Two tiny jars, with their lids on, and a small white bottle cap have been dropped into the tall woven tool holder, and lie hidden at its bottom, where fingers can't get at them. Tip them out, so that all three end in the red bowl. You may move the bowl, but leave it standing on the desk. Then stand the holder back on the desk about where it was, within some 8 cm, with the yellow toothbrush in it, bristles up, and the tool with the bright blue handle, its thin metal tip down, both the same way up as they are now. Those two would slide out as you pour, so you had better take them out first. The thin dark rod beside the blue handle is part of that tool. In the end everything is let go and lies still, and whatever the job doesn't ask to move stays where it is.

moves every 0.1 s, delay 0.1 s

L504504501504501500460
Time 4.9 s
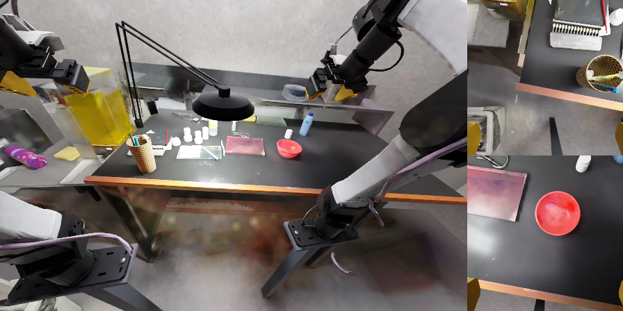C539 R573538377492587549599500516094 L397540346491588547598499520094

L507508501507502500460
L514513500513503501473
L522514500519504500491
L529516499522506499495
L531520499522506498500
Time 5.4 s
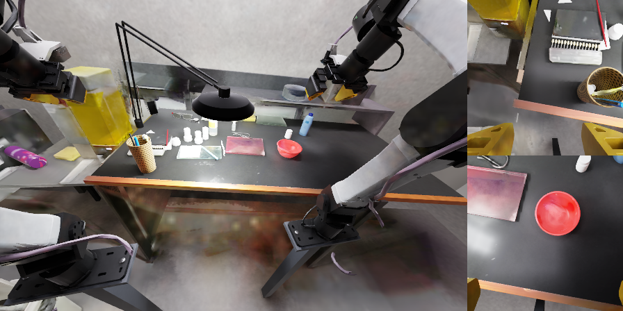C539 R573538377492587549599500516094 L399546348488579561598501517047

L531523500521507498500
L530525500521507497500
L529525500521506497500
L530525500520506497500
L529525500520506498500
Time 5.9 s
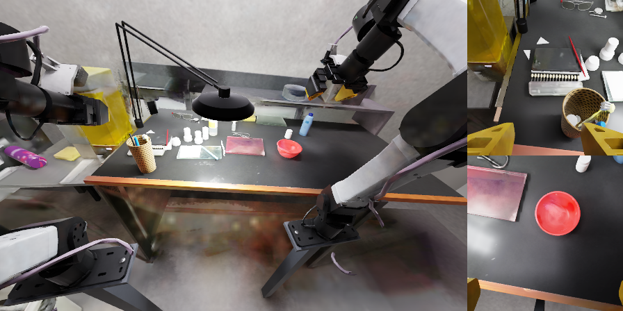C539 R573538377492587549599500516094 L410555350493552585600500508046

L523525500518504498500
L514519499512502499500
L510516499509501499500
L509513500510500500500
L510512500510501500500
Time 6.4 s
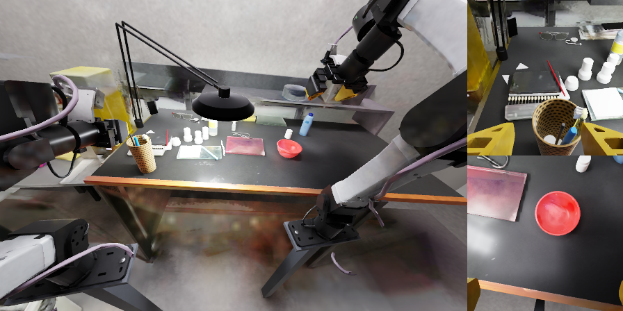C539 R573538377492587549599500516094 L418562350500531595600499500046

L508512499508500500500
L504508499506499499500
L503506499505499499500
L503504500506500499500
L505505500506501500500
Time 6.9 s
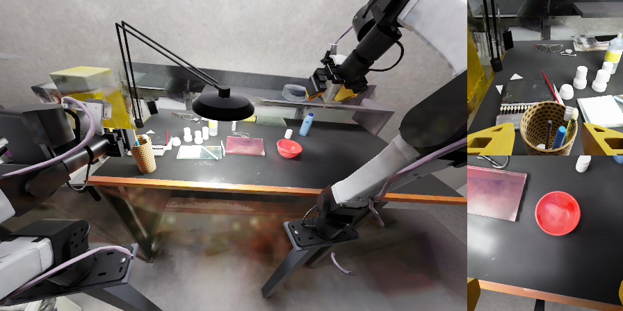C539 R573538377492587549599500516094 L422566351502520598600500498046

L506507499506501500500
L506506499505501500500
L503504499
L501502499
hold
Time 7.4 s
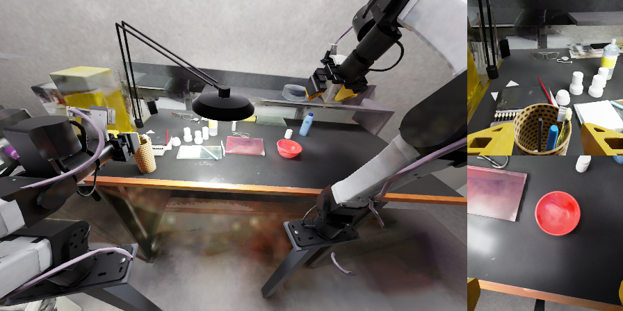C539 R573538377492587549599500516094 L424568351503512599600500497046

hold
hold
hold
hold
hold
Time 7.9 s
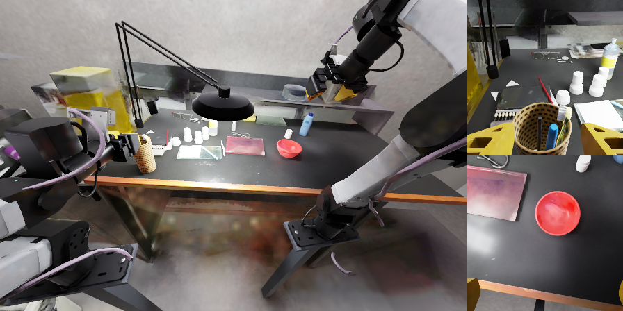C539 R573538377492587549599500516094 L424568351503512599600500497046

hold
hold
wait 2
L500505504497500500500
L501510509494500500500
L501515512491500501500
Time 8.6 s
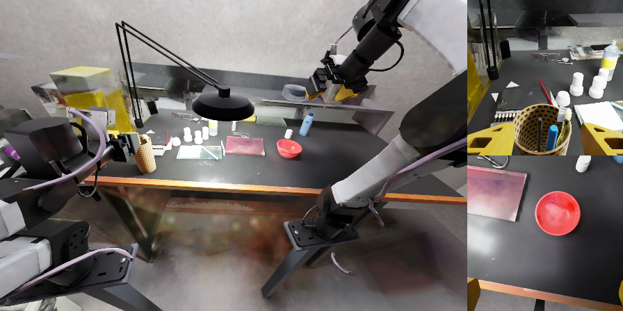C539 R573538377492587549599500516094 L424569351503513599600500497046

L501513512492499501500
L500503512495499501500
L500496511
L500492511499500500500
L500489511500500500500
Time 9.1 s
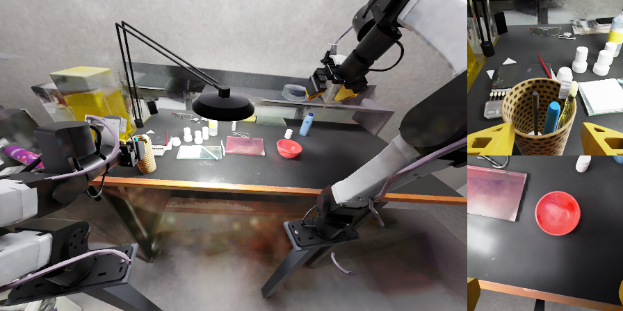C539 R573538377492587549599500516094 L424578354502526597600500497046

L500489511500500500500
L501490512499500500500
L500489512
L500487510
L500486508
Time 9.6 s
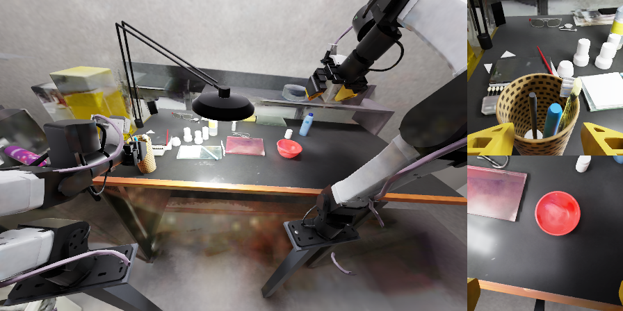C539 R573538377492587549599500516094 L424580356502530595600501497046

L500484507
L500484507
L500484507
L500484507
L500488505
L500494503
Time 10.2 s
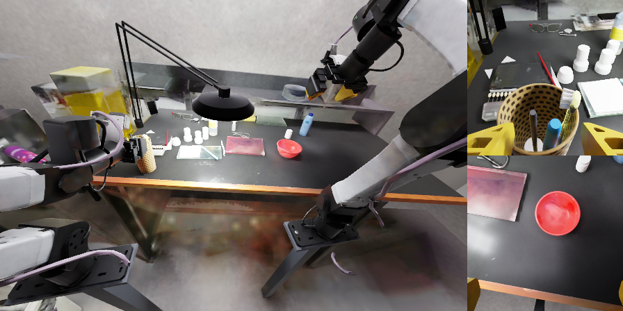C539 R573538377492587549599500516094 L424578358502528596600501497046

L500498501
hold
hold
hold
hold
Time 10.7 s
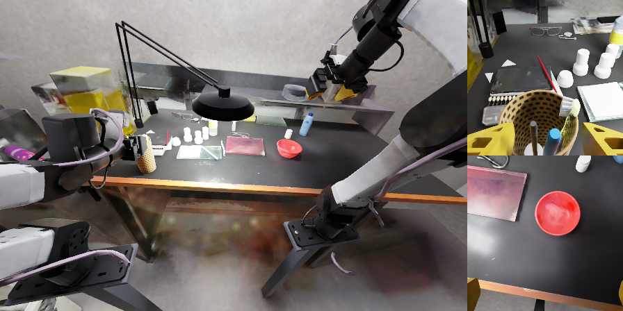C539 R573538377492587549599500516094 L424577358502528596600501497046

hold
L500501500499500500492
L500501500499500500492
L500500500500500500484
L500500500500500500484
L500501500500500500484
L500501500500500500485
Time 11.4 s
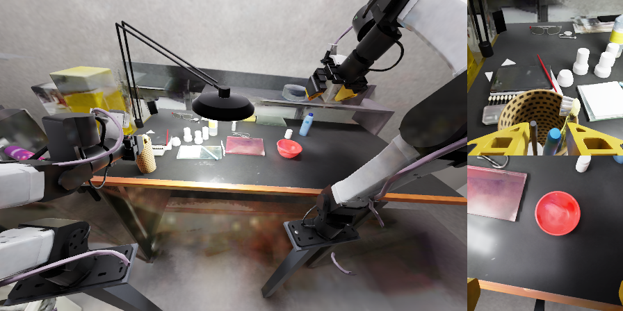C539 R573538377492587549599500516094 L424577358502528596600501497022

L500500500500500500487
L500500500500500500488
L500500500500500500492
L500500500500500500492
L499495502499500499492
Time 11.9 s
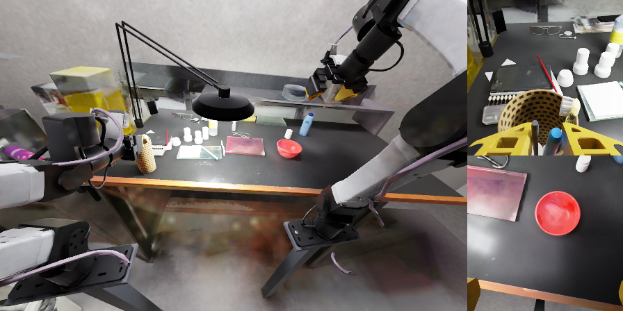C539 R573538377492587549599500516094 L424577358502528596600501497019

L498489504497499499490
L496478509496498497490
L493469513495497495490
L488463517495494493490
L485462518494492491490
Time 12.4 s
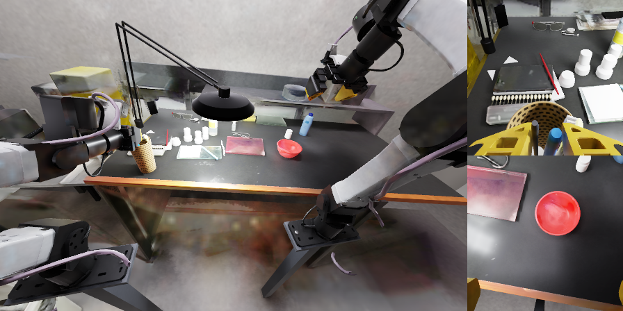C539 R573538377492587549599500516094 L423572360501535594600499499019

L483462519494490488490
L480462519494489487490
L479458518494488486490
L480458516493487485490
L480458516492486484490
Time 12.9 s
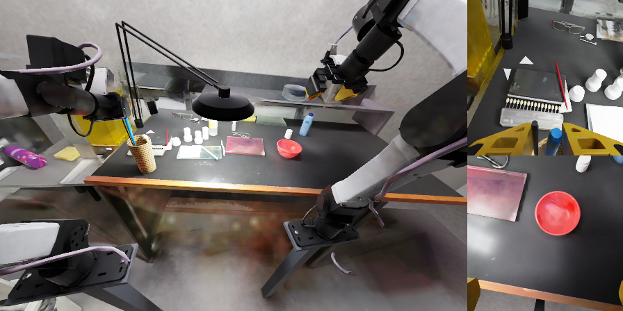C539 R573538377492587549599500516094 L415556368492549587598486517019

L479460517492484483490
L477470522492483483490
L476480526492483483490
L475499529491483483490
L476511532490483483490
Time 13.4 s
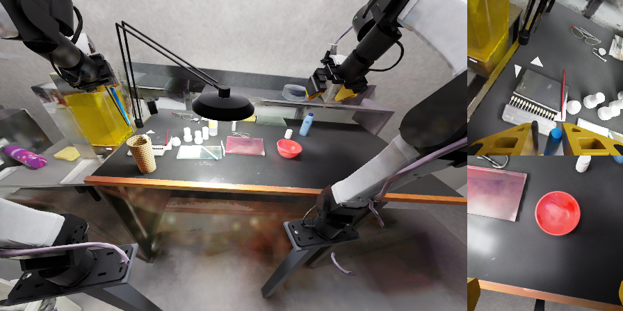C539 R573538377492587549599500516094 L407542375487562577589472537019

L480524529489483483490
L482530527490483483490
L488523517493487487490
L487525511493487487490
L487529507492486486490
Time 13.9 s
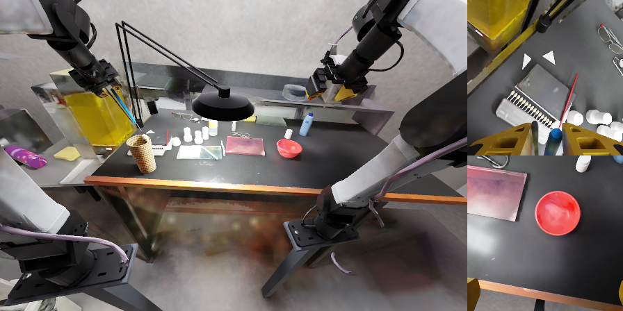C539 R573538377492587549599500516094 L399552387485576563571464561019

L484537503490484484490
L484545499488483483490
L485546495488482482490
L486544493489482482490
L492529495492487487490
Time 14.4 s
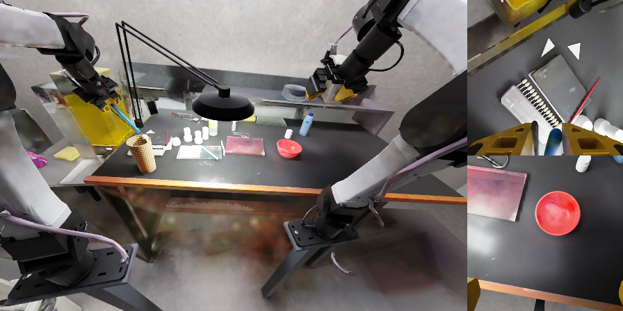C539 R573538377492587549599500516094 L392566388488587548549463579019

L493532493492488487490
L494537491490487486490
L494531492492489488490
L494537489490488487490
L495541487489487485490
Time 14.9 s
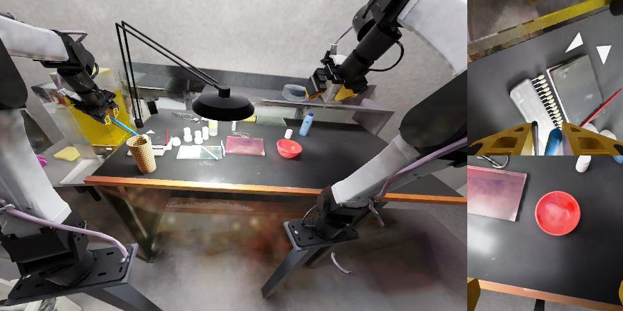C539 R573538377492587549599500516094 L389576386493592539532465588019

L495548481486484483490
L496552477485483481490
L499549474485483481490
L502547470484483480490
L504545469484482480490
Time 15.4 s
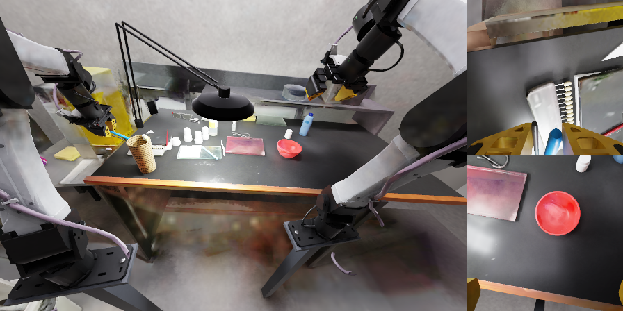C539 R573538377492587549599500516094 L386589382502596527509472596019

L506544468484482480490
L507542469485483481490
L508539472487486483490
L509532477489489486490
L509528480491492488490
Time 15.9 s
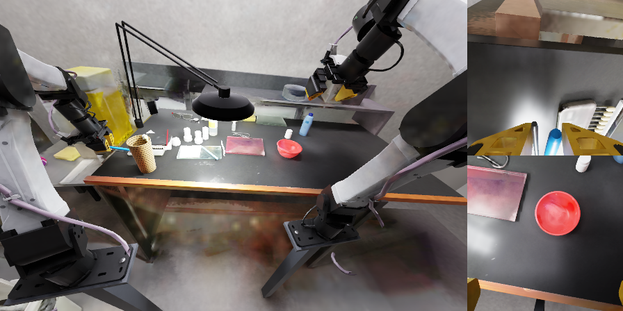C539 R573538377492587549599500516094 L385603373518597515483488598019

L509525482492493490490
L508525482493494491490
L507524483493495492490
L506521485494496493490
L506519487495496493490
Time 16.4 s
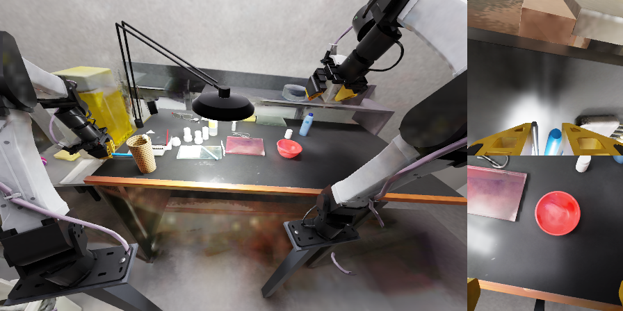C539 R573538377492587549599500516094 L386608370524597511476495597019

L506520487495497494490
L506521487495497494490
L506521486495497493490
L506518486495497494490
L506515487495497495490
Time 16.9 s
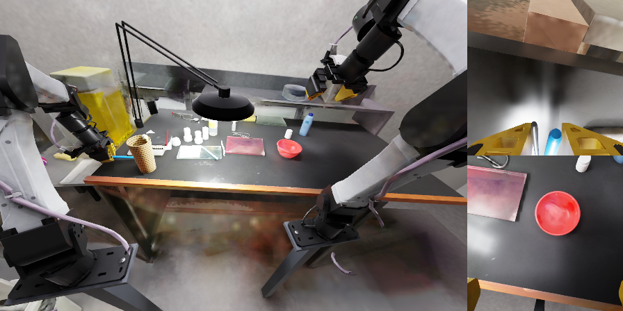C539 R573538377492587549599500516094 L386611369526596510474497597019

L506513488496498495490
L506513489496498495490
L506513489496499495490
L506513489496499495490
L505510490497499496490
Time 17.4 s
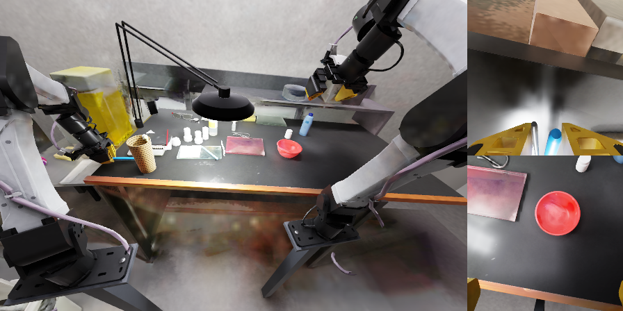C539 R573538377492587549599500516094 L387613368528596509473499596019

L503506494498499498490
L501501498
hold
hold
L500500500500500500528
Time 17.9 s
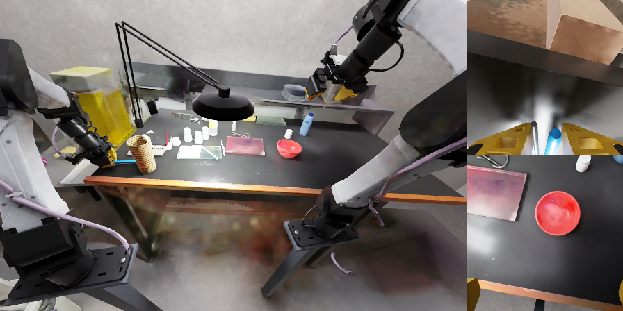C539 R573538377492587549599500516094 L388614366530595507472502596019

L500500500500500500528
L500500500500500500518
hold
hold
hold
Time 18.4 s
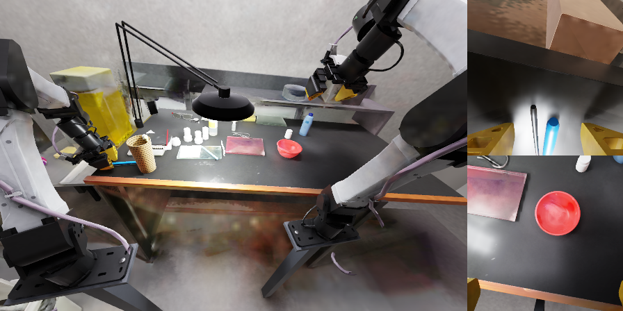C539 R573538377492587549599500516094 L388614366530595507472502596046

L500491500502503502500
L500481500503505504500
L502470499507510509500
L503459499510515513500
L505456498513519517500
L508461497514521519500
L511469494513522519500
L511472493512522519500
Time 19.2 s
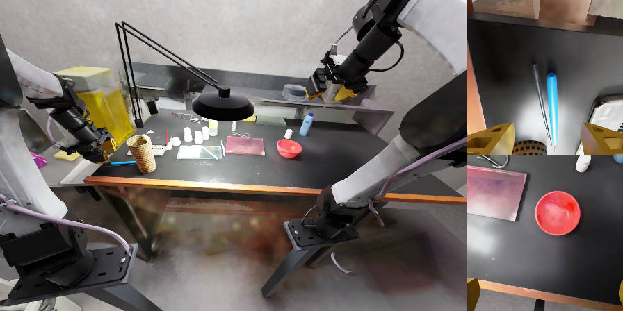C539 R573538377492587549599500516094 L390604365520597515487487598046

L510472493512522520500
L510471493512523520500
L509471493512522521500
L509472493512522521500
L510473493512522521500
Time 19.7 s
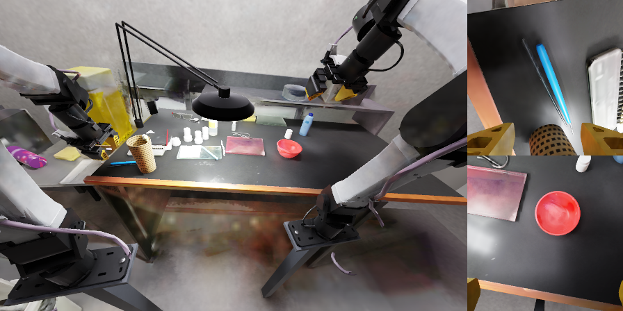C539 R573538377492587549599500516094 L395596362506596528515472595046

L510473493512522521500
L509473493512522521500
L509473493512521521500
L510473493511521521500
L510473493511521521500
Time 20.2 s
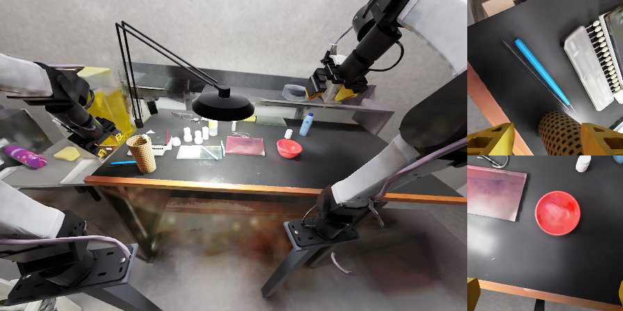C539 R573538377492587549599500516094 L400588360496591542541464584046

L510473493512521521500
L510473492512521522500
L510474492512521522500
L510474493512520522500
L512477494512520521500
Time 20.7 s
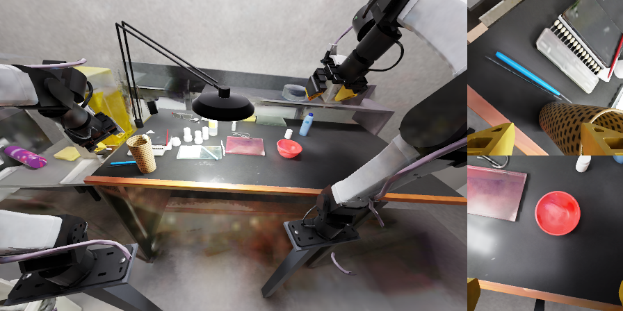C539 R573538377492587549599500516094 L405579357490580559569463562046

L514480495511520521500
L517486497511520521500
L519490499511519521500
L520493500511519521500
L520494500511518521500
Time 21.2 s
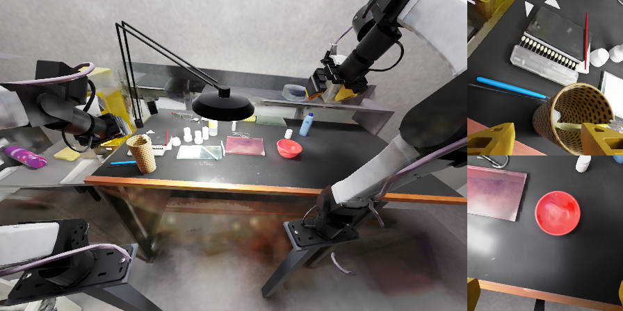C539 R573538377492587549599500516094 L413575357491567574589471537046

L521494500512518521500
L521495500512518521500
L521495500512518521500
L521495501512517522500
L520497502511517521500
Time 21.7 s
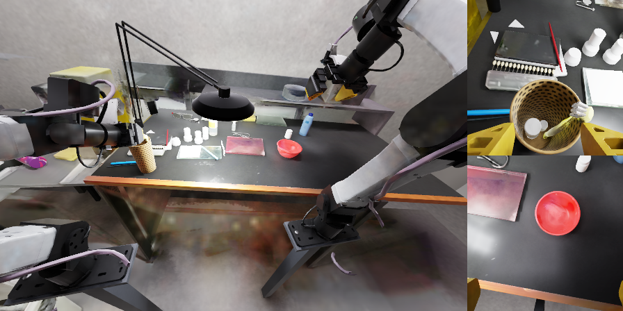C539 R573538377492587549599500516094 L423574358498553585599487510046

L518499504511515520500
L512503506508512516500
L508507508505509513500
L505509507503507510500
L505506505502506508500
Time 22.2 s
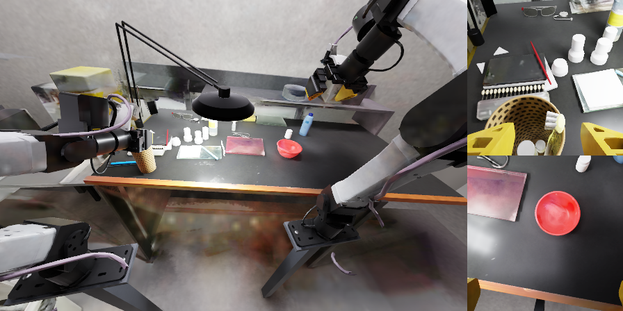C539 R573538377492587549599500516094 L428575361503543590600503495046

L505503504502505506500
L504502505503504505500
L503503505502504504500
L503505505501504504500
L503503504502503504500
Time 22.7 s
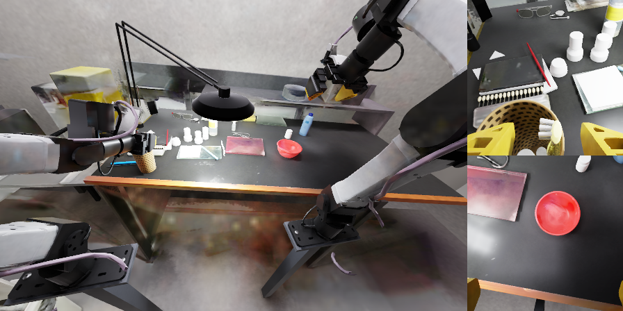C539 R573538377492587549599500516094 L429579364505542591599508490046

L501500502502502503500
L501499500501502503500
L501497500501502502500
L500496500502501502500
L500496500502501502500
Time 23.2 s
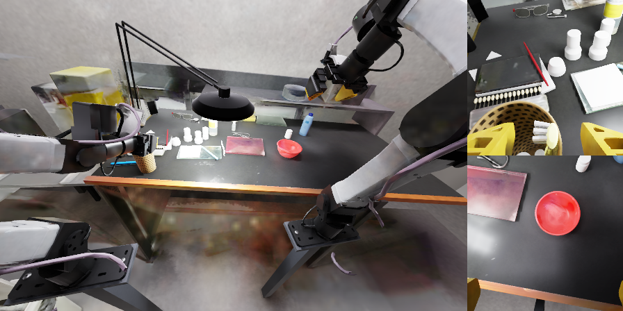C539 R573538377492587549599500516094 L429580365507542591599509489046

L500496500502501502500
L500496500
L500496500
L500497500
L500497500
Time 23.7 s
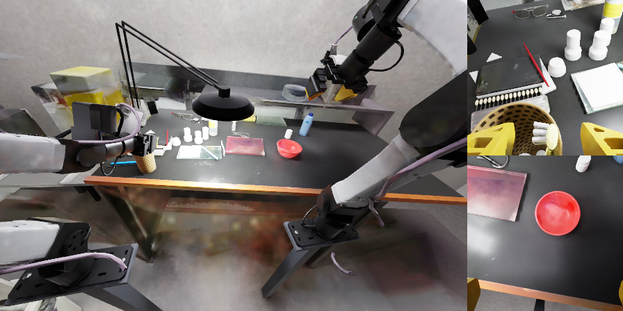C539 R573538377492587549599500516094 L429580365507541591599511488046

L500498500
hold
hold
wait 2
L500500500500500500492
L500500500500500500492
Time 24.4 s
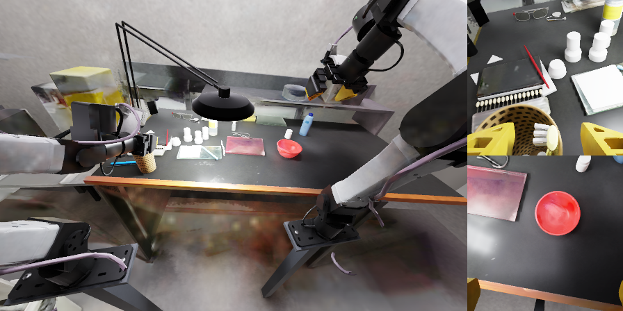C539 R573538377492587549599500516094 L429580365507541591599511488044

L500500500500500500484
L500500500500500500484
L500500500500500500484
L500500500500500500485
L500499500500500500487
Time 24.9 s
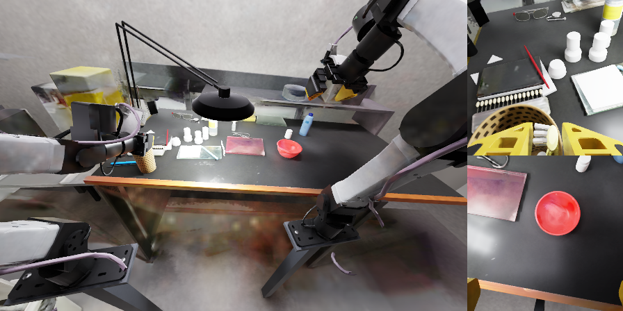C539 R573538377492587549599500516094 L429580365507541591599511488016

L500500500500500500490
L500500500500500500493
L500500500499500500494
L500500500500500500495
L500500500500500500495
R492504498501498501500
R485507496502497502500
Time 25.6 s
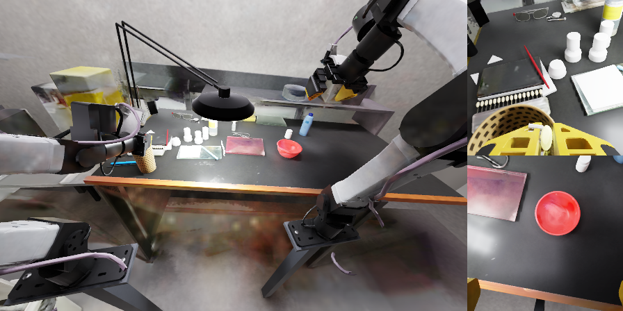C539 R573538377492587549599500516094 L429579365507540591599511488007

R474512492504495503500
R465513488507493504500
R461515485507493505500
R461516485506494506500
R463517487505495506500
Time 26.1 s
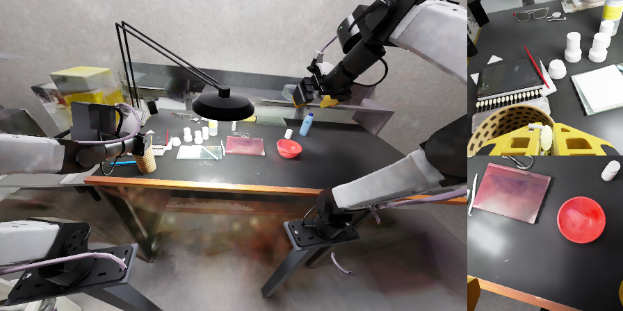C539 R562543374485584553596501526094 L429579365507540591599511488007

R464518487504496506500
R465518487504496506500
R465518487505496506500
R477512490503499504500
R477513490503499504500
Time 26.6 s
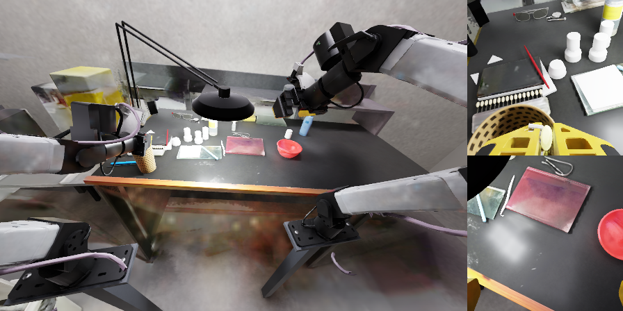C539 R545552368472577557592505540094 L429579365507540591599511488007

R473514491505498505500
R466518488505496505500
R478513491503499504500
R479513492503499504500 L499496501
R474514492505498504500 L498492501499499500494
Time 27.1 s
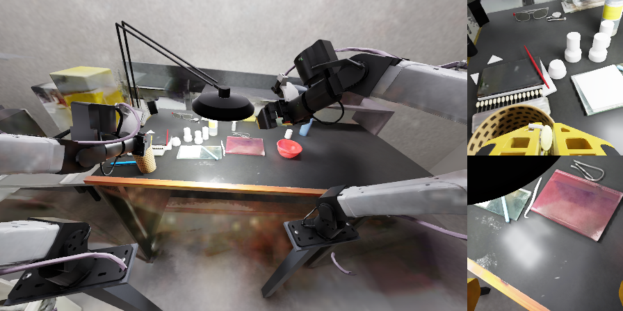C539 R532558364463572559588506547094 L429580365507541591599511488007

R467517488505495505500 L498487502
R479514491503498503500 L498487504
R480514492503499503500 L497479507501499499494
R474513492505498504500 L496471509500498498494
R467518489505495504500 L496463511501498498494
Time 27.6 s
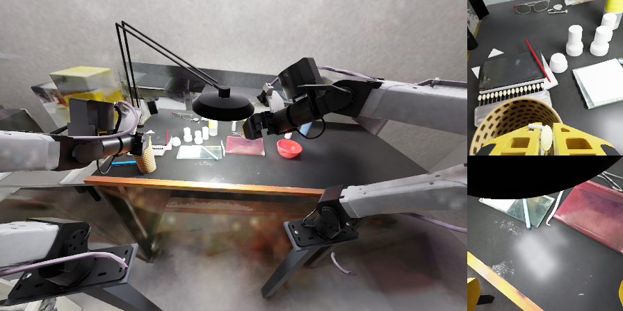C539 R520563361454565560583507555094 L428579364506546589599511488007

R479517492502498502500 L498464512504499498494
R479518493502498502500 L498461512504498497494
R472516494504497503500 L497461511502498497494
R465520491505495503500 L496455514502497497494
R479519493502497501500 L498462513503498497494
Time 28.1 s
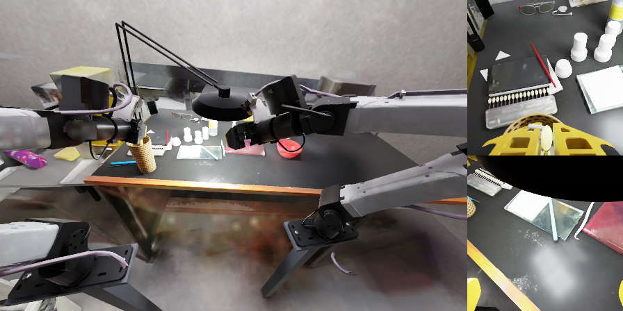C539 R509567357446558561578508562094 L426572366504549587599510490007

R479518494503497501500 L497464512502498496494
R472514495504496503500 L496466511499497496494
R464519493505494502500 L496458514499496496494
R478519494503496499500 L498464513502497496494
R477518495503496499500 L496464512502497496494
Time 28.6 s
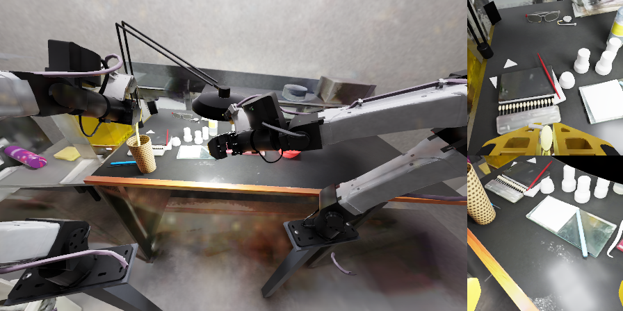C539 R494574355437551559572509569094 L424558369503551586599508492007

R471514497505495501500 L493466509499497496494
R463517496506493502500 L493459512499496496494
R476515496504495499500 L496464511502497497494
R475514496504494499500 L492470510502498497494
R467510497505493502500 L485476507500498497494
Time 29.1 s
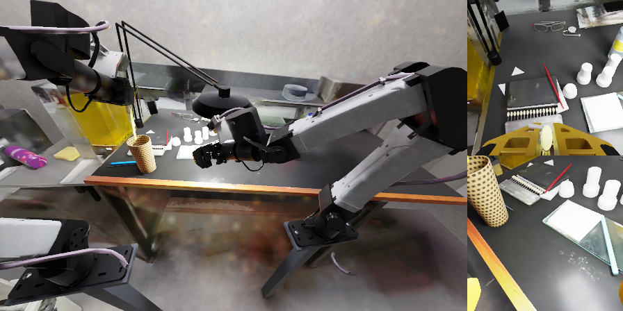C539 R482580354432546557567507574094 L422548371501553585600505496007

R458512497506492503500 L481473508499497497494
R468507496504493501500 L489476508
R464500497505492503500 L486480508
R457495497506492506500 L479486506501501498494
R449500497506490506500 L472487506500500498494
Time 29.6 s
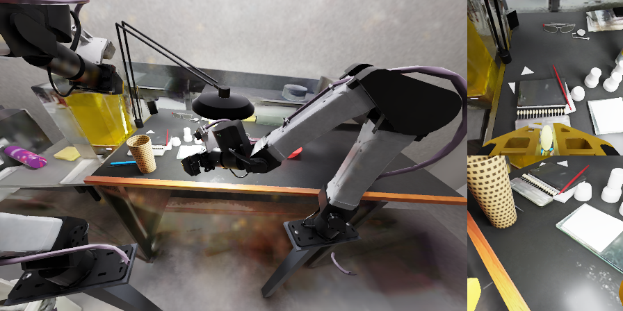C539 R472587355428542556563503578094 L414543372498555583600501501007

R463502495504492504500 L483488506
R463502496504492504500 L488487506501503500494
R457499497505492505500 L487488505501503500494
R451501498506491505500 L483488506
R456503497505491504500 L490490506
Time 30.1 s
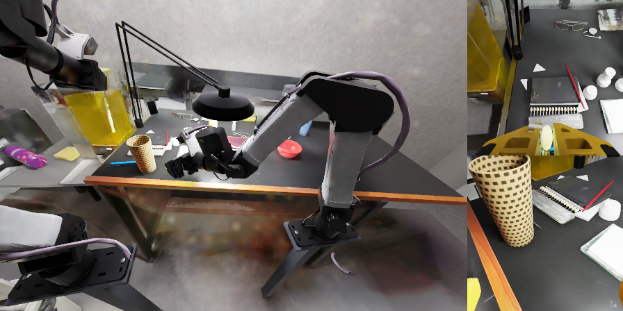C539 R457591355423535553557501582094 L404542372498557582600499503007

R462502497504492503500 L498491505501503500494
R466499497503493504500 L502490505501503500494
R470496497503494504500 L501490505
R478495496502495504500 L500490505
R480495496502495503500 L500491505
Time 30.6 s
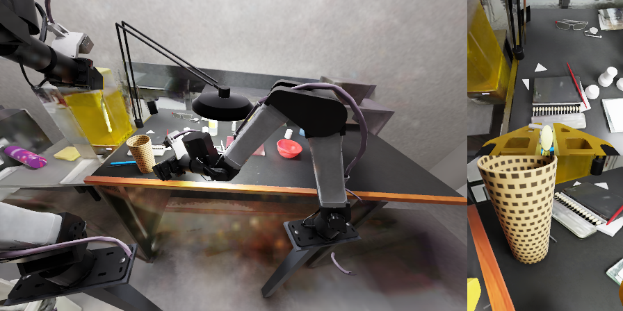C539 R446595356419532549552499586094 L402541372499557582600499502007

R481495497501496503500 L499493504
R480495498501496503500 L500496502
R481496498501497503500 L500498501
R482497498501497503500
R483497498501497503500
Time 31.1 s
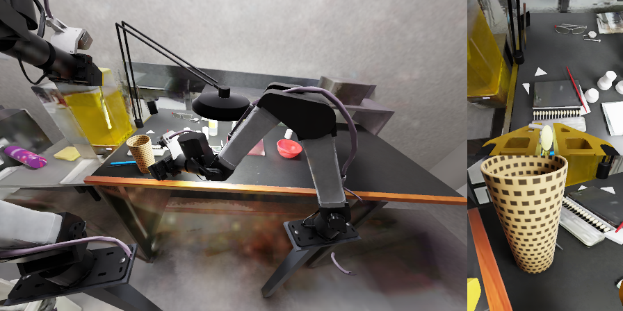C539 R442596357418531548550499586094 L402539373500556583600499501007

R484497498501497502500
R486495497501497503500
R488493497501497503500
R490494496501497502500
R490494497501497502500
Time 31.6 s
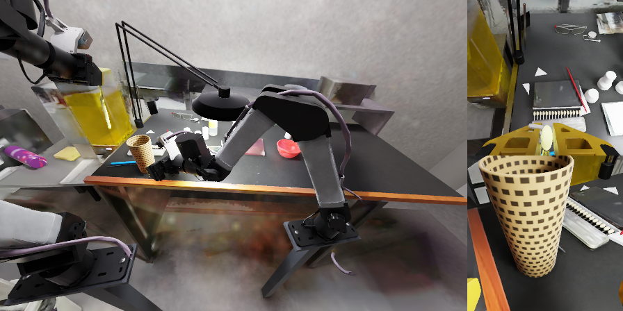C539 R441597357418531548550498587094 L402539373500556583600499501007

R490494497501497503500
R490494497500498503500
R493496497
R495497497
R497499497
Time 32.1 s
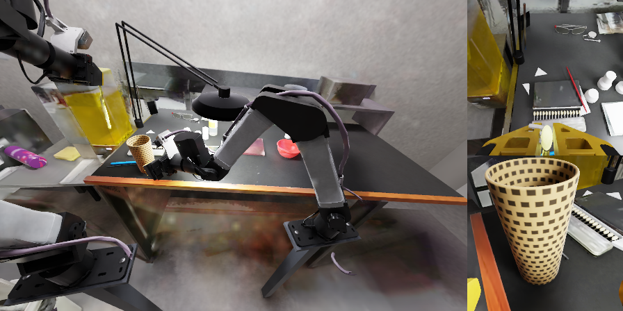C539 R439595357416529547549499587094 L402539373500556583600499501007

R498500498
hold
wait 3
R493501502
R486503505
R477506509
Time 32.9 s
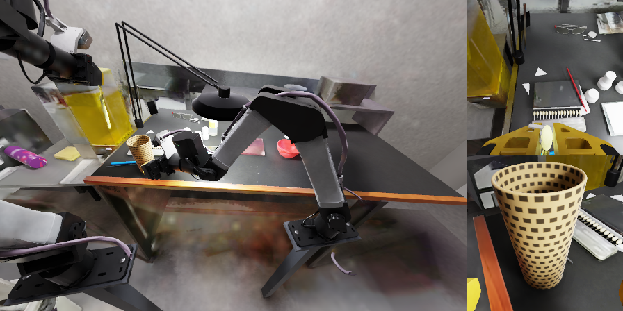C539 R436595357416528546548499588094 L402539373500556583600499501007

R475510510
R480510509
R484508509
R486507509
R487506509
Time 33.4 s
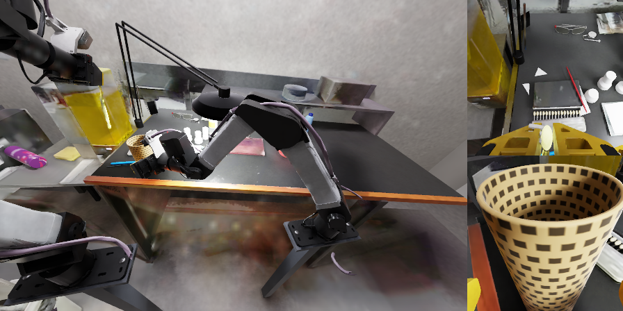C539 R427597360416527546548499588094 L402539373500556583600499501007

R490507509
R494507508
R496506508
R497506509
R496506509
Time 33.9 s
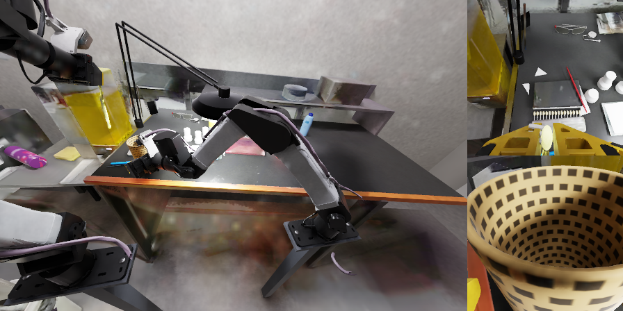C539 R422598361415527546547499588094 L402539373500556583600499501007

R496507509
R497507509
R500506508
R502505507
R502504506
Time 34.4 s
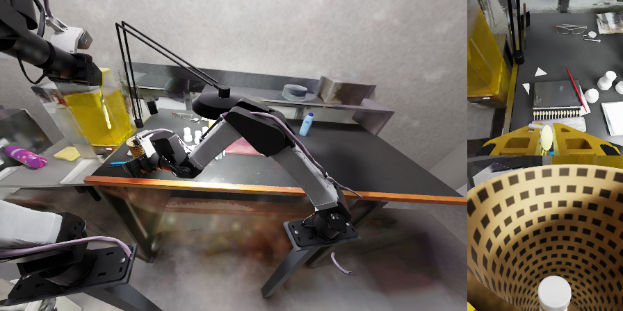C539 R419599362415527545547499588094 L402539373500556583600499501007

R503504506
R503505506
R503504506
R503504506
R502502505
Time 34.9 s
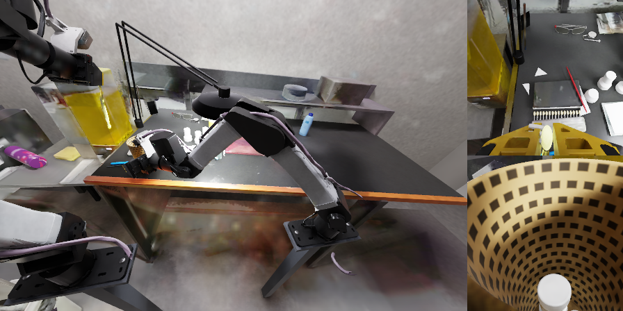C539 R419600362415528545547499588094 L402539373500556583600499501007

R501500503
R501500501
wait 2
R500500500501500500495
R500499500501500500495
R500499500501500500490
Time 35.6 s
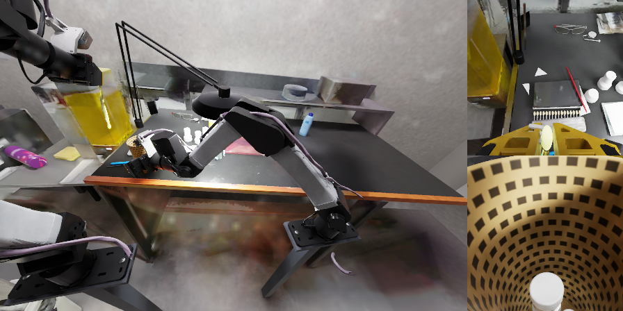C539 R420600363416529546547499588091 L402539373500556583600499501007

R500500500500500500490
R500500500500500500490
R500499500500500500490
R500500500500500500490
R500500500500500500490
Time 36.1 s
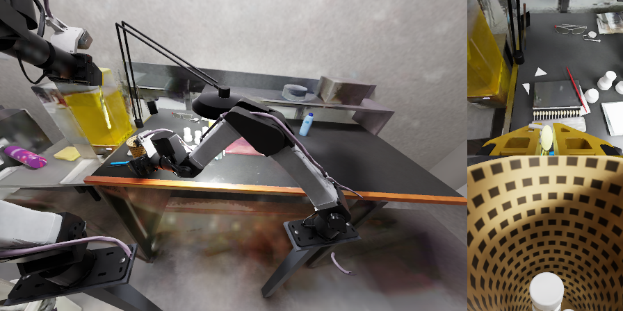C539 R420600363416529546547499588074 L402539373500556583600499501007

R500500500500500500490
R500500500500500500490
R500500500500500500490
R500500500500500500495
R500500500500500500495
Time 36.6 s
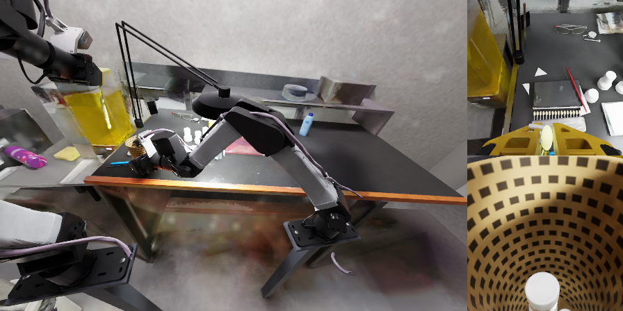C539 R420600363416529546547499588065 L402539373500556583600499501007

R502494499500500500495
R504489499500500500505
R512484497500501500500
R520478495499503501500
R533474493498505501500
R540469491498507503500
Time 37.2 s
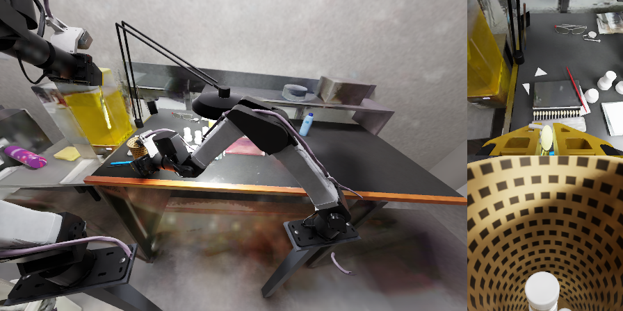C539 R423600362416531546548499588065 L402539373500556583600499501007

R534469494498507505500
R535469494498509507500
R539473493497510507500
R546476492497511506500
R547477491496512507500
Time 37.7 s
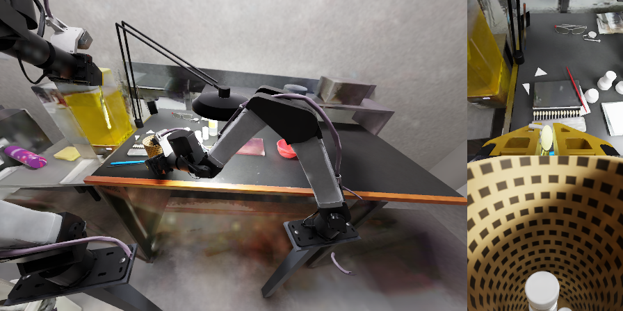C539 R436597361420532551554501584065 L402539373500556583600499501007

R547477490496512508500
R547479489496513508500
R534481490497510507500
R535483492497510507500
R540484493497511507500
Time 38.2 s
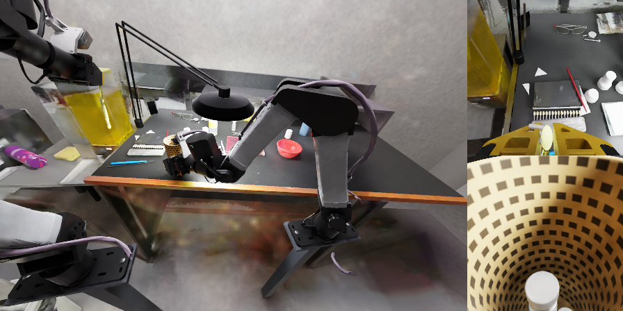C539 R454594359427532561565506575065 L402539373500556583600499501007

R548485492496513507500
R536484494497511507500
R536484495497512508500
R540487496496513508500
R548489495495514508500
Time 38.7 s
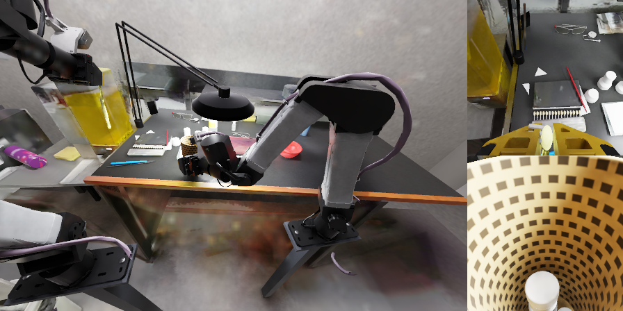C539 R469593358435533568574511566065 L402539373500556583600499501007

R537488496497511508500
R539490497496512508500
R543493498494512507500
R549493499493514508500
R551491502492514511500
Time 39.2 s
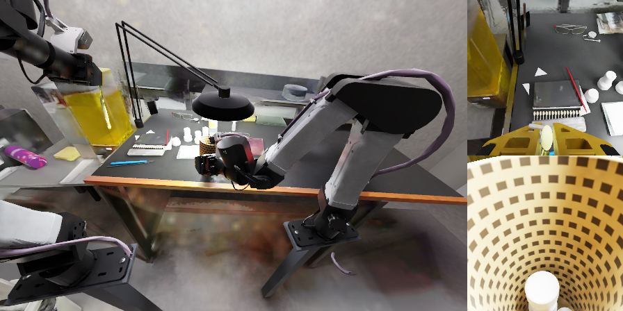C539 R483591358442534574582518555065 L402539373500556583600499501007

R552492504491514512500
R550495507491514511500
R548494508490513513500
R548495509488512514500
R541497506489510514500
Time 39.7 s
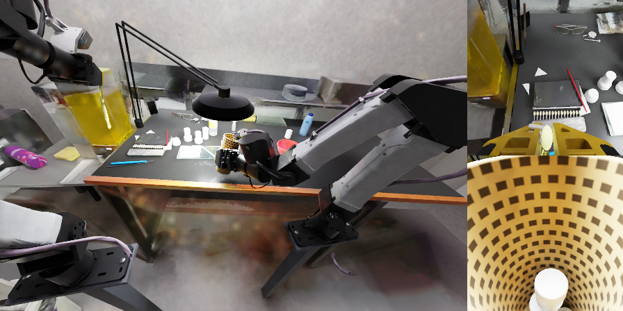C539 R501589361451538579587532538065 L402539373500556583600499501007

R538497506488508515500
R539500506486507515500
R534501505487506514500
R530500506487505516500
R532503508485505517500
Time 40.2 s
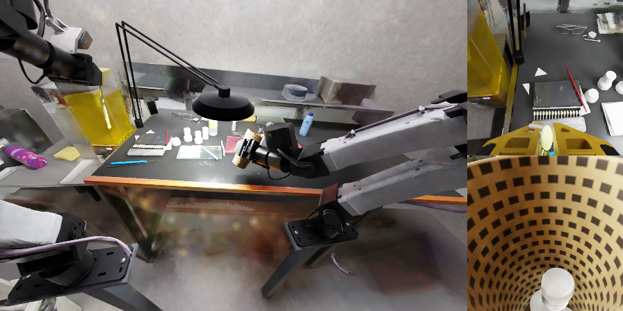C539 R517586367457542579585550520065 L402539373500556583600499501007

R524505504488503514500
R520504505487503515500
R522507508484503516500
R526504516482506518500
R520495520484505522500
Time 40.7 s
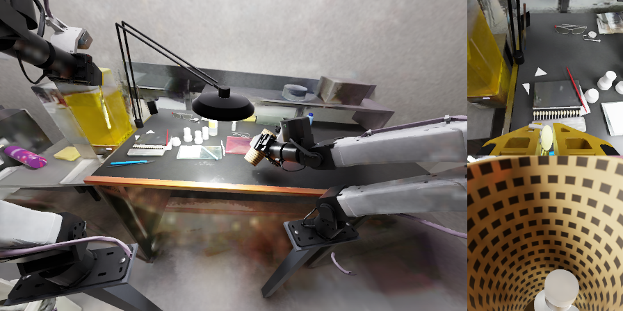C539 R530588373459550576578562501065 L402539373500556583600499501007

R515490523485504523500
R514489524485504523500
R513490522485504522500
R511489520487503520500
R506488515491502517500
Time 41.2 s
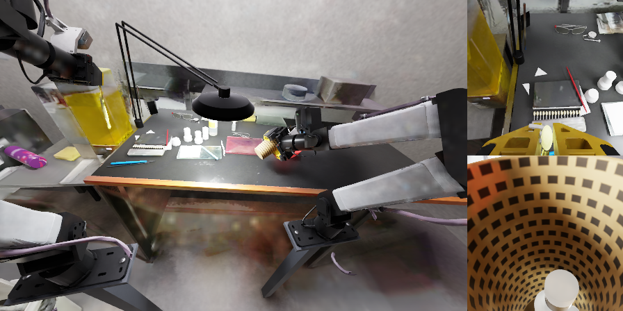C539 R543590384459559569561574472065 L402539373500556583600499501007

R504489513494501515500
R503490511494501513500
R504491510494502511500
R503490509496501509500
R502490508498501508500
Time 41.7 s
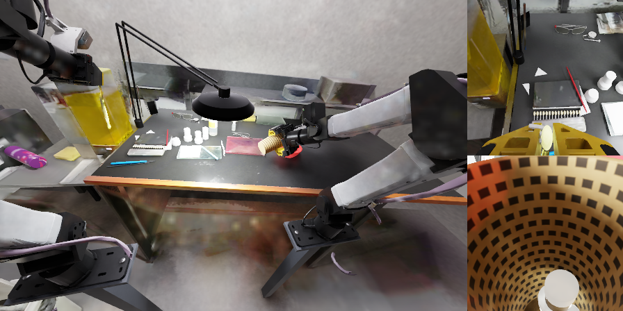C539 R548590390454562564547578458065 L402539373500556583600499501007

R502491507498501507500
R502491506498501506500
R503491507498501506500
R503491507498501506500
R501491505499501505500
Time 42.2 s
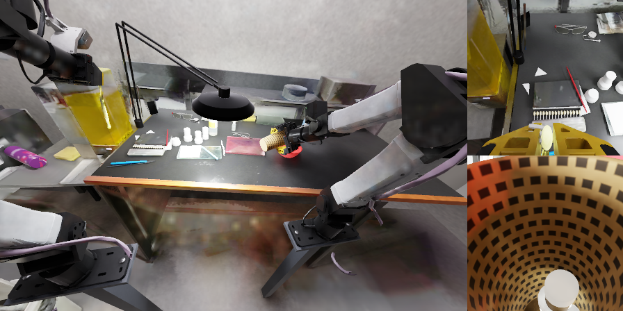C539 R550590393452562562540579453065 L402539373500556583600499501007

R498491503500500504500
R497491501501500503500
R498492501
R498492501
R498492501
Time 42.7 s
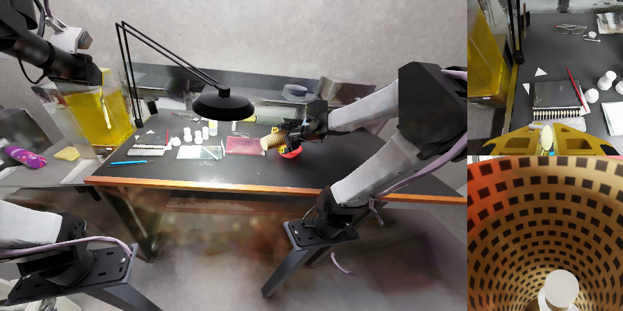C539 R551589394451562561538579451065 L402539373500556583600499501007

R498493501
R499494501
R499495500
R500495500
R500496500
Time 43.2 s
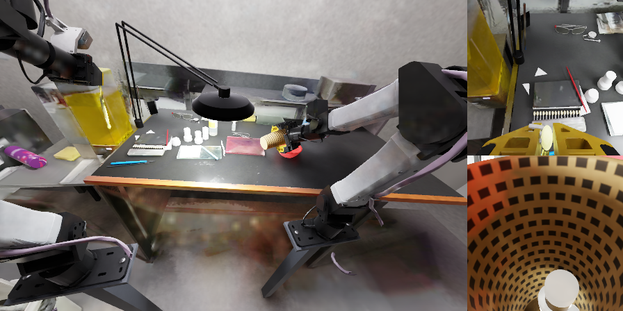C539 R550589394450561561536579451065 L402539373500556583600499501007

R500497500
hold
hold
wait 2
R501500501499500503500
R502500501497500505500
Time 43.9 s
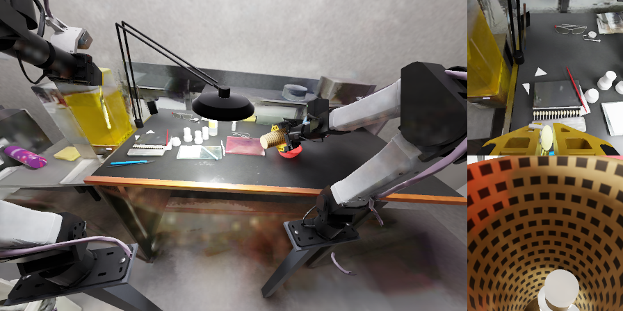C539 R550588394450560562536580452065 L402539373500556583600499501007

R502500501495500509500
R502502502493499513500
R502504501490499517500
R502506500488498520500
R501503500488498522500
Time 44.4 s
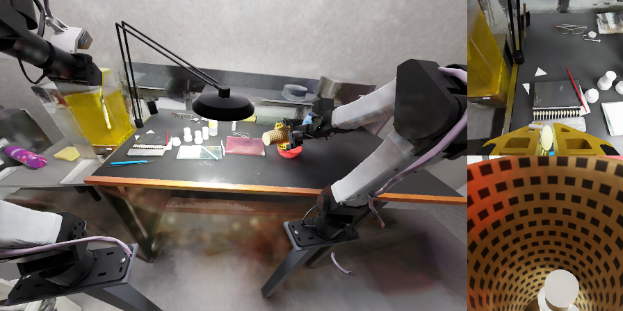C539 R553586396443556560525581447065 L402539373500556583600499501007

R500500500488497524500
R500499499489497523500
R499499499489497522500
R499499499490497520500
R499499499491497518500
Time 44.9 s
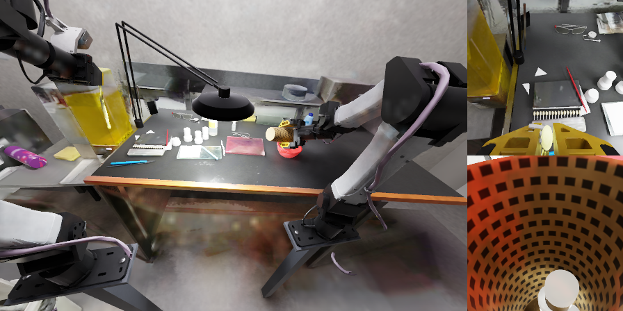C539 R556585398430547554504578437065 L402539373500556583600499501007

R499500498492498515500
R499500498493498513500
R500501498493498512500
R501502499493498511500
R501501499493498511500
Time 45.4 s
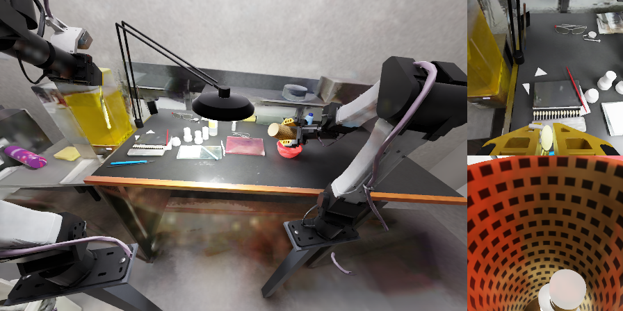C539 R557583398423539551493573432065 L402539373500556583600499501007

R500501499494498511500
R500500499494498510500
R500501499494499510500
R500501500495499509500
R500503499495499508500
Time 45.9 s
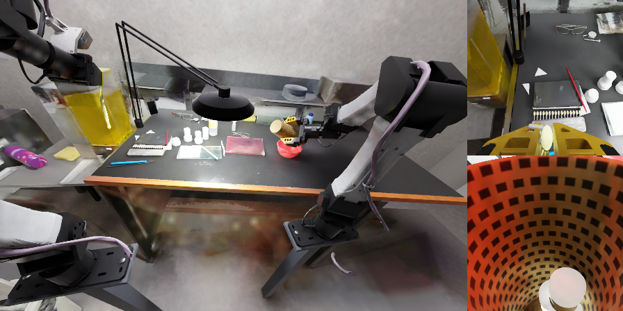C539 R558581399420534549486569429065 L402539373500556583600499501007

R500504500496498506500
R500504500497499504500
R499505499497499503500
R499507498497499503500
R499507498498499503500
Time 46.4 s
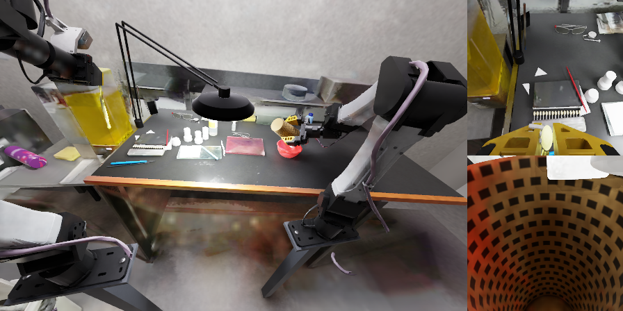C539 R559580399418532548484567428065 L402539373500556583600499501007

R499506499498499502500
R499505499
R500503499
R500502499
hold
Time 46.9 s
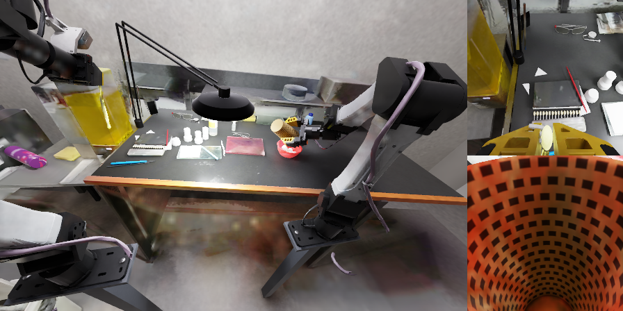C539 R558581399417531547483565426065 L402539373500556583600499501007

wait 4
R498500499501500497500
R497499498502500494500
R494497497505500489500
R492493496508500485500
R488491494511500479500
R485494492512500476500
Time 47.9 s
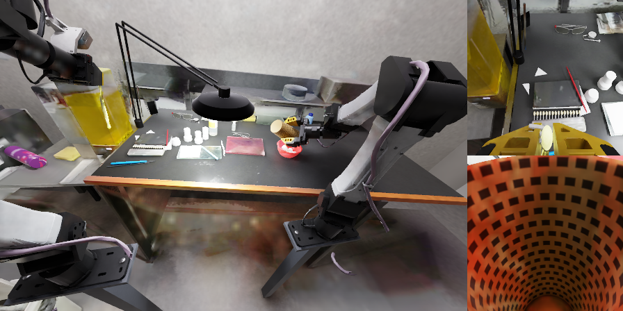C539 R558580399420536548488569429065 L402539373500556583600499501007

R484502490512500474500
R485510488511501473500
R486515488510502472500
R488516489511503471500
R489514489513503472500
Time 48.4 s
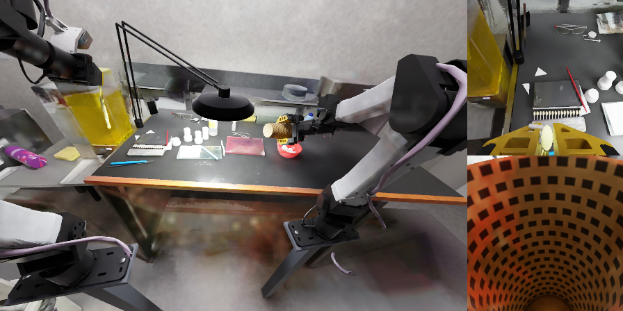C539 R551579395429548552509579439065 L402539373500556583600499501007

R489514487514502472500
R488514485515501474500
R488512483517500474500
R488511480518499476500
R487509478519498477500
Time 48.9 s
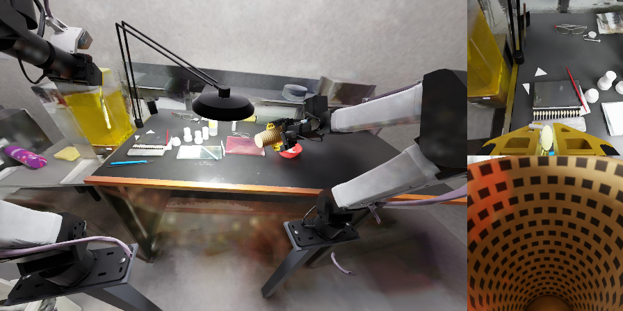C539 R542583387444557560538582458065 L402539373500556583600499501007

R487508478519497478500
R487508477520496478500
R487507478520496479500
R487507478521496479500
R487506479521497479500
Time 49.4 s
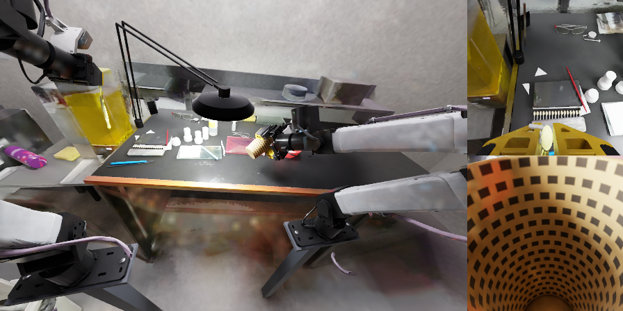C539 R531585376447553566561578486065 L402539373500556583600499501007

R487506479521497479500
R484506481521498479500
R482506483522499480500
R479507487521500480500
R479510489520501480500
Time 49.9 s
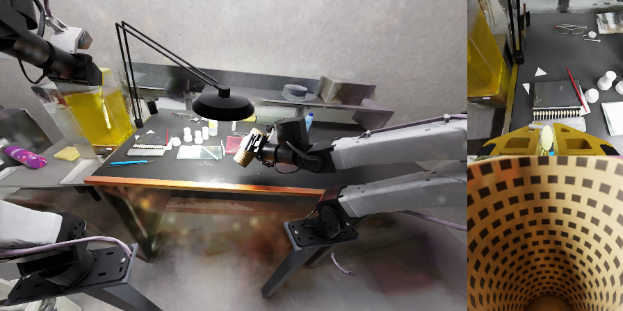C539 R517585365446545571575564517065 L402539373500556583600499501007

R489509494516503483500
R487505496516503485500
R480500496517501486500
R478499495515500488500
R472492498516499490500
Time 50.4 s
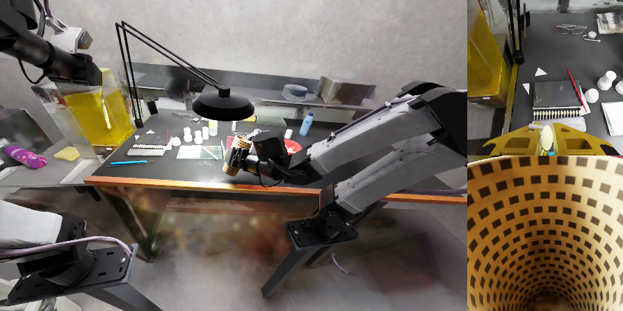C539 R506591360448542575584543533065 L402539373500556583600499501007

R466487499516498492500
R465488498515497492500
R464490499514495493500
R462489499513494494500
R459491498512493494500
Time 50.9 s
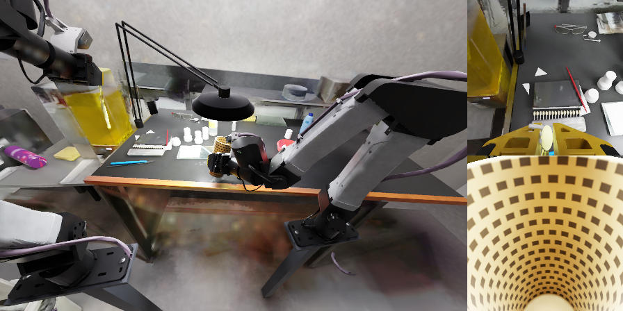C539 R491591358445536575583528547065 L402539373500556583600499501007

R456490498511491495500
R455490498510490497500
R453491497509488497500
R464492495507490498500
R463492495507490499500
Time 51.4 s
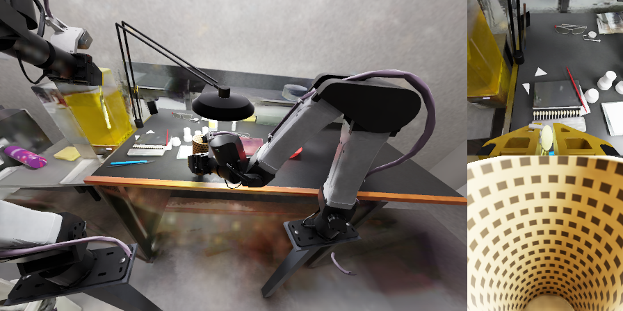C539 R475591359439533572579518559065 L402539373500556583600499501007

R459491496507489499500
R452491497507488499500
R462491497505490499500
R463492498505490499500
R461494500505490499500
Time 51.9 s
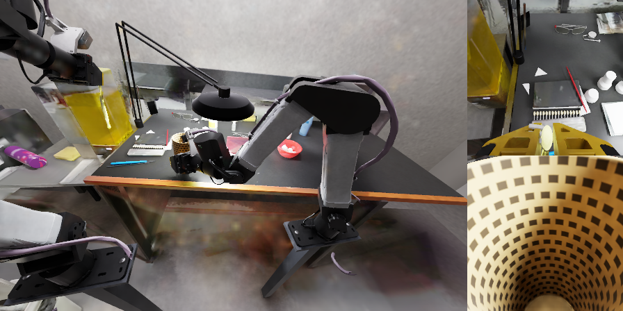C539 R459591359429530563569511572065 L402539373500556583600499501007

R455496502506490498500
R465497501505492498500
R466497503505492499500
R463497505505492499500
R458499508505491499500
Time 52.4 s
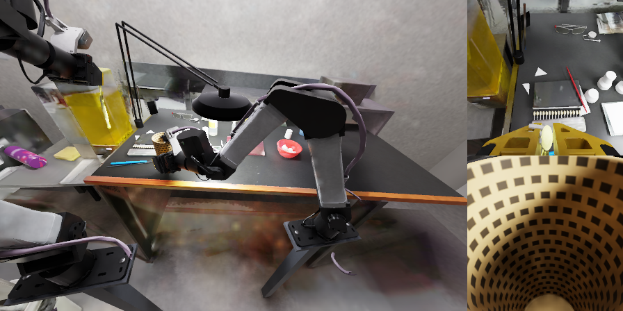C539 R445592358422529555559506580065 L402539373500556583600499501007

R461502507504492499500
R467503506504494499500
R473504505503495499500
R481501504503497500500
R486502505503498500500
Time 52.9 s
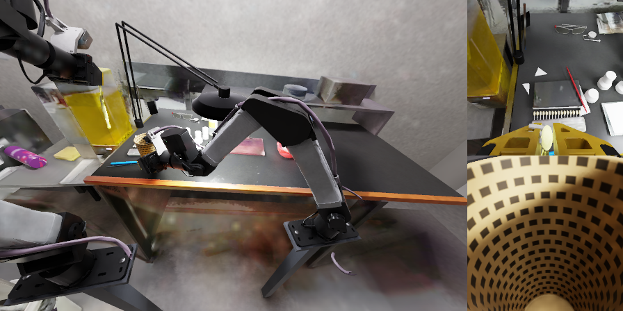C539 R429595360417530547549501587065 L402539373500556583600499501007

R488502505
R489503505
R491504504501500501500
R493501504
R495502504
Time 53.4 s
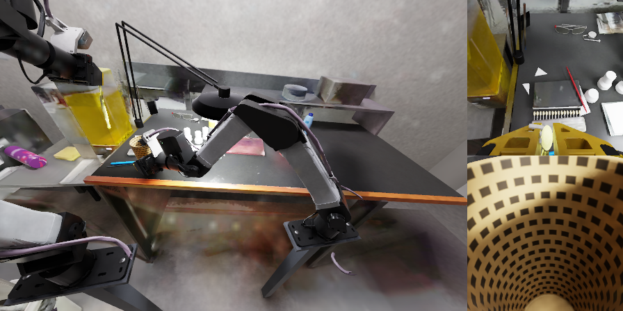C539 R425598360415530544546499589065 L402539373500556583600499501007

R496501504
R497502505501502502500
R497499505501502502500
R497498504501503502500
R498498504501503501500
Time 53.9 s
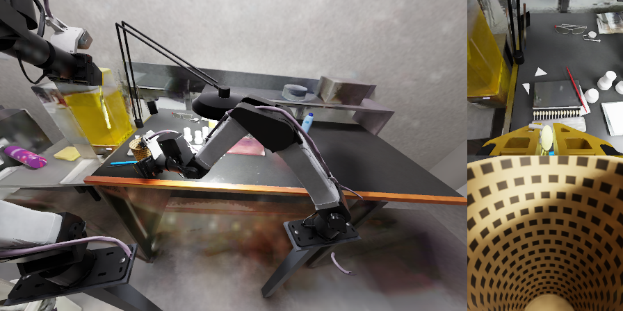C539 R425600361415530543545499589065 L402539373500556583600499501007

R499498504501503501500
R499498504501503501500
R499498504501503501500
R499498503
R499498503
R500498502
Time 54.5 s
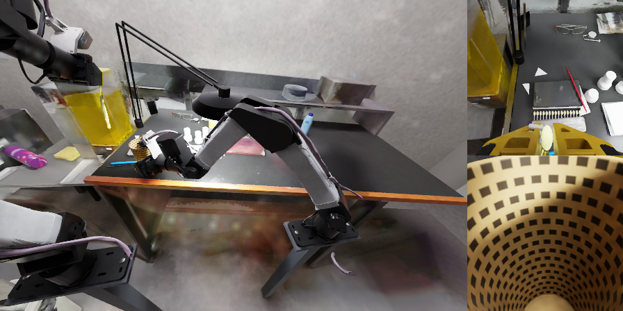C539 R424600361415530544546499589065 L402539373500556583600499501007

hold
hold
hold
hold
R499499499
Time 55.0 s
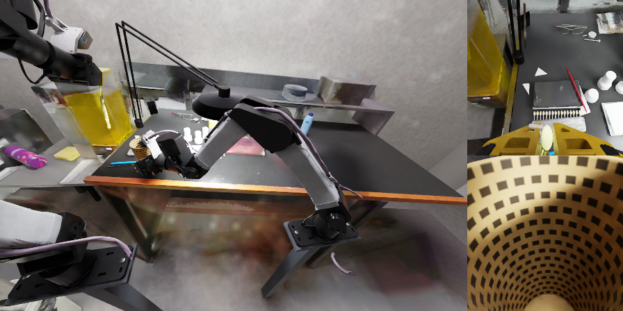C539 R424600362416529546547499588065 L402539373500556583600499501007

hold
hold
R499499499500499500529
R499499499500499500529
R500500499500499500516
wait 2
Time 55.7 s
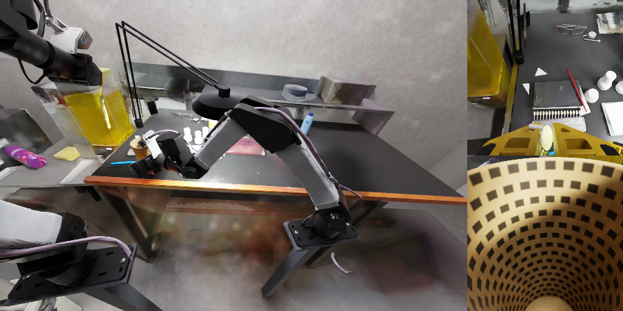C539 R424600362416529546547499588093 L402539373500556583600499501007

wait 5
R506499496
R511498493
R523495488
R532489484
R537475482500501502500
R537466481501502503500
R535470480500502503500
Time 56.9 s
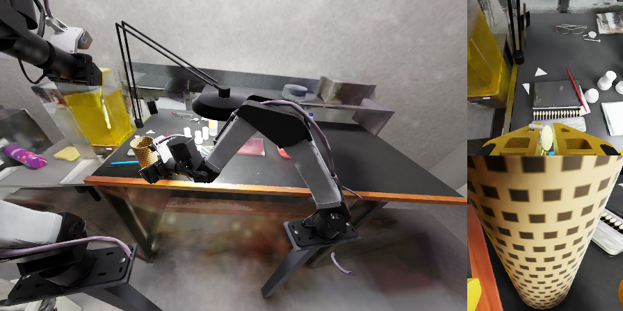C539 R435601358417531545547498588093 L402539373500556583600499501007

R537476482499503501500
R541480485497505500500
R544480487497506500500
R532483491497505501500
R534485493496507500500
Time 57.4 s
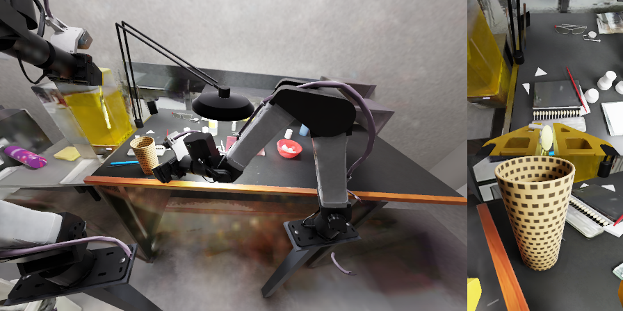C539 R449593353418531547549499587093 L402539373500556583600499501007

R540489494495508497500
R547487493494509497500
R535484495496508500500
R536484497495509501500
R541490497494510498500
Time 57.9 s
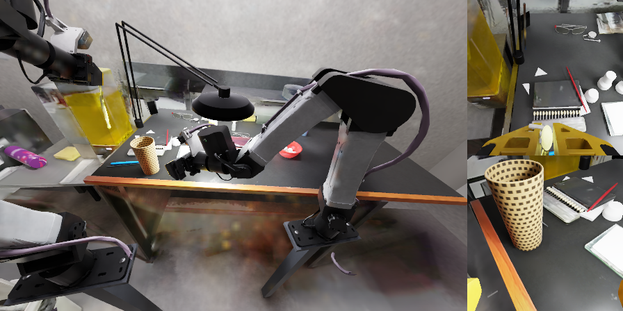C539 R462587351422537551555501583093 L402539373500556583600499501007

R549489496493511497500
R537487498495509500500
R538487499496510501500
R543492500495510498500
R551493500494512497500
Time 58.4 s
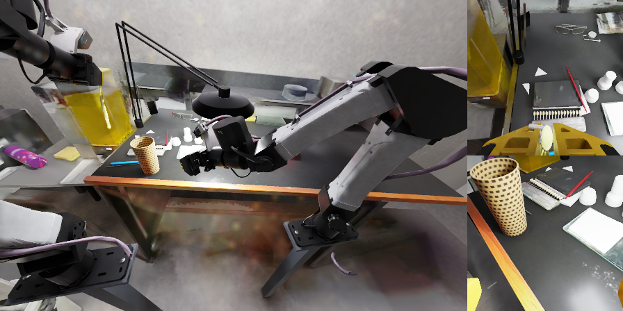C539 R474583350428542555562504579093 L402539373500556583600499501007

R538490501496510500500
R538490504495511500500 L503501500
R544494506494512497500 L506501500500499501494
R550491508494513498500 L508502499
R537489507496511501500 L507502499
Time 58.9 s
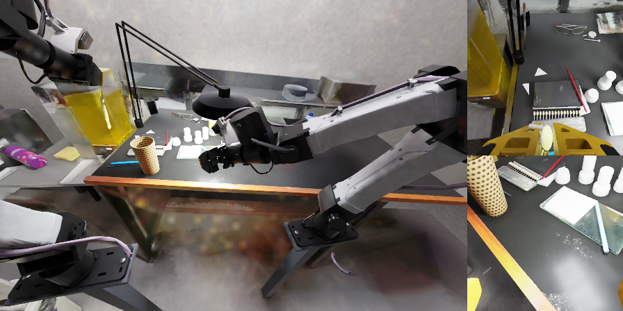C539 R490579349437552558570504572093 L403539373500556583600500501007

R537491508496511500500 L510502497501498501494
R541495510494512497500 L513503496501497502494
R546487513494513498500 L517503495500497502494
R531483510497510502500 L511503496500497502494
R526476511497509503500 L511504496500496502494
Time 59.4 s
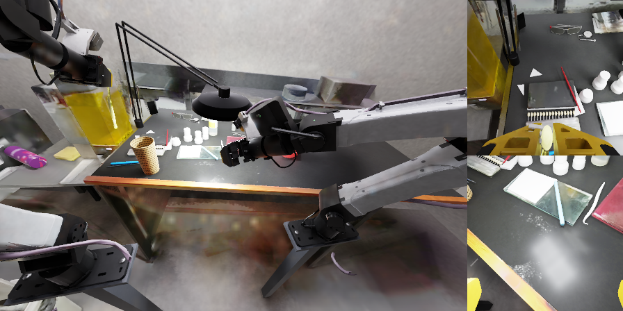C539 R507577352449560562579503561093 L408539374499556583600502500007

R529476513496510501500 L515506495500495503494
R536474516495511501500 L520505494501495503494
R525476512497508503500 L513504495501495502494
R525477511497507503500 L510504495501494502494
R530479511495507500500 L513505495500493503494
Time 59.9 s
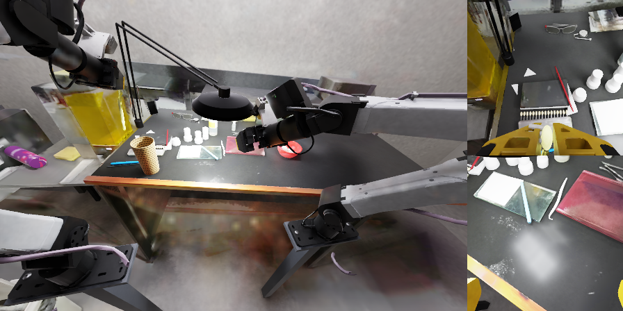C539 R519570358459566564586505550093 L416540373496556583600505502007

R536476513495509499500 L518506494500494503494
R525477510498506501500 L511504495501494503494
R525478509498505500500 L508505495501493503494
R530480510496506499500 L509504495501493503494
R536477513496508498500 L513504495501494503494
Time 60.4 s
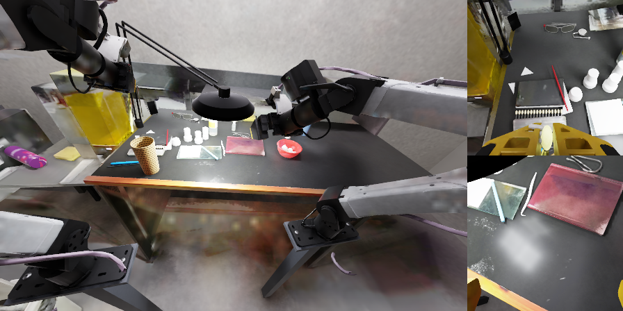C539 R532564363470572562592505539093 L424541373492556583600508504007

R525481510498505499500 L507504495501494502494
R525483509497504498500 L505505496500494502494
R529484509495504497500 L505506496500495502494
R535480512495506497500 L508506496500495502494
R525483509498504498500 L505507497499496502494
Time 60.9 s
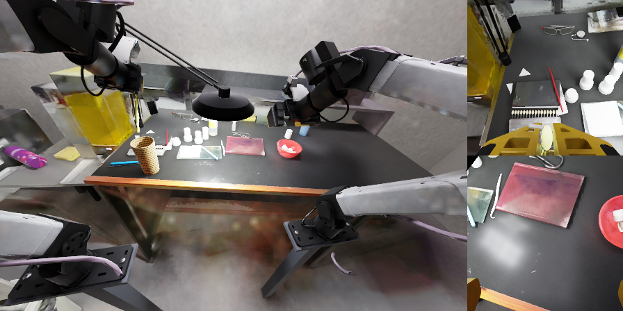C539 R546558369481578560596504526093 L429540372489554583599510507007

R523484508498503498500 L500507498499496502494
R523486507496503497500 L498508499499496502494
R525486508496504497500 L498508499498497501494
R520487507498503498500 L499509499498498501494
R513491502 L499508499
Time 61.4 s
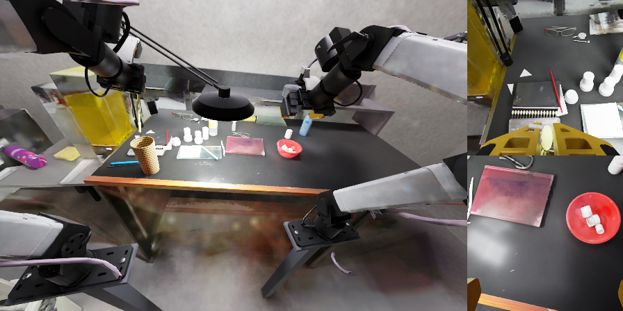C539 R556553374489582557598501518093 L430540372486553584599511509007

R510492501499501499500 L499508499
R511492500498501499500 L500507499
R511492502499502499500 L500505499
R510492501499502499500 L500502499
R509493500
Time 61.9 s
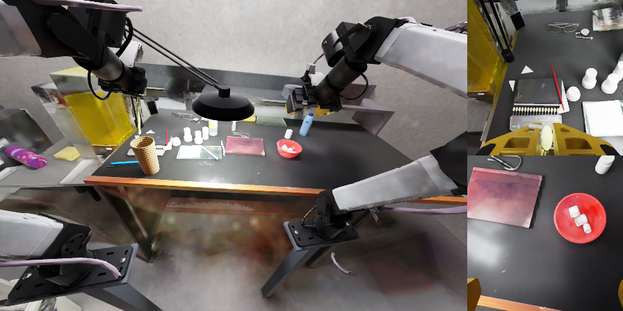C539 R561551376492583555599500515093 L430542371485554583599512510007

R510493501499502499500
R509494500
R507494499499502500500
R505495498
R503496498
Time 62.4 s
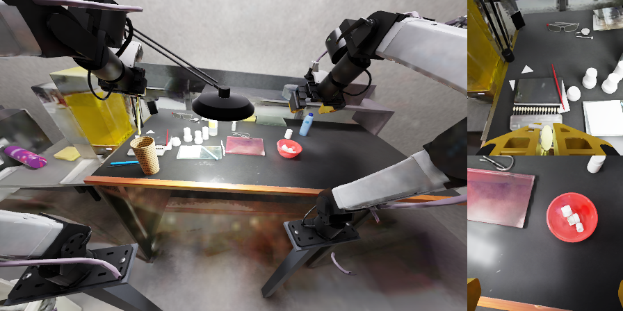C539 R564549377494584554599499513093 L430542371485554583599512510007

R503497497
R502497497
R502497497
R502497497
R502497498
R501498499
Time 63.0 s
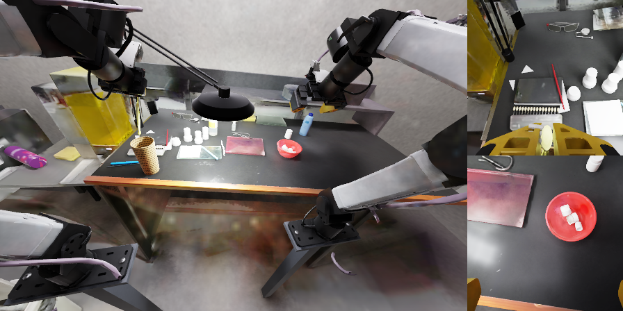C539 R564549377494584554599499512093 L430542371485554583599512510007

hold
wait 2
L501508500
L501516499500499501494
L502528498
L501532498503497501494
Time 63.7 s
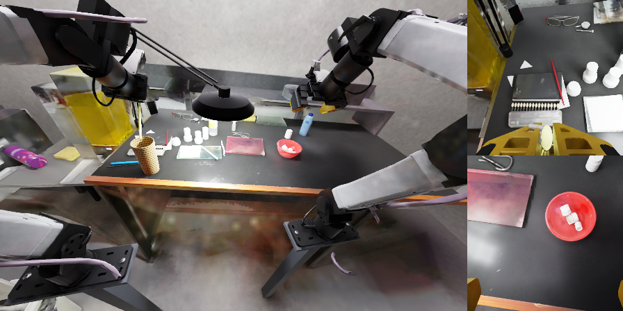C539 R564549377494584554599499512093 L430546371485556581599513510007

L499522497503497501494
L497523496503496501494
L496523498504496501494
L496521497503496501494
L496524496502496502494
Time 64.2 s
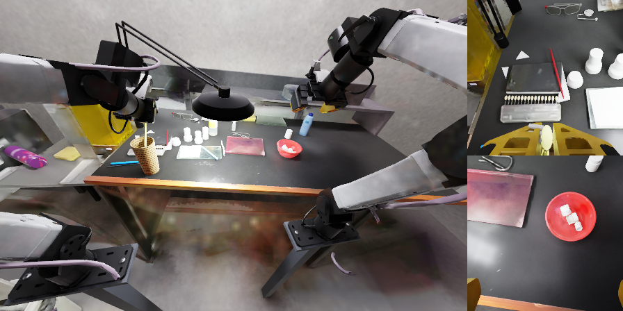C539 R564549377494584554599499512093 L431560370483555582598515511007

L496522498503496502494
L495523497503496502494
L495513499502496501494
L496510500502497501494
L498509501502497500494
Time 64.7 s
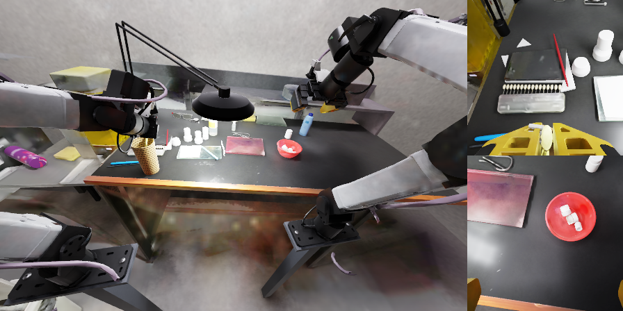C539 R564549377494584554599499512093 L431571369479553582597517514007

L498513500
L498513501
L498510502
L498506502
L498506501
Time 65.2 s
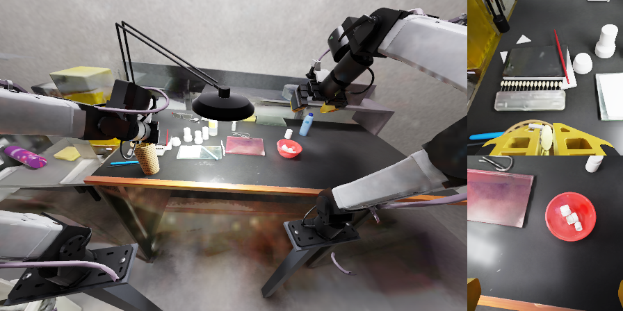C539 R564549377494584554599499512093 L430576368478553582597517515007

L498506502
L498508502
L498508502
L498505502
L498501502
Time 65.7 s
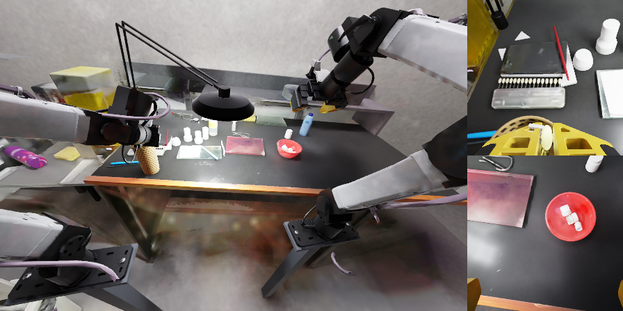C539 R564549377494584554599499512093 L430579368478553582597517515007

L499499502
L499499502
L499499502
hold
hold
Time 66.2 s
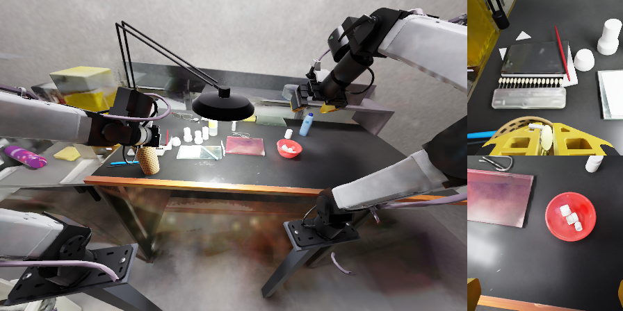C539 R564549377494584554599499512093 L430579368477553582597517516007

hold
hold
L500500500501500501540
L500500500500500501540
L500501499500500501525
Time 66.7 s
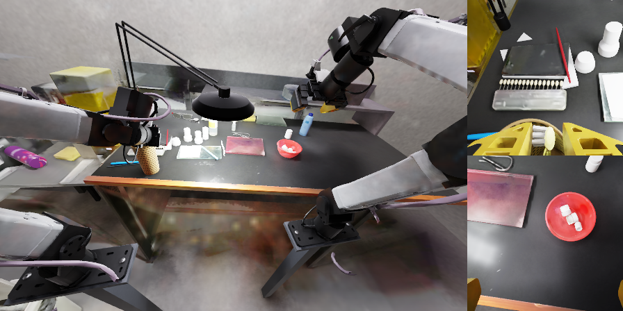C539 R564548377494584554599499512093 L430579369477552582597517517020

L500502499
L500502499
L500502499
L499492499498498499500
L499483500498496497500
L495470504499492492500
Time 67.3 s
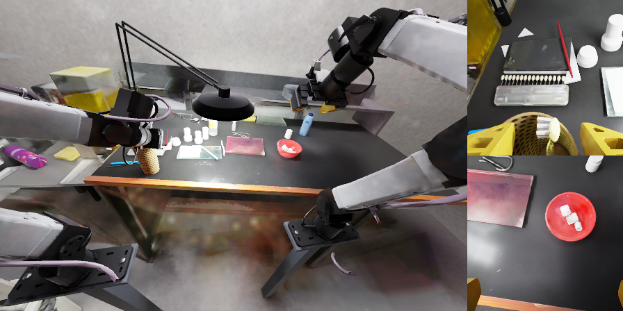C539 R564548377494584554599499512093 L429581367475555579597520517045

L493456510502488488500
L486460511502484484500
L479470512501481482500
L474482511499479480500
L475488510498479479500
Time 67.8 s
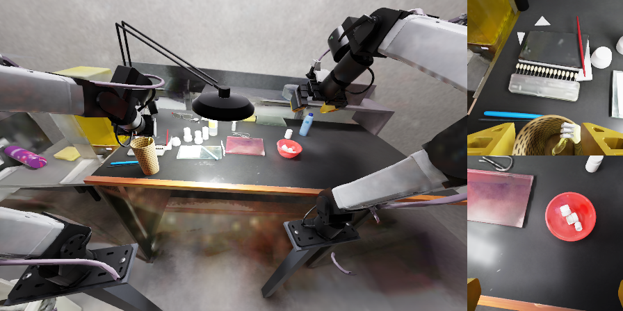C539 R564548377494584554599499512093 L424573367468564570594512532045

L477492510498480478500
L479494510498480478500
L482499509498480478500
L484503508498480478500
L486507507498479479500
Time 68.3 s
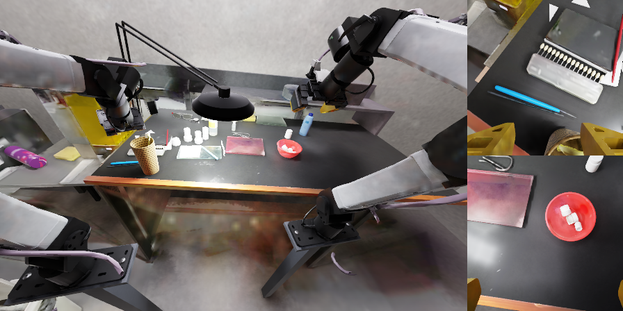C539 R564548377494584554599499512093 L414575367465576554584500554045

L487509507498479479500
L487509507498479479500
L486509507498479479500
L486510507498479479500
L487510507498479480500
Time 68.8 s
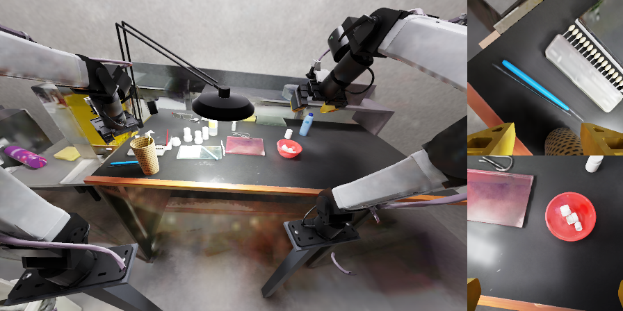C539 R564548377494584554599499512093 L406584366471589535563490577045

L488511506498478480500
L488511507498478480500
L487511507497478480500
L486512508497478480500
L486512508497478480500
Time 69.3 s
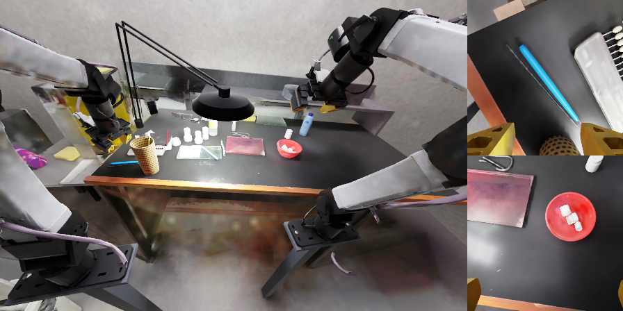C539 R564548377494584554599499512093 L400593365483597519537488592045

L487512508497478480500
L487511508497478481500
L487512508497478481500
L486513508497478481500
L486514508497478481500
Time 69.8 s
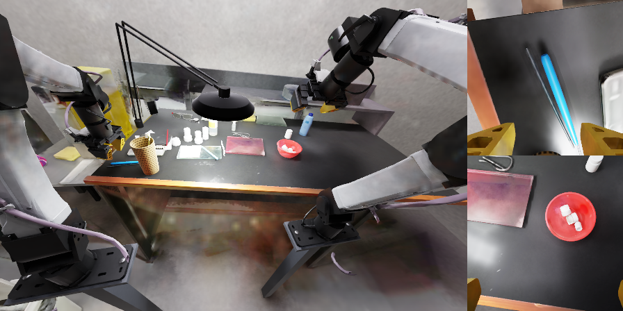C539 R564548377494584554599499512093 L394602365500600507508493599045

L489516508498480483500
L493515509499483485500
L495512508500486487500
L496509509501489490500
L496506509502491493500
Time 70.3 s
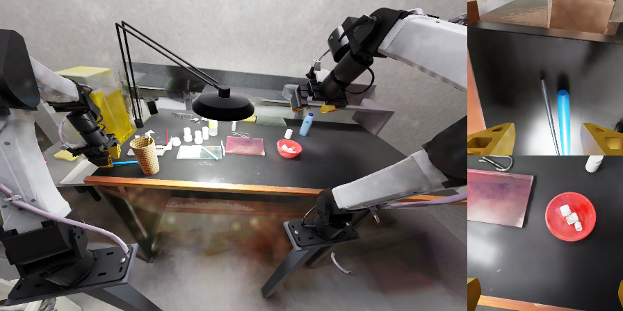C539 R564548377494584554599499512093 L391611364516599500487502599045

L497505510503493494500
L496504510503494495500
L495504509503494495500
L495502508503495496500
L495502508503495497500
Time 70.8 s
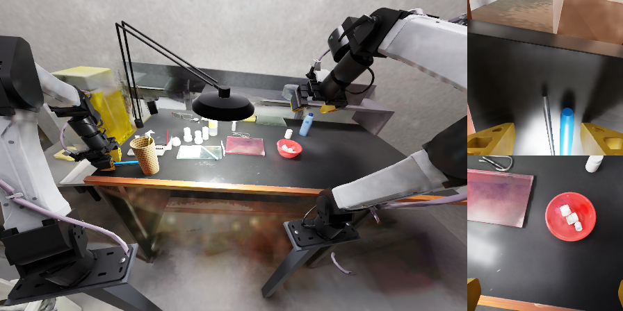C539 R564548377494584554599499512093 L391615364520598500483504598045

L496504507503496497500
L497504506502496496500
L497503504502496496500
L497503504501496496500
L497503504501496497500
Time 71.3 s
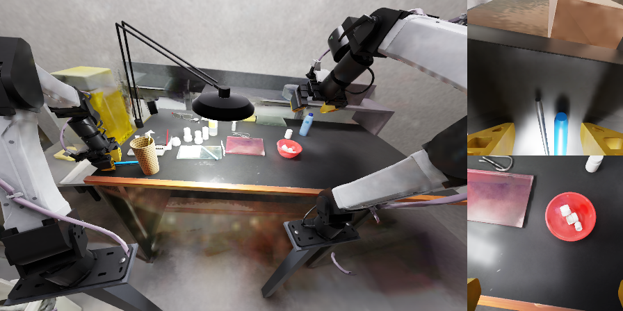C539 R564548377494584554599499512093 L390615365520598501482502598045

L497503504501496497500
L497503504501497497500
L497503503501497498500
L498503503
L499503501
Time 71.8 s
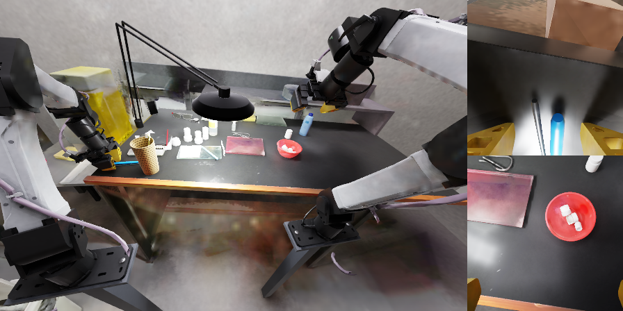C539 R564548377494584554599499512093 L390615366523597503479502598045

L499503501
L499503500
L498503500
L498503500
L498503500
L498503500
L498503500
L498503500
L499503500
L499503500500501500492
L499503500500501500492
L499503499499501500484
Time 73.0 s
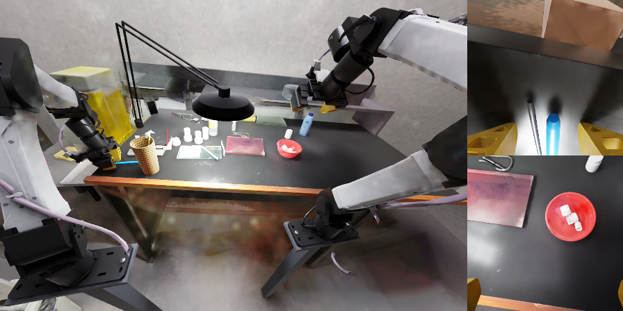C539 R564548377494584554599499512093 L390615367523597505478500598040

L499502497498501501484
L500502496498501501484
L499502496498501501485
L500502496498501501487
L499502496498501501488
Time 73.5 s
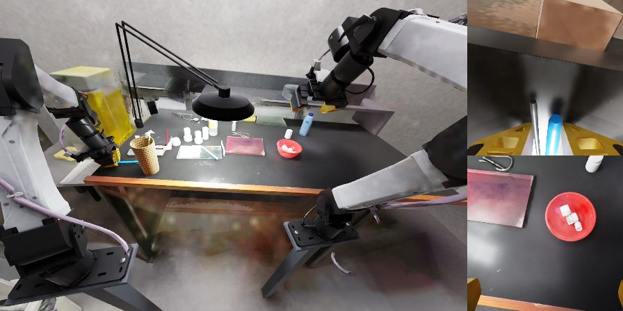C539 R564548377494584554599499512093 L390615367524597505478500598018

L499502496498500501492
L499502497499500501492
L499496498499501502492
L498490499499502503490
L496478503501503506490
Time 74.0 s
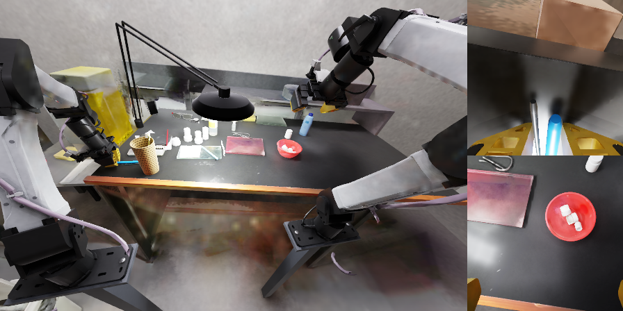C539 R564548377494584554599499512093 L390615367523597505478500598018

L495467508504505509490
L493455518509509514490
L493444525514512517490
L495434529517515521490
L496428530519516522490
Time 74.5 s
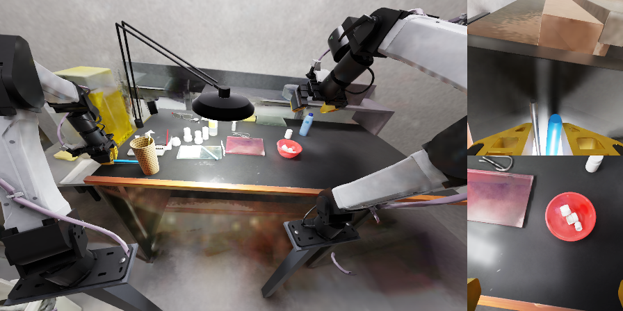C539 R564548377494584554599499512093 L388611367513599502485500599018

L498426528519516523490
L500427525519516523490
L502424522519516523490
L503419521519516524490
L505414518519516524490
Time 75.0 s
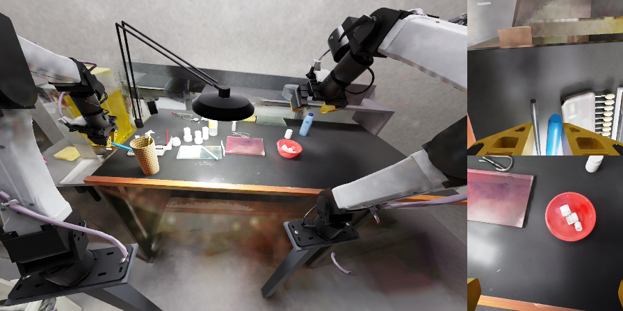C539 R564548377494584554599499512093 L388594374490598514505486599018

L504430514516512518490
L505429511516512517490
L507428509517513519490
L512418510519516521490
L510428507517512516490
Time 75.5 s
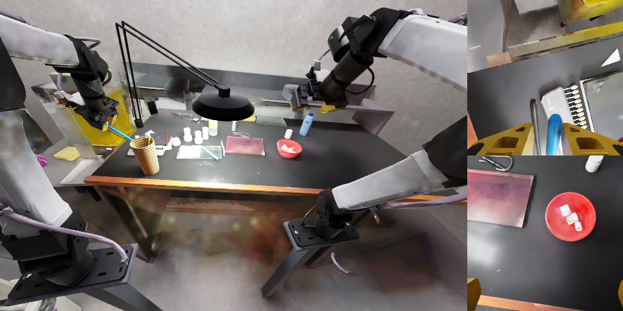C539 R564548377494584554599499512093 L389577378472592528525479595018

L511430502516512517490
L513430499516513519490
L521428492517515521490
L524428482517516522490
L526440472516515522490
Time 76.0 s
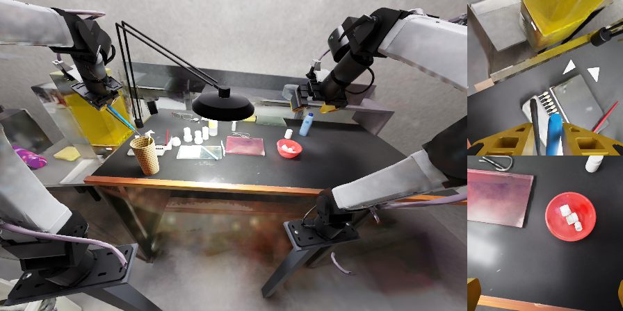C539 R564548377494584554599499512093 L395558380459578547545473585018

L527451468514514522490
L520464473509510517490
L519471474508508515490
L519476476509507513490
L521478475509508512490
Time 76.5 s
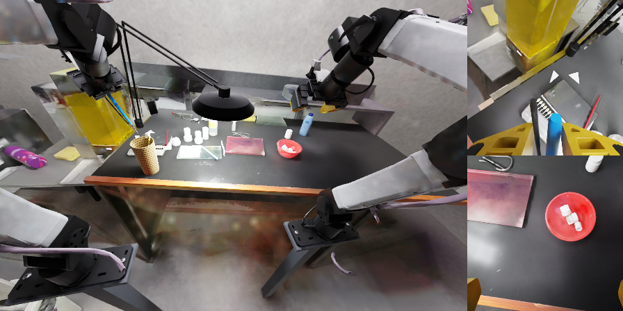C539 R564548377494584554599499512093 L404547373452562562564476573018

L517476477509506510490
L509478482508504507490
L508481484507504506490
L508483485507504505490
L510482485507504504490
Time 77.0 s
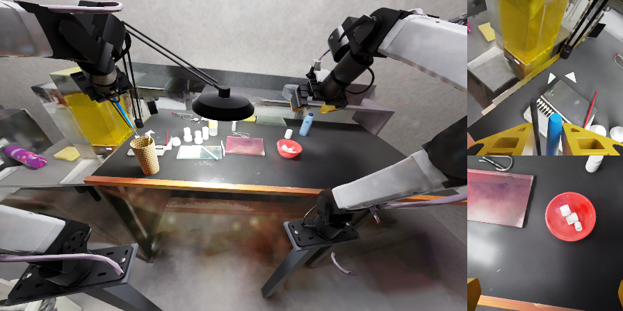C539 R564548377494584554599499512093 L410546369450555567570480569018

L509481485507504504490
L508482486507503503490
L508483486507503503490
L508483486507504503490
L506484488506503502490
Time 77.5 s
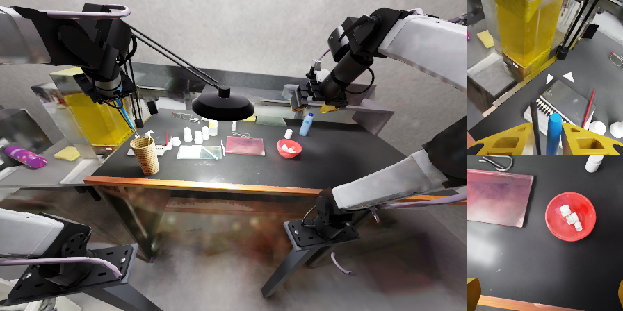C539 R564548377494584554599499512093 L414545366449550570574483565018

L503484489506502501490
L502485491506502500490
L502485491505502499490
L502485491505503499490
L502484491505503499490
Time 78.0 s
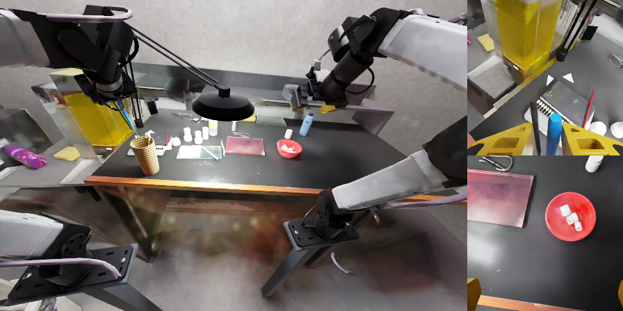C539 R564548377494584554599499512093 L414545365449549571574484565018

L502487493504502499490
L502493496
L502499499
hold
hold
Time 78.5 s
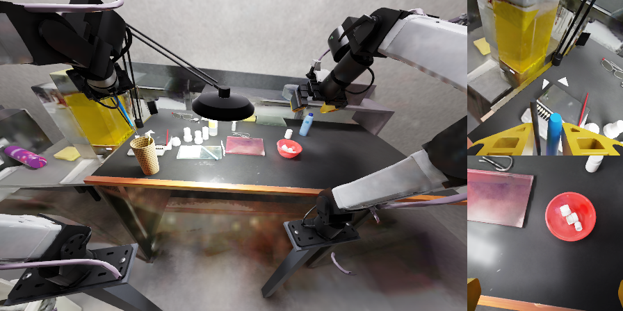C539 R564548377494584554599499512093 L415541363450546574575481563018

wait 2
L503506499501501502490
L506513497502503504490
L510525495503504507490
L511532492504504510490
L512538491503505512490
L511540490503504513490
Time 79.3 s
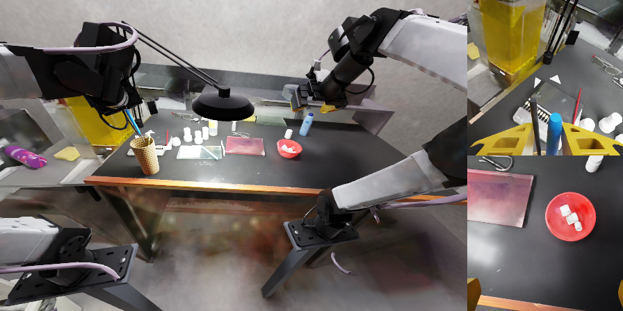C539 R564548377494584554599499512093 L420549362454538580581481556018

L505527492501502511490
L504527493501502511490
L506527495504502511490
L504525495501502510490
L502527495498501511490
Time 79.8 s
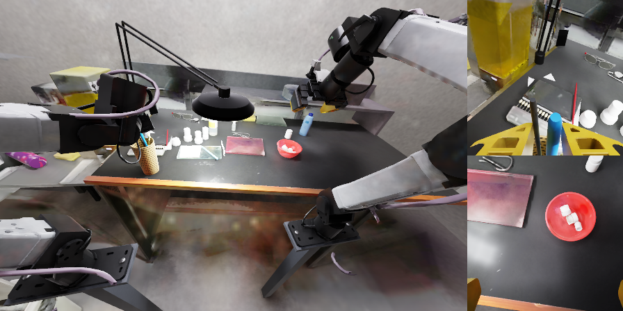C539 R564548377494584554599499512093 L425561360456527585586486549018

L503524498500501509490
L504527497500502509490
L502527497498501509490
L501522497498501507490
L501519498498500506490
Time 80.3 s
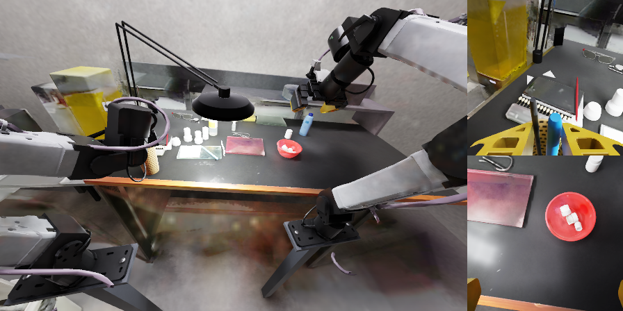C539 R564548377494584554599499512093 L427569359457521588589492546018

L501516498498500505490
L500514499498500504490
L499512499498500503490
L499513499499500503490
L500514499
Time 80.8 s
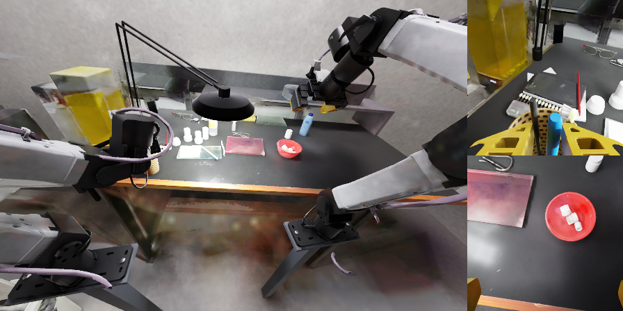C539 R564548377494584554599499512093 L428573359457519588589495545018

L500513499498500503490
L499509499498500503490
L499505499
L499505499
L499505499
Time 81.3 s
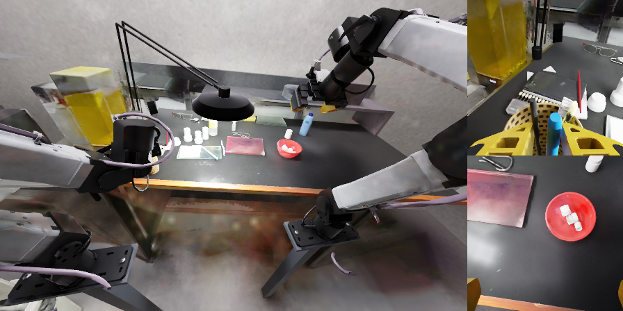C539 R564548377494584554599499512093 L428576359457519589590496544018

L499505499
L499504500
L500502500
hold
hold
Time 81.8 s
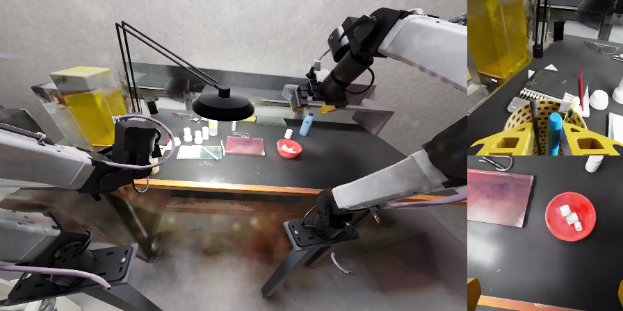C539 R564548377494584554599499512093 L428577359457519588590498544018

hold
L500500500500500500539
L500500500500500499539
L500500500500500499524
hold
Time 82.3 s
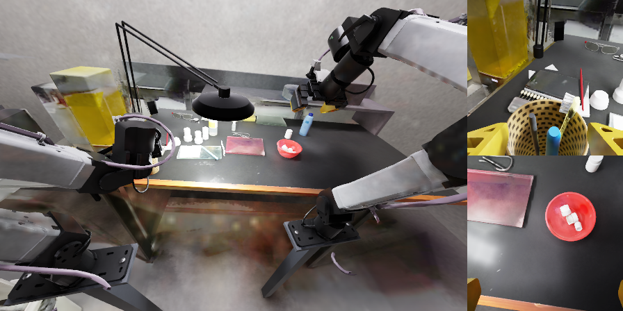C539 R564548377494584554599499512093 L428577359457519588590498544055

hold
hold
hold
L500491500498501499500
L501482499496503498500
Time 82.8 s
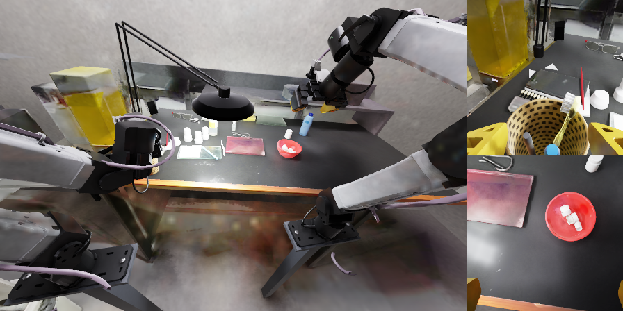C539 R564548377494584554599499512093 L428578358456520588590500545056

L503462501495506494500
L506444505495508490500
L504441504494510487500
L501446502492511486500
L498456499488513487500
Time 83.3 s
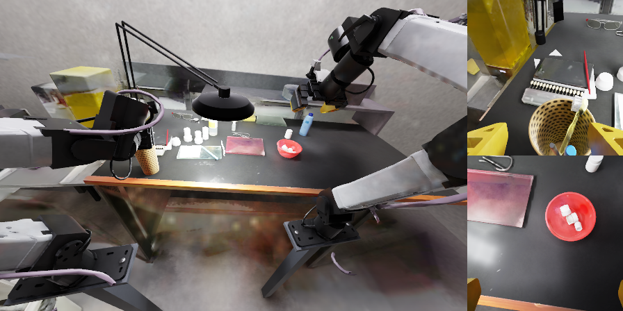C539 R564548377494584554599499512093 L426569355460535585592510539056

L498461498487515487500
L499463497486516487500
L501464496486518488500
L503467498488518490500
L505472500490517492500
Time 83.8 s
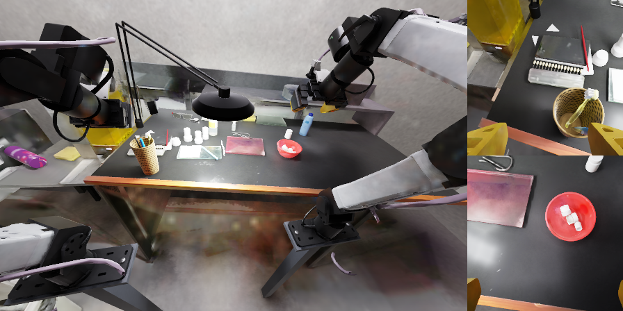C539 R564548377494584554599499512093 L419556350475562575596505528056

L508481502495514494500
L509486504500510496500
L508490504502507497500
L504488503502504498500
L502488503503503499500
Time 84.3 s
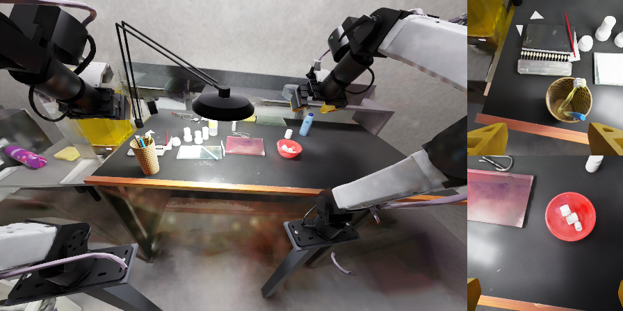C539 R564548377494584554599499512093 L420553350487570570599502517056

L501488503503503499500
L501490503503502499500
L501492502
L501495502
L500497501
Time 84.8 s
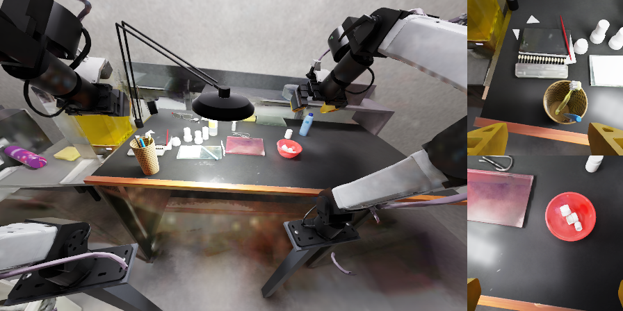C539 R564548377494584554599499512093 L421551350489569572599501515056

hold
hold
hold
hold
hold
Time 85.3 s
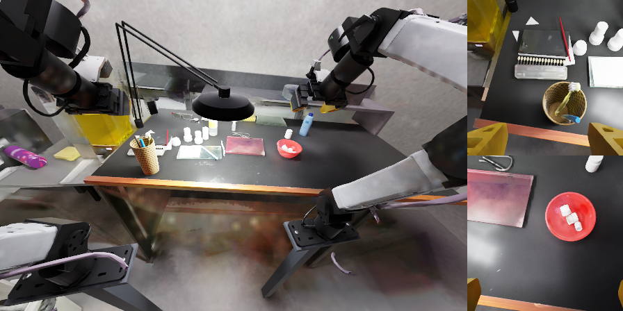C539 R564548377494584554599499512093 L421550350489568572599500514056

hold
hold
hold
hold
hold
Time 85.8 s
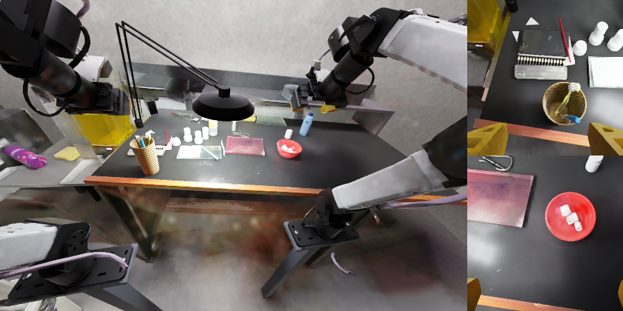C539 R564548377494584554599499512093 L421550350489568572599500514056

hold
hold
hold
hold
hold
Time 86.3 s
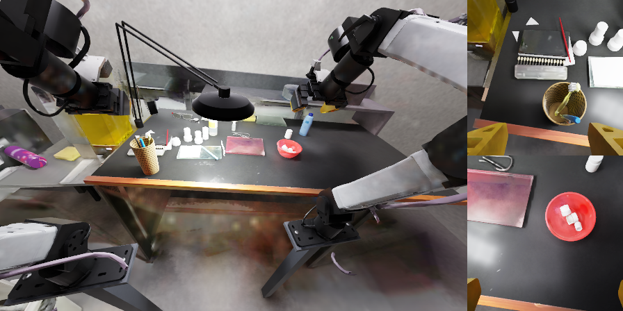C539 R564548377494584554599499512093 L421550350489568572599500514056

done
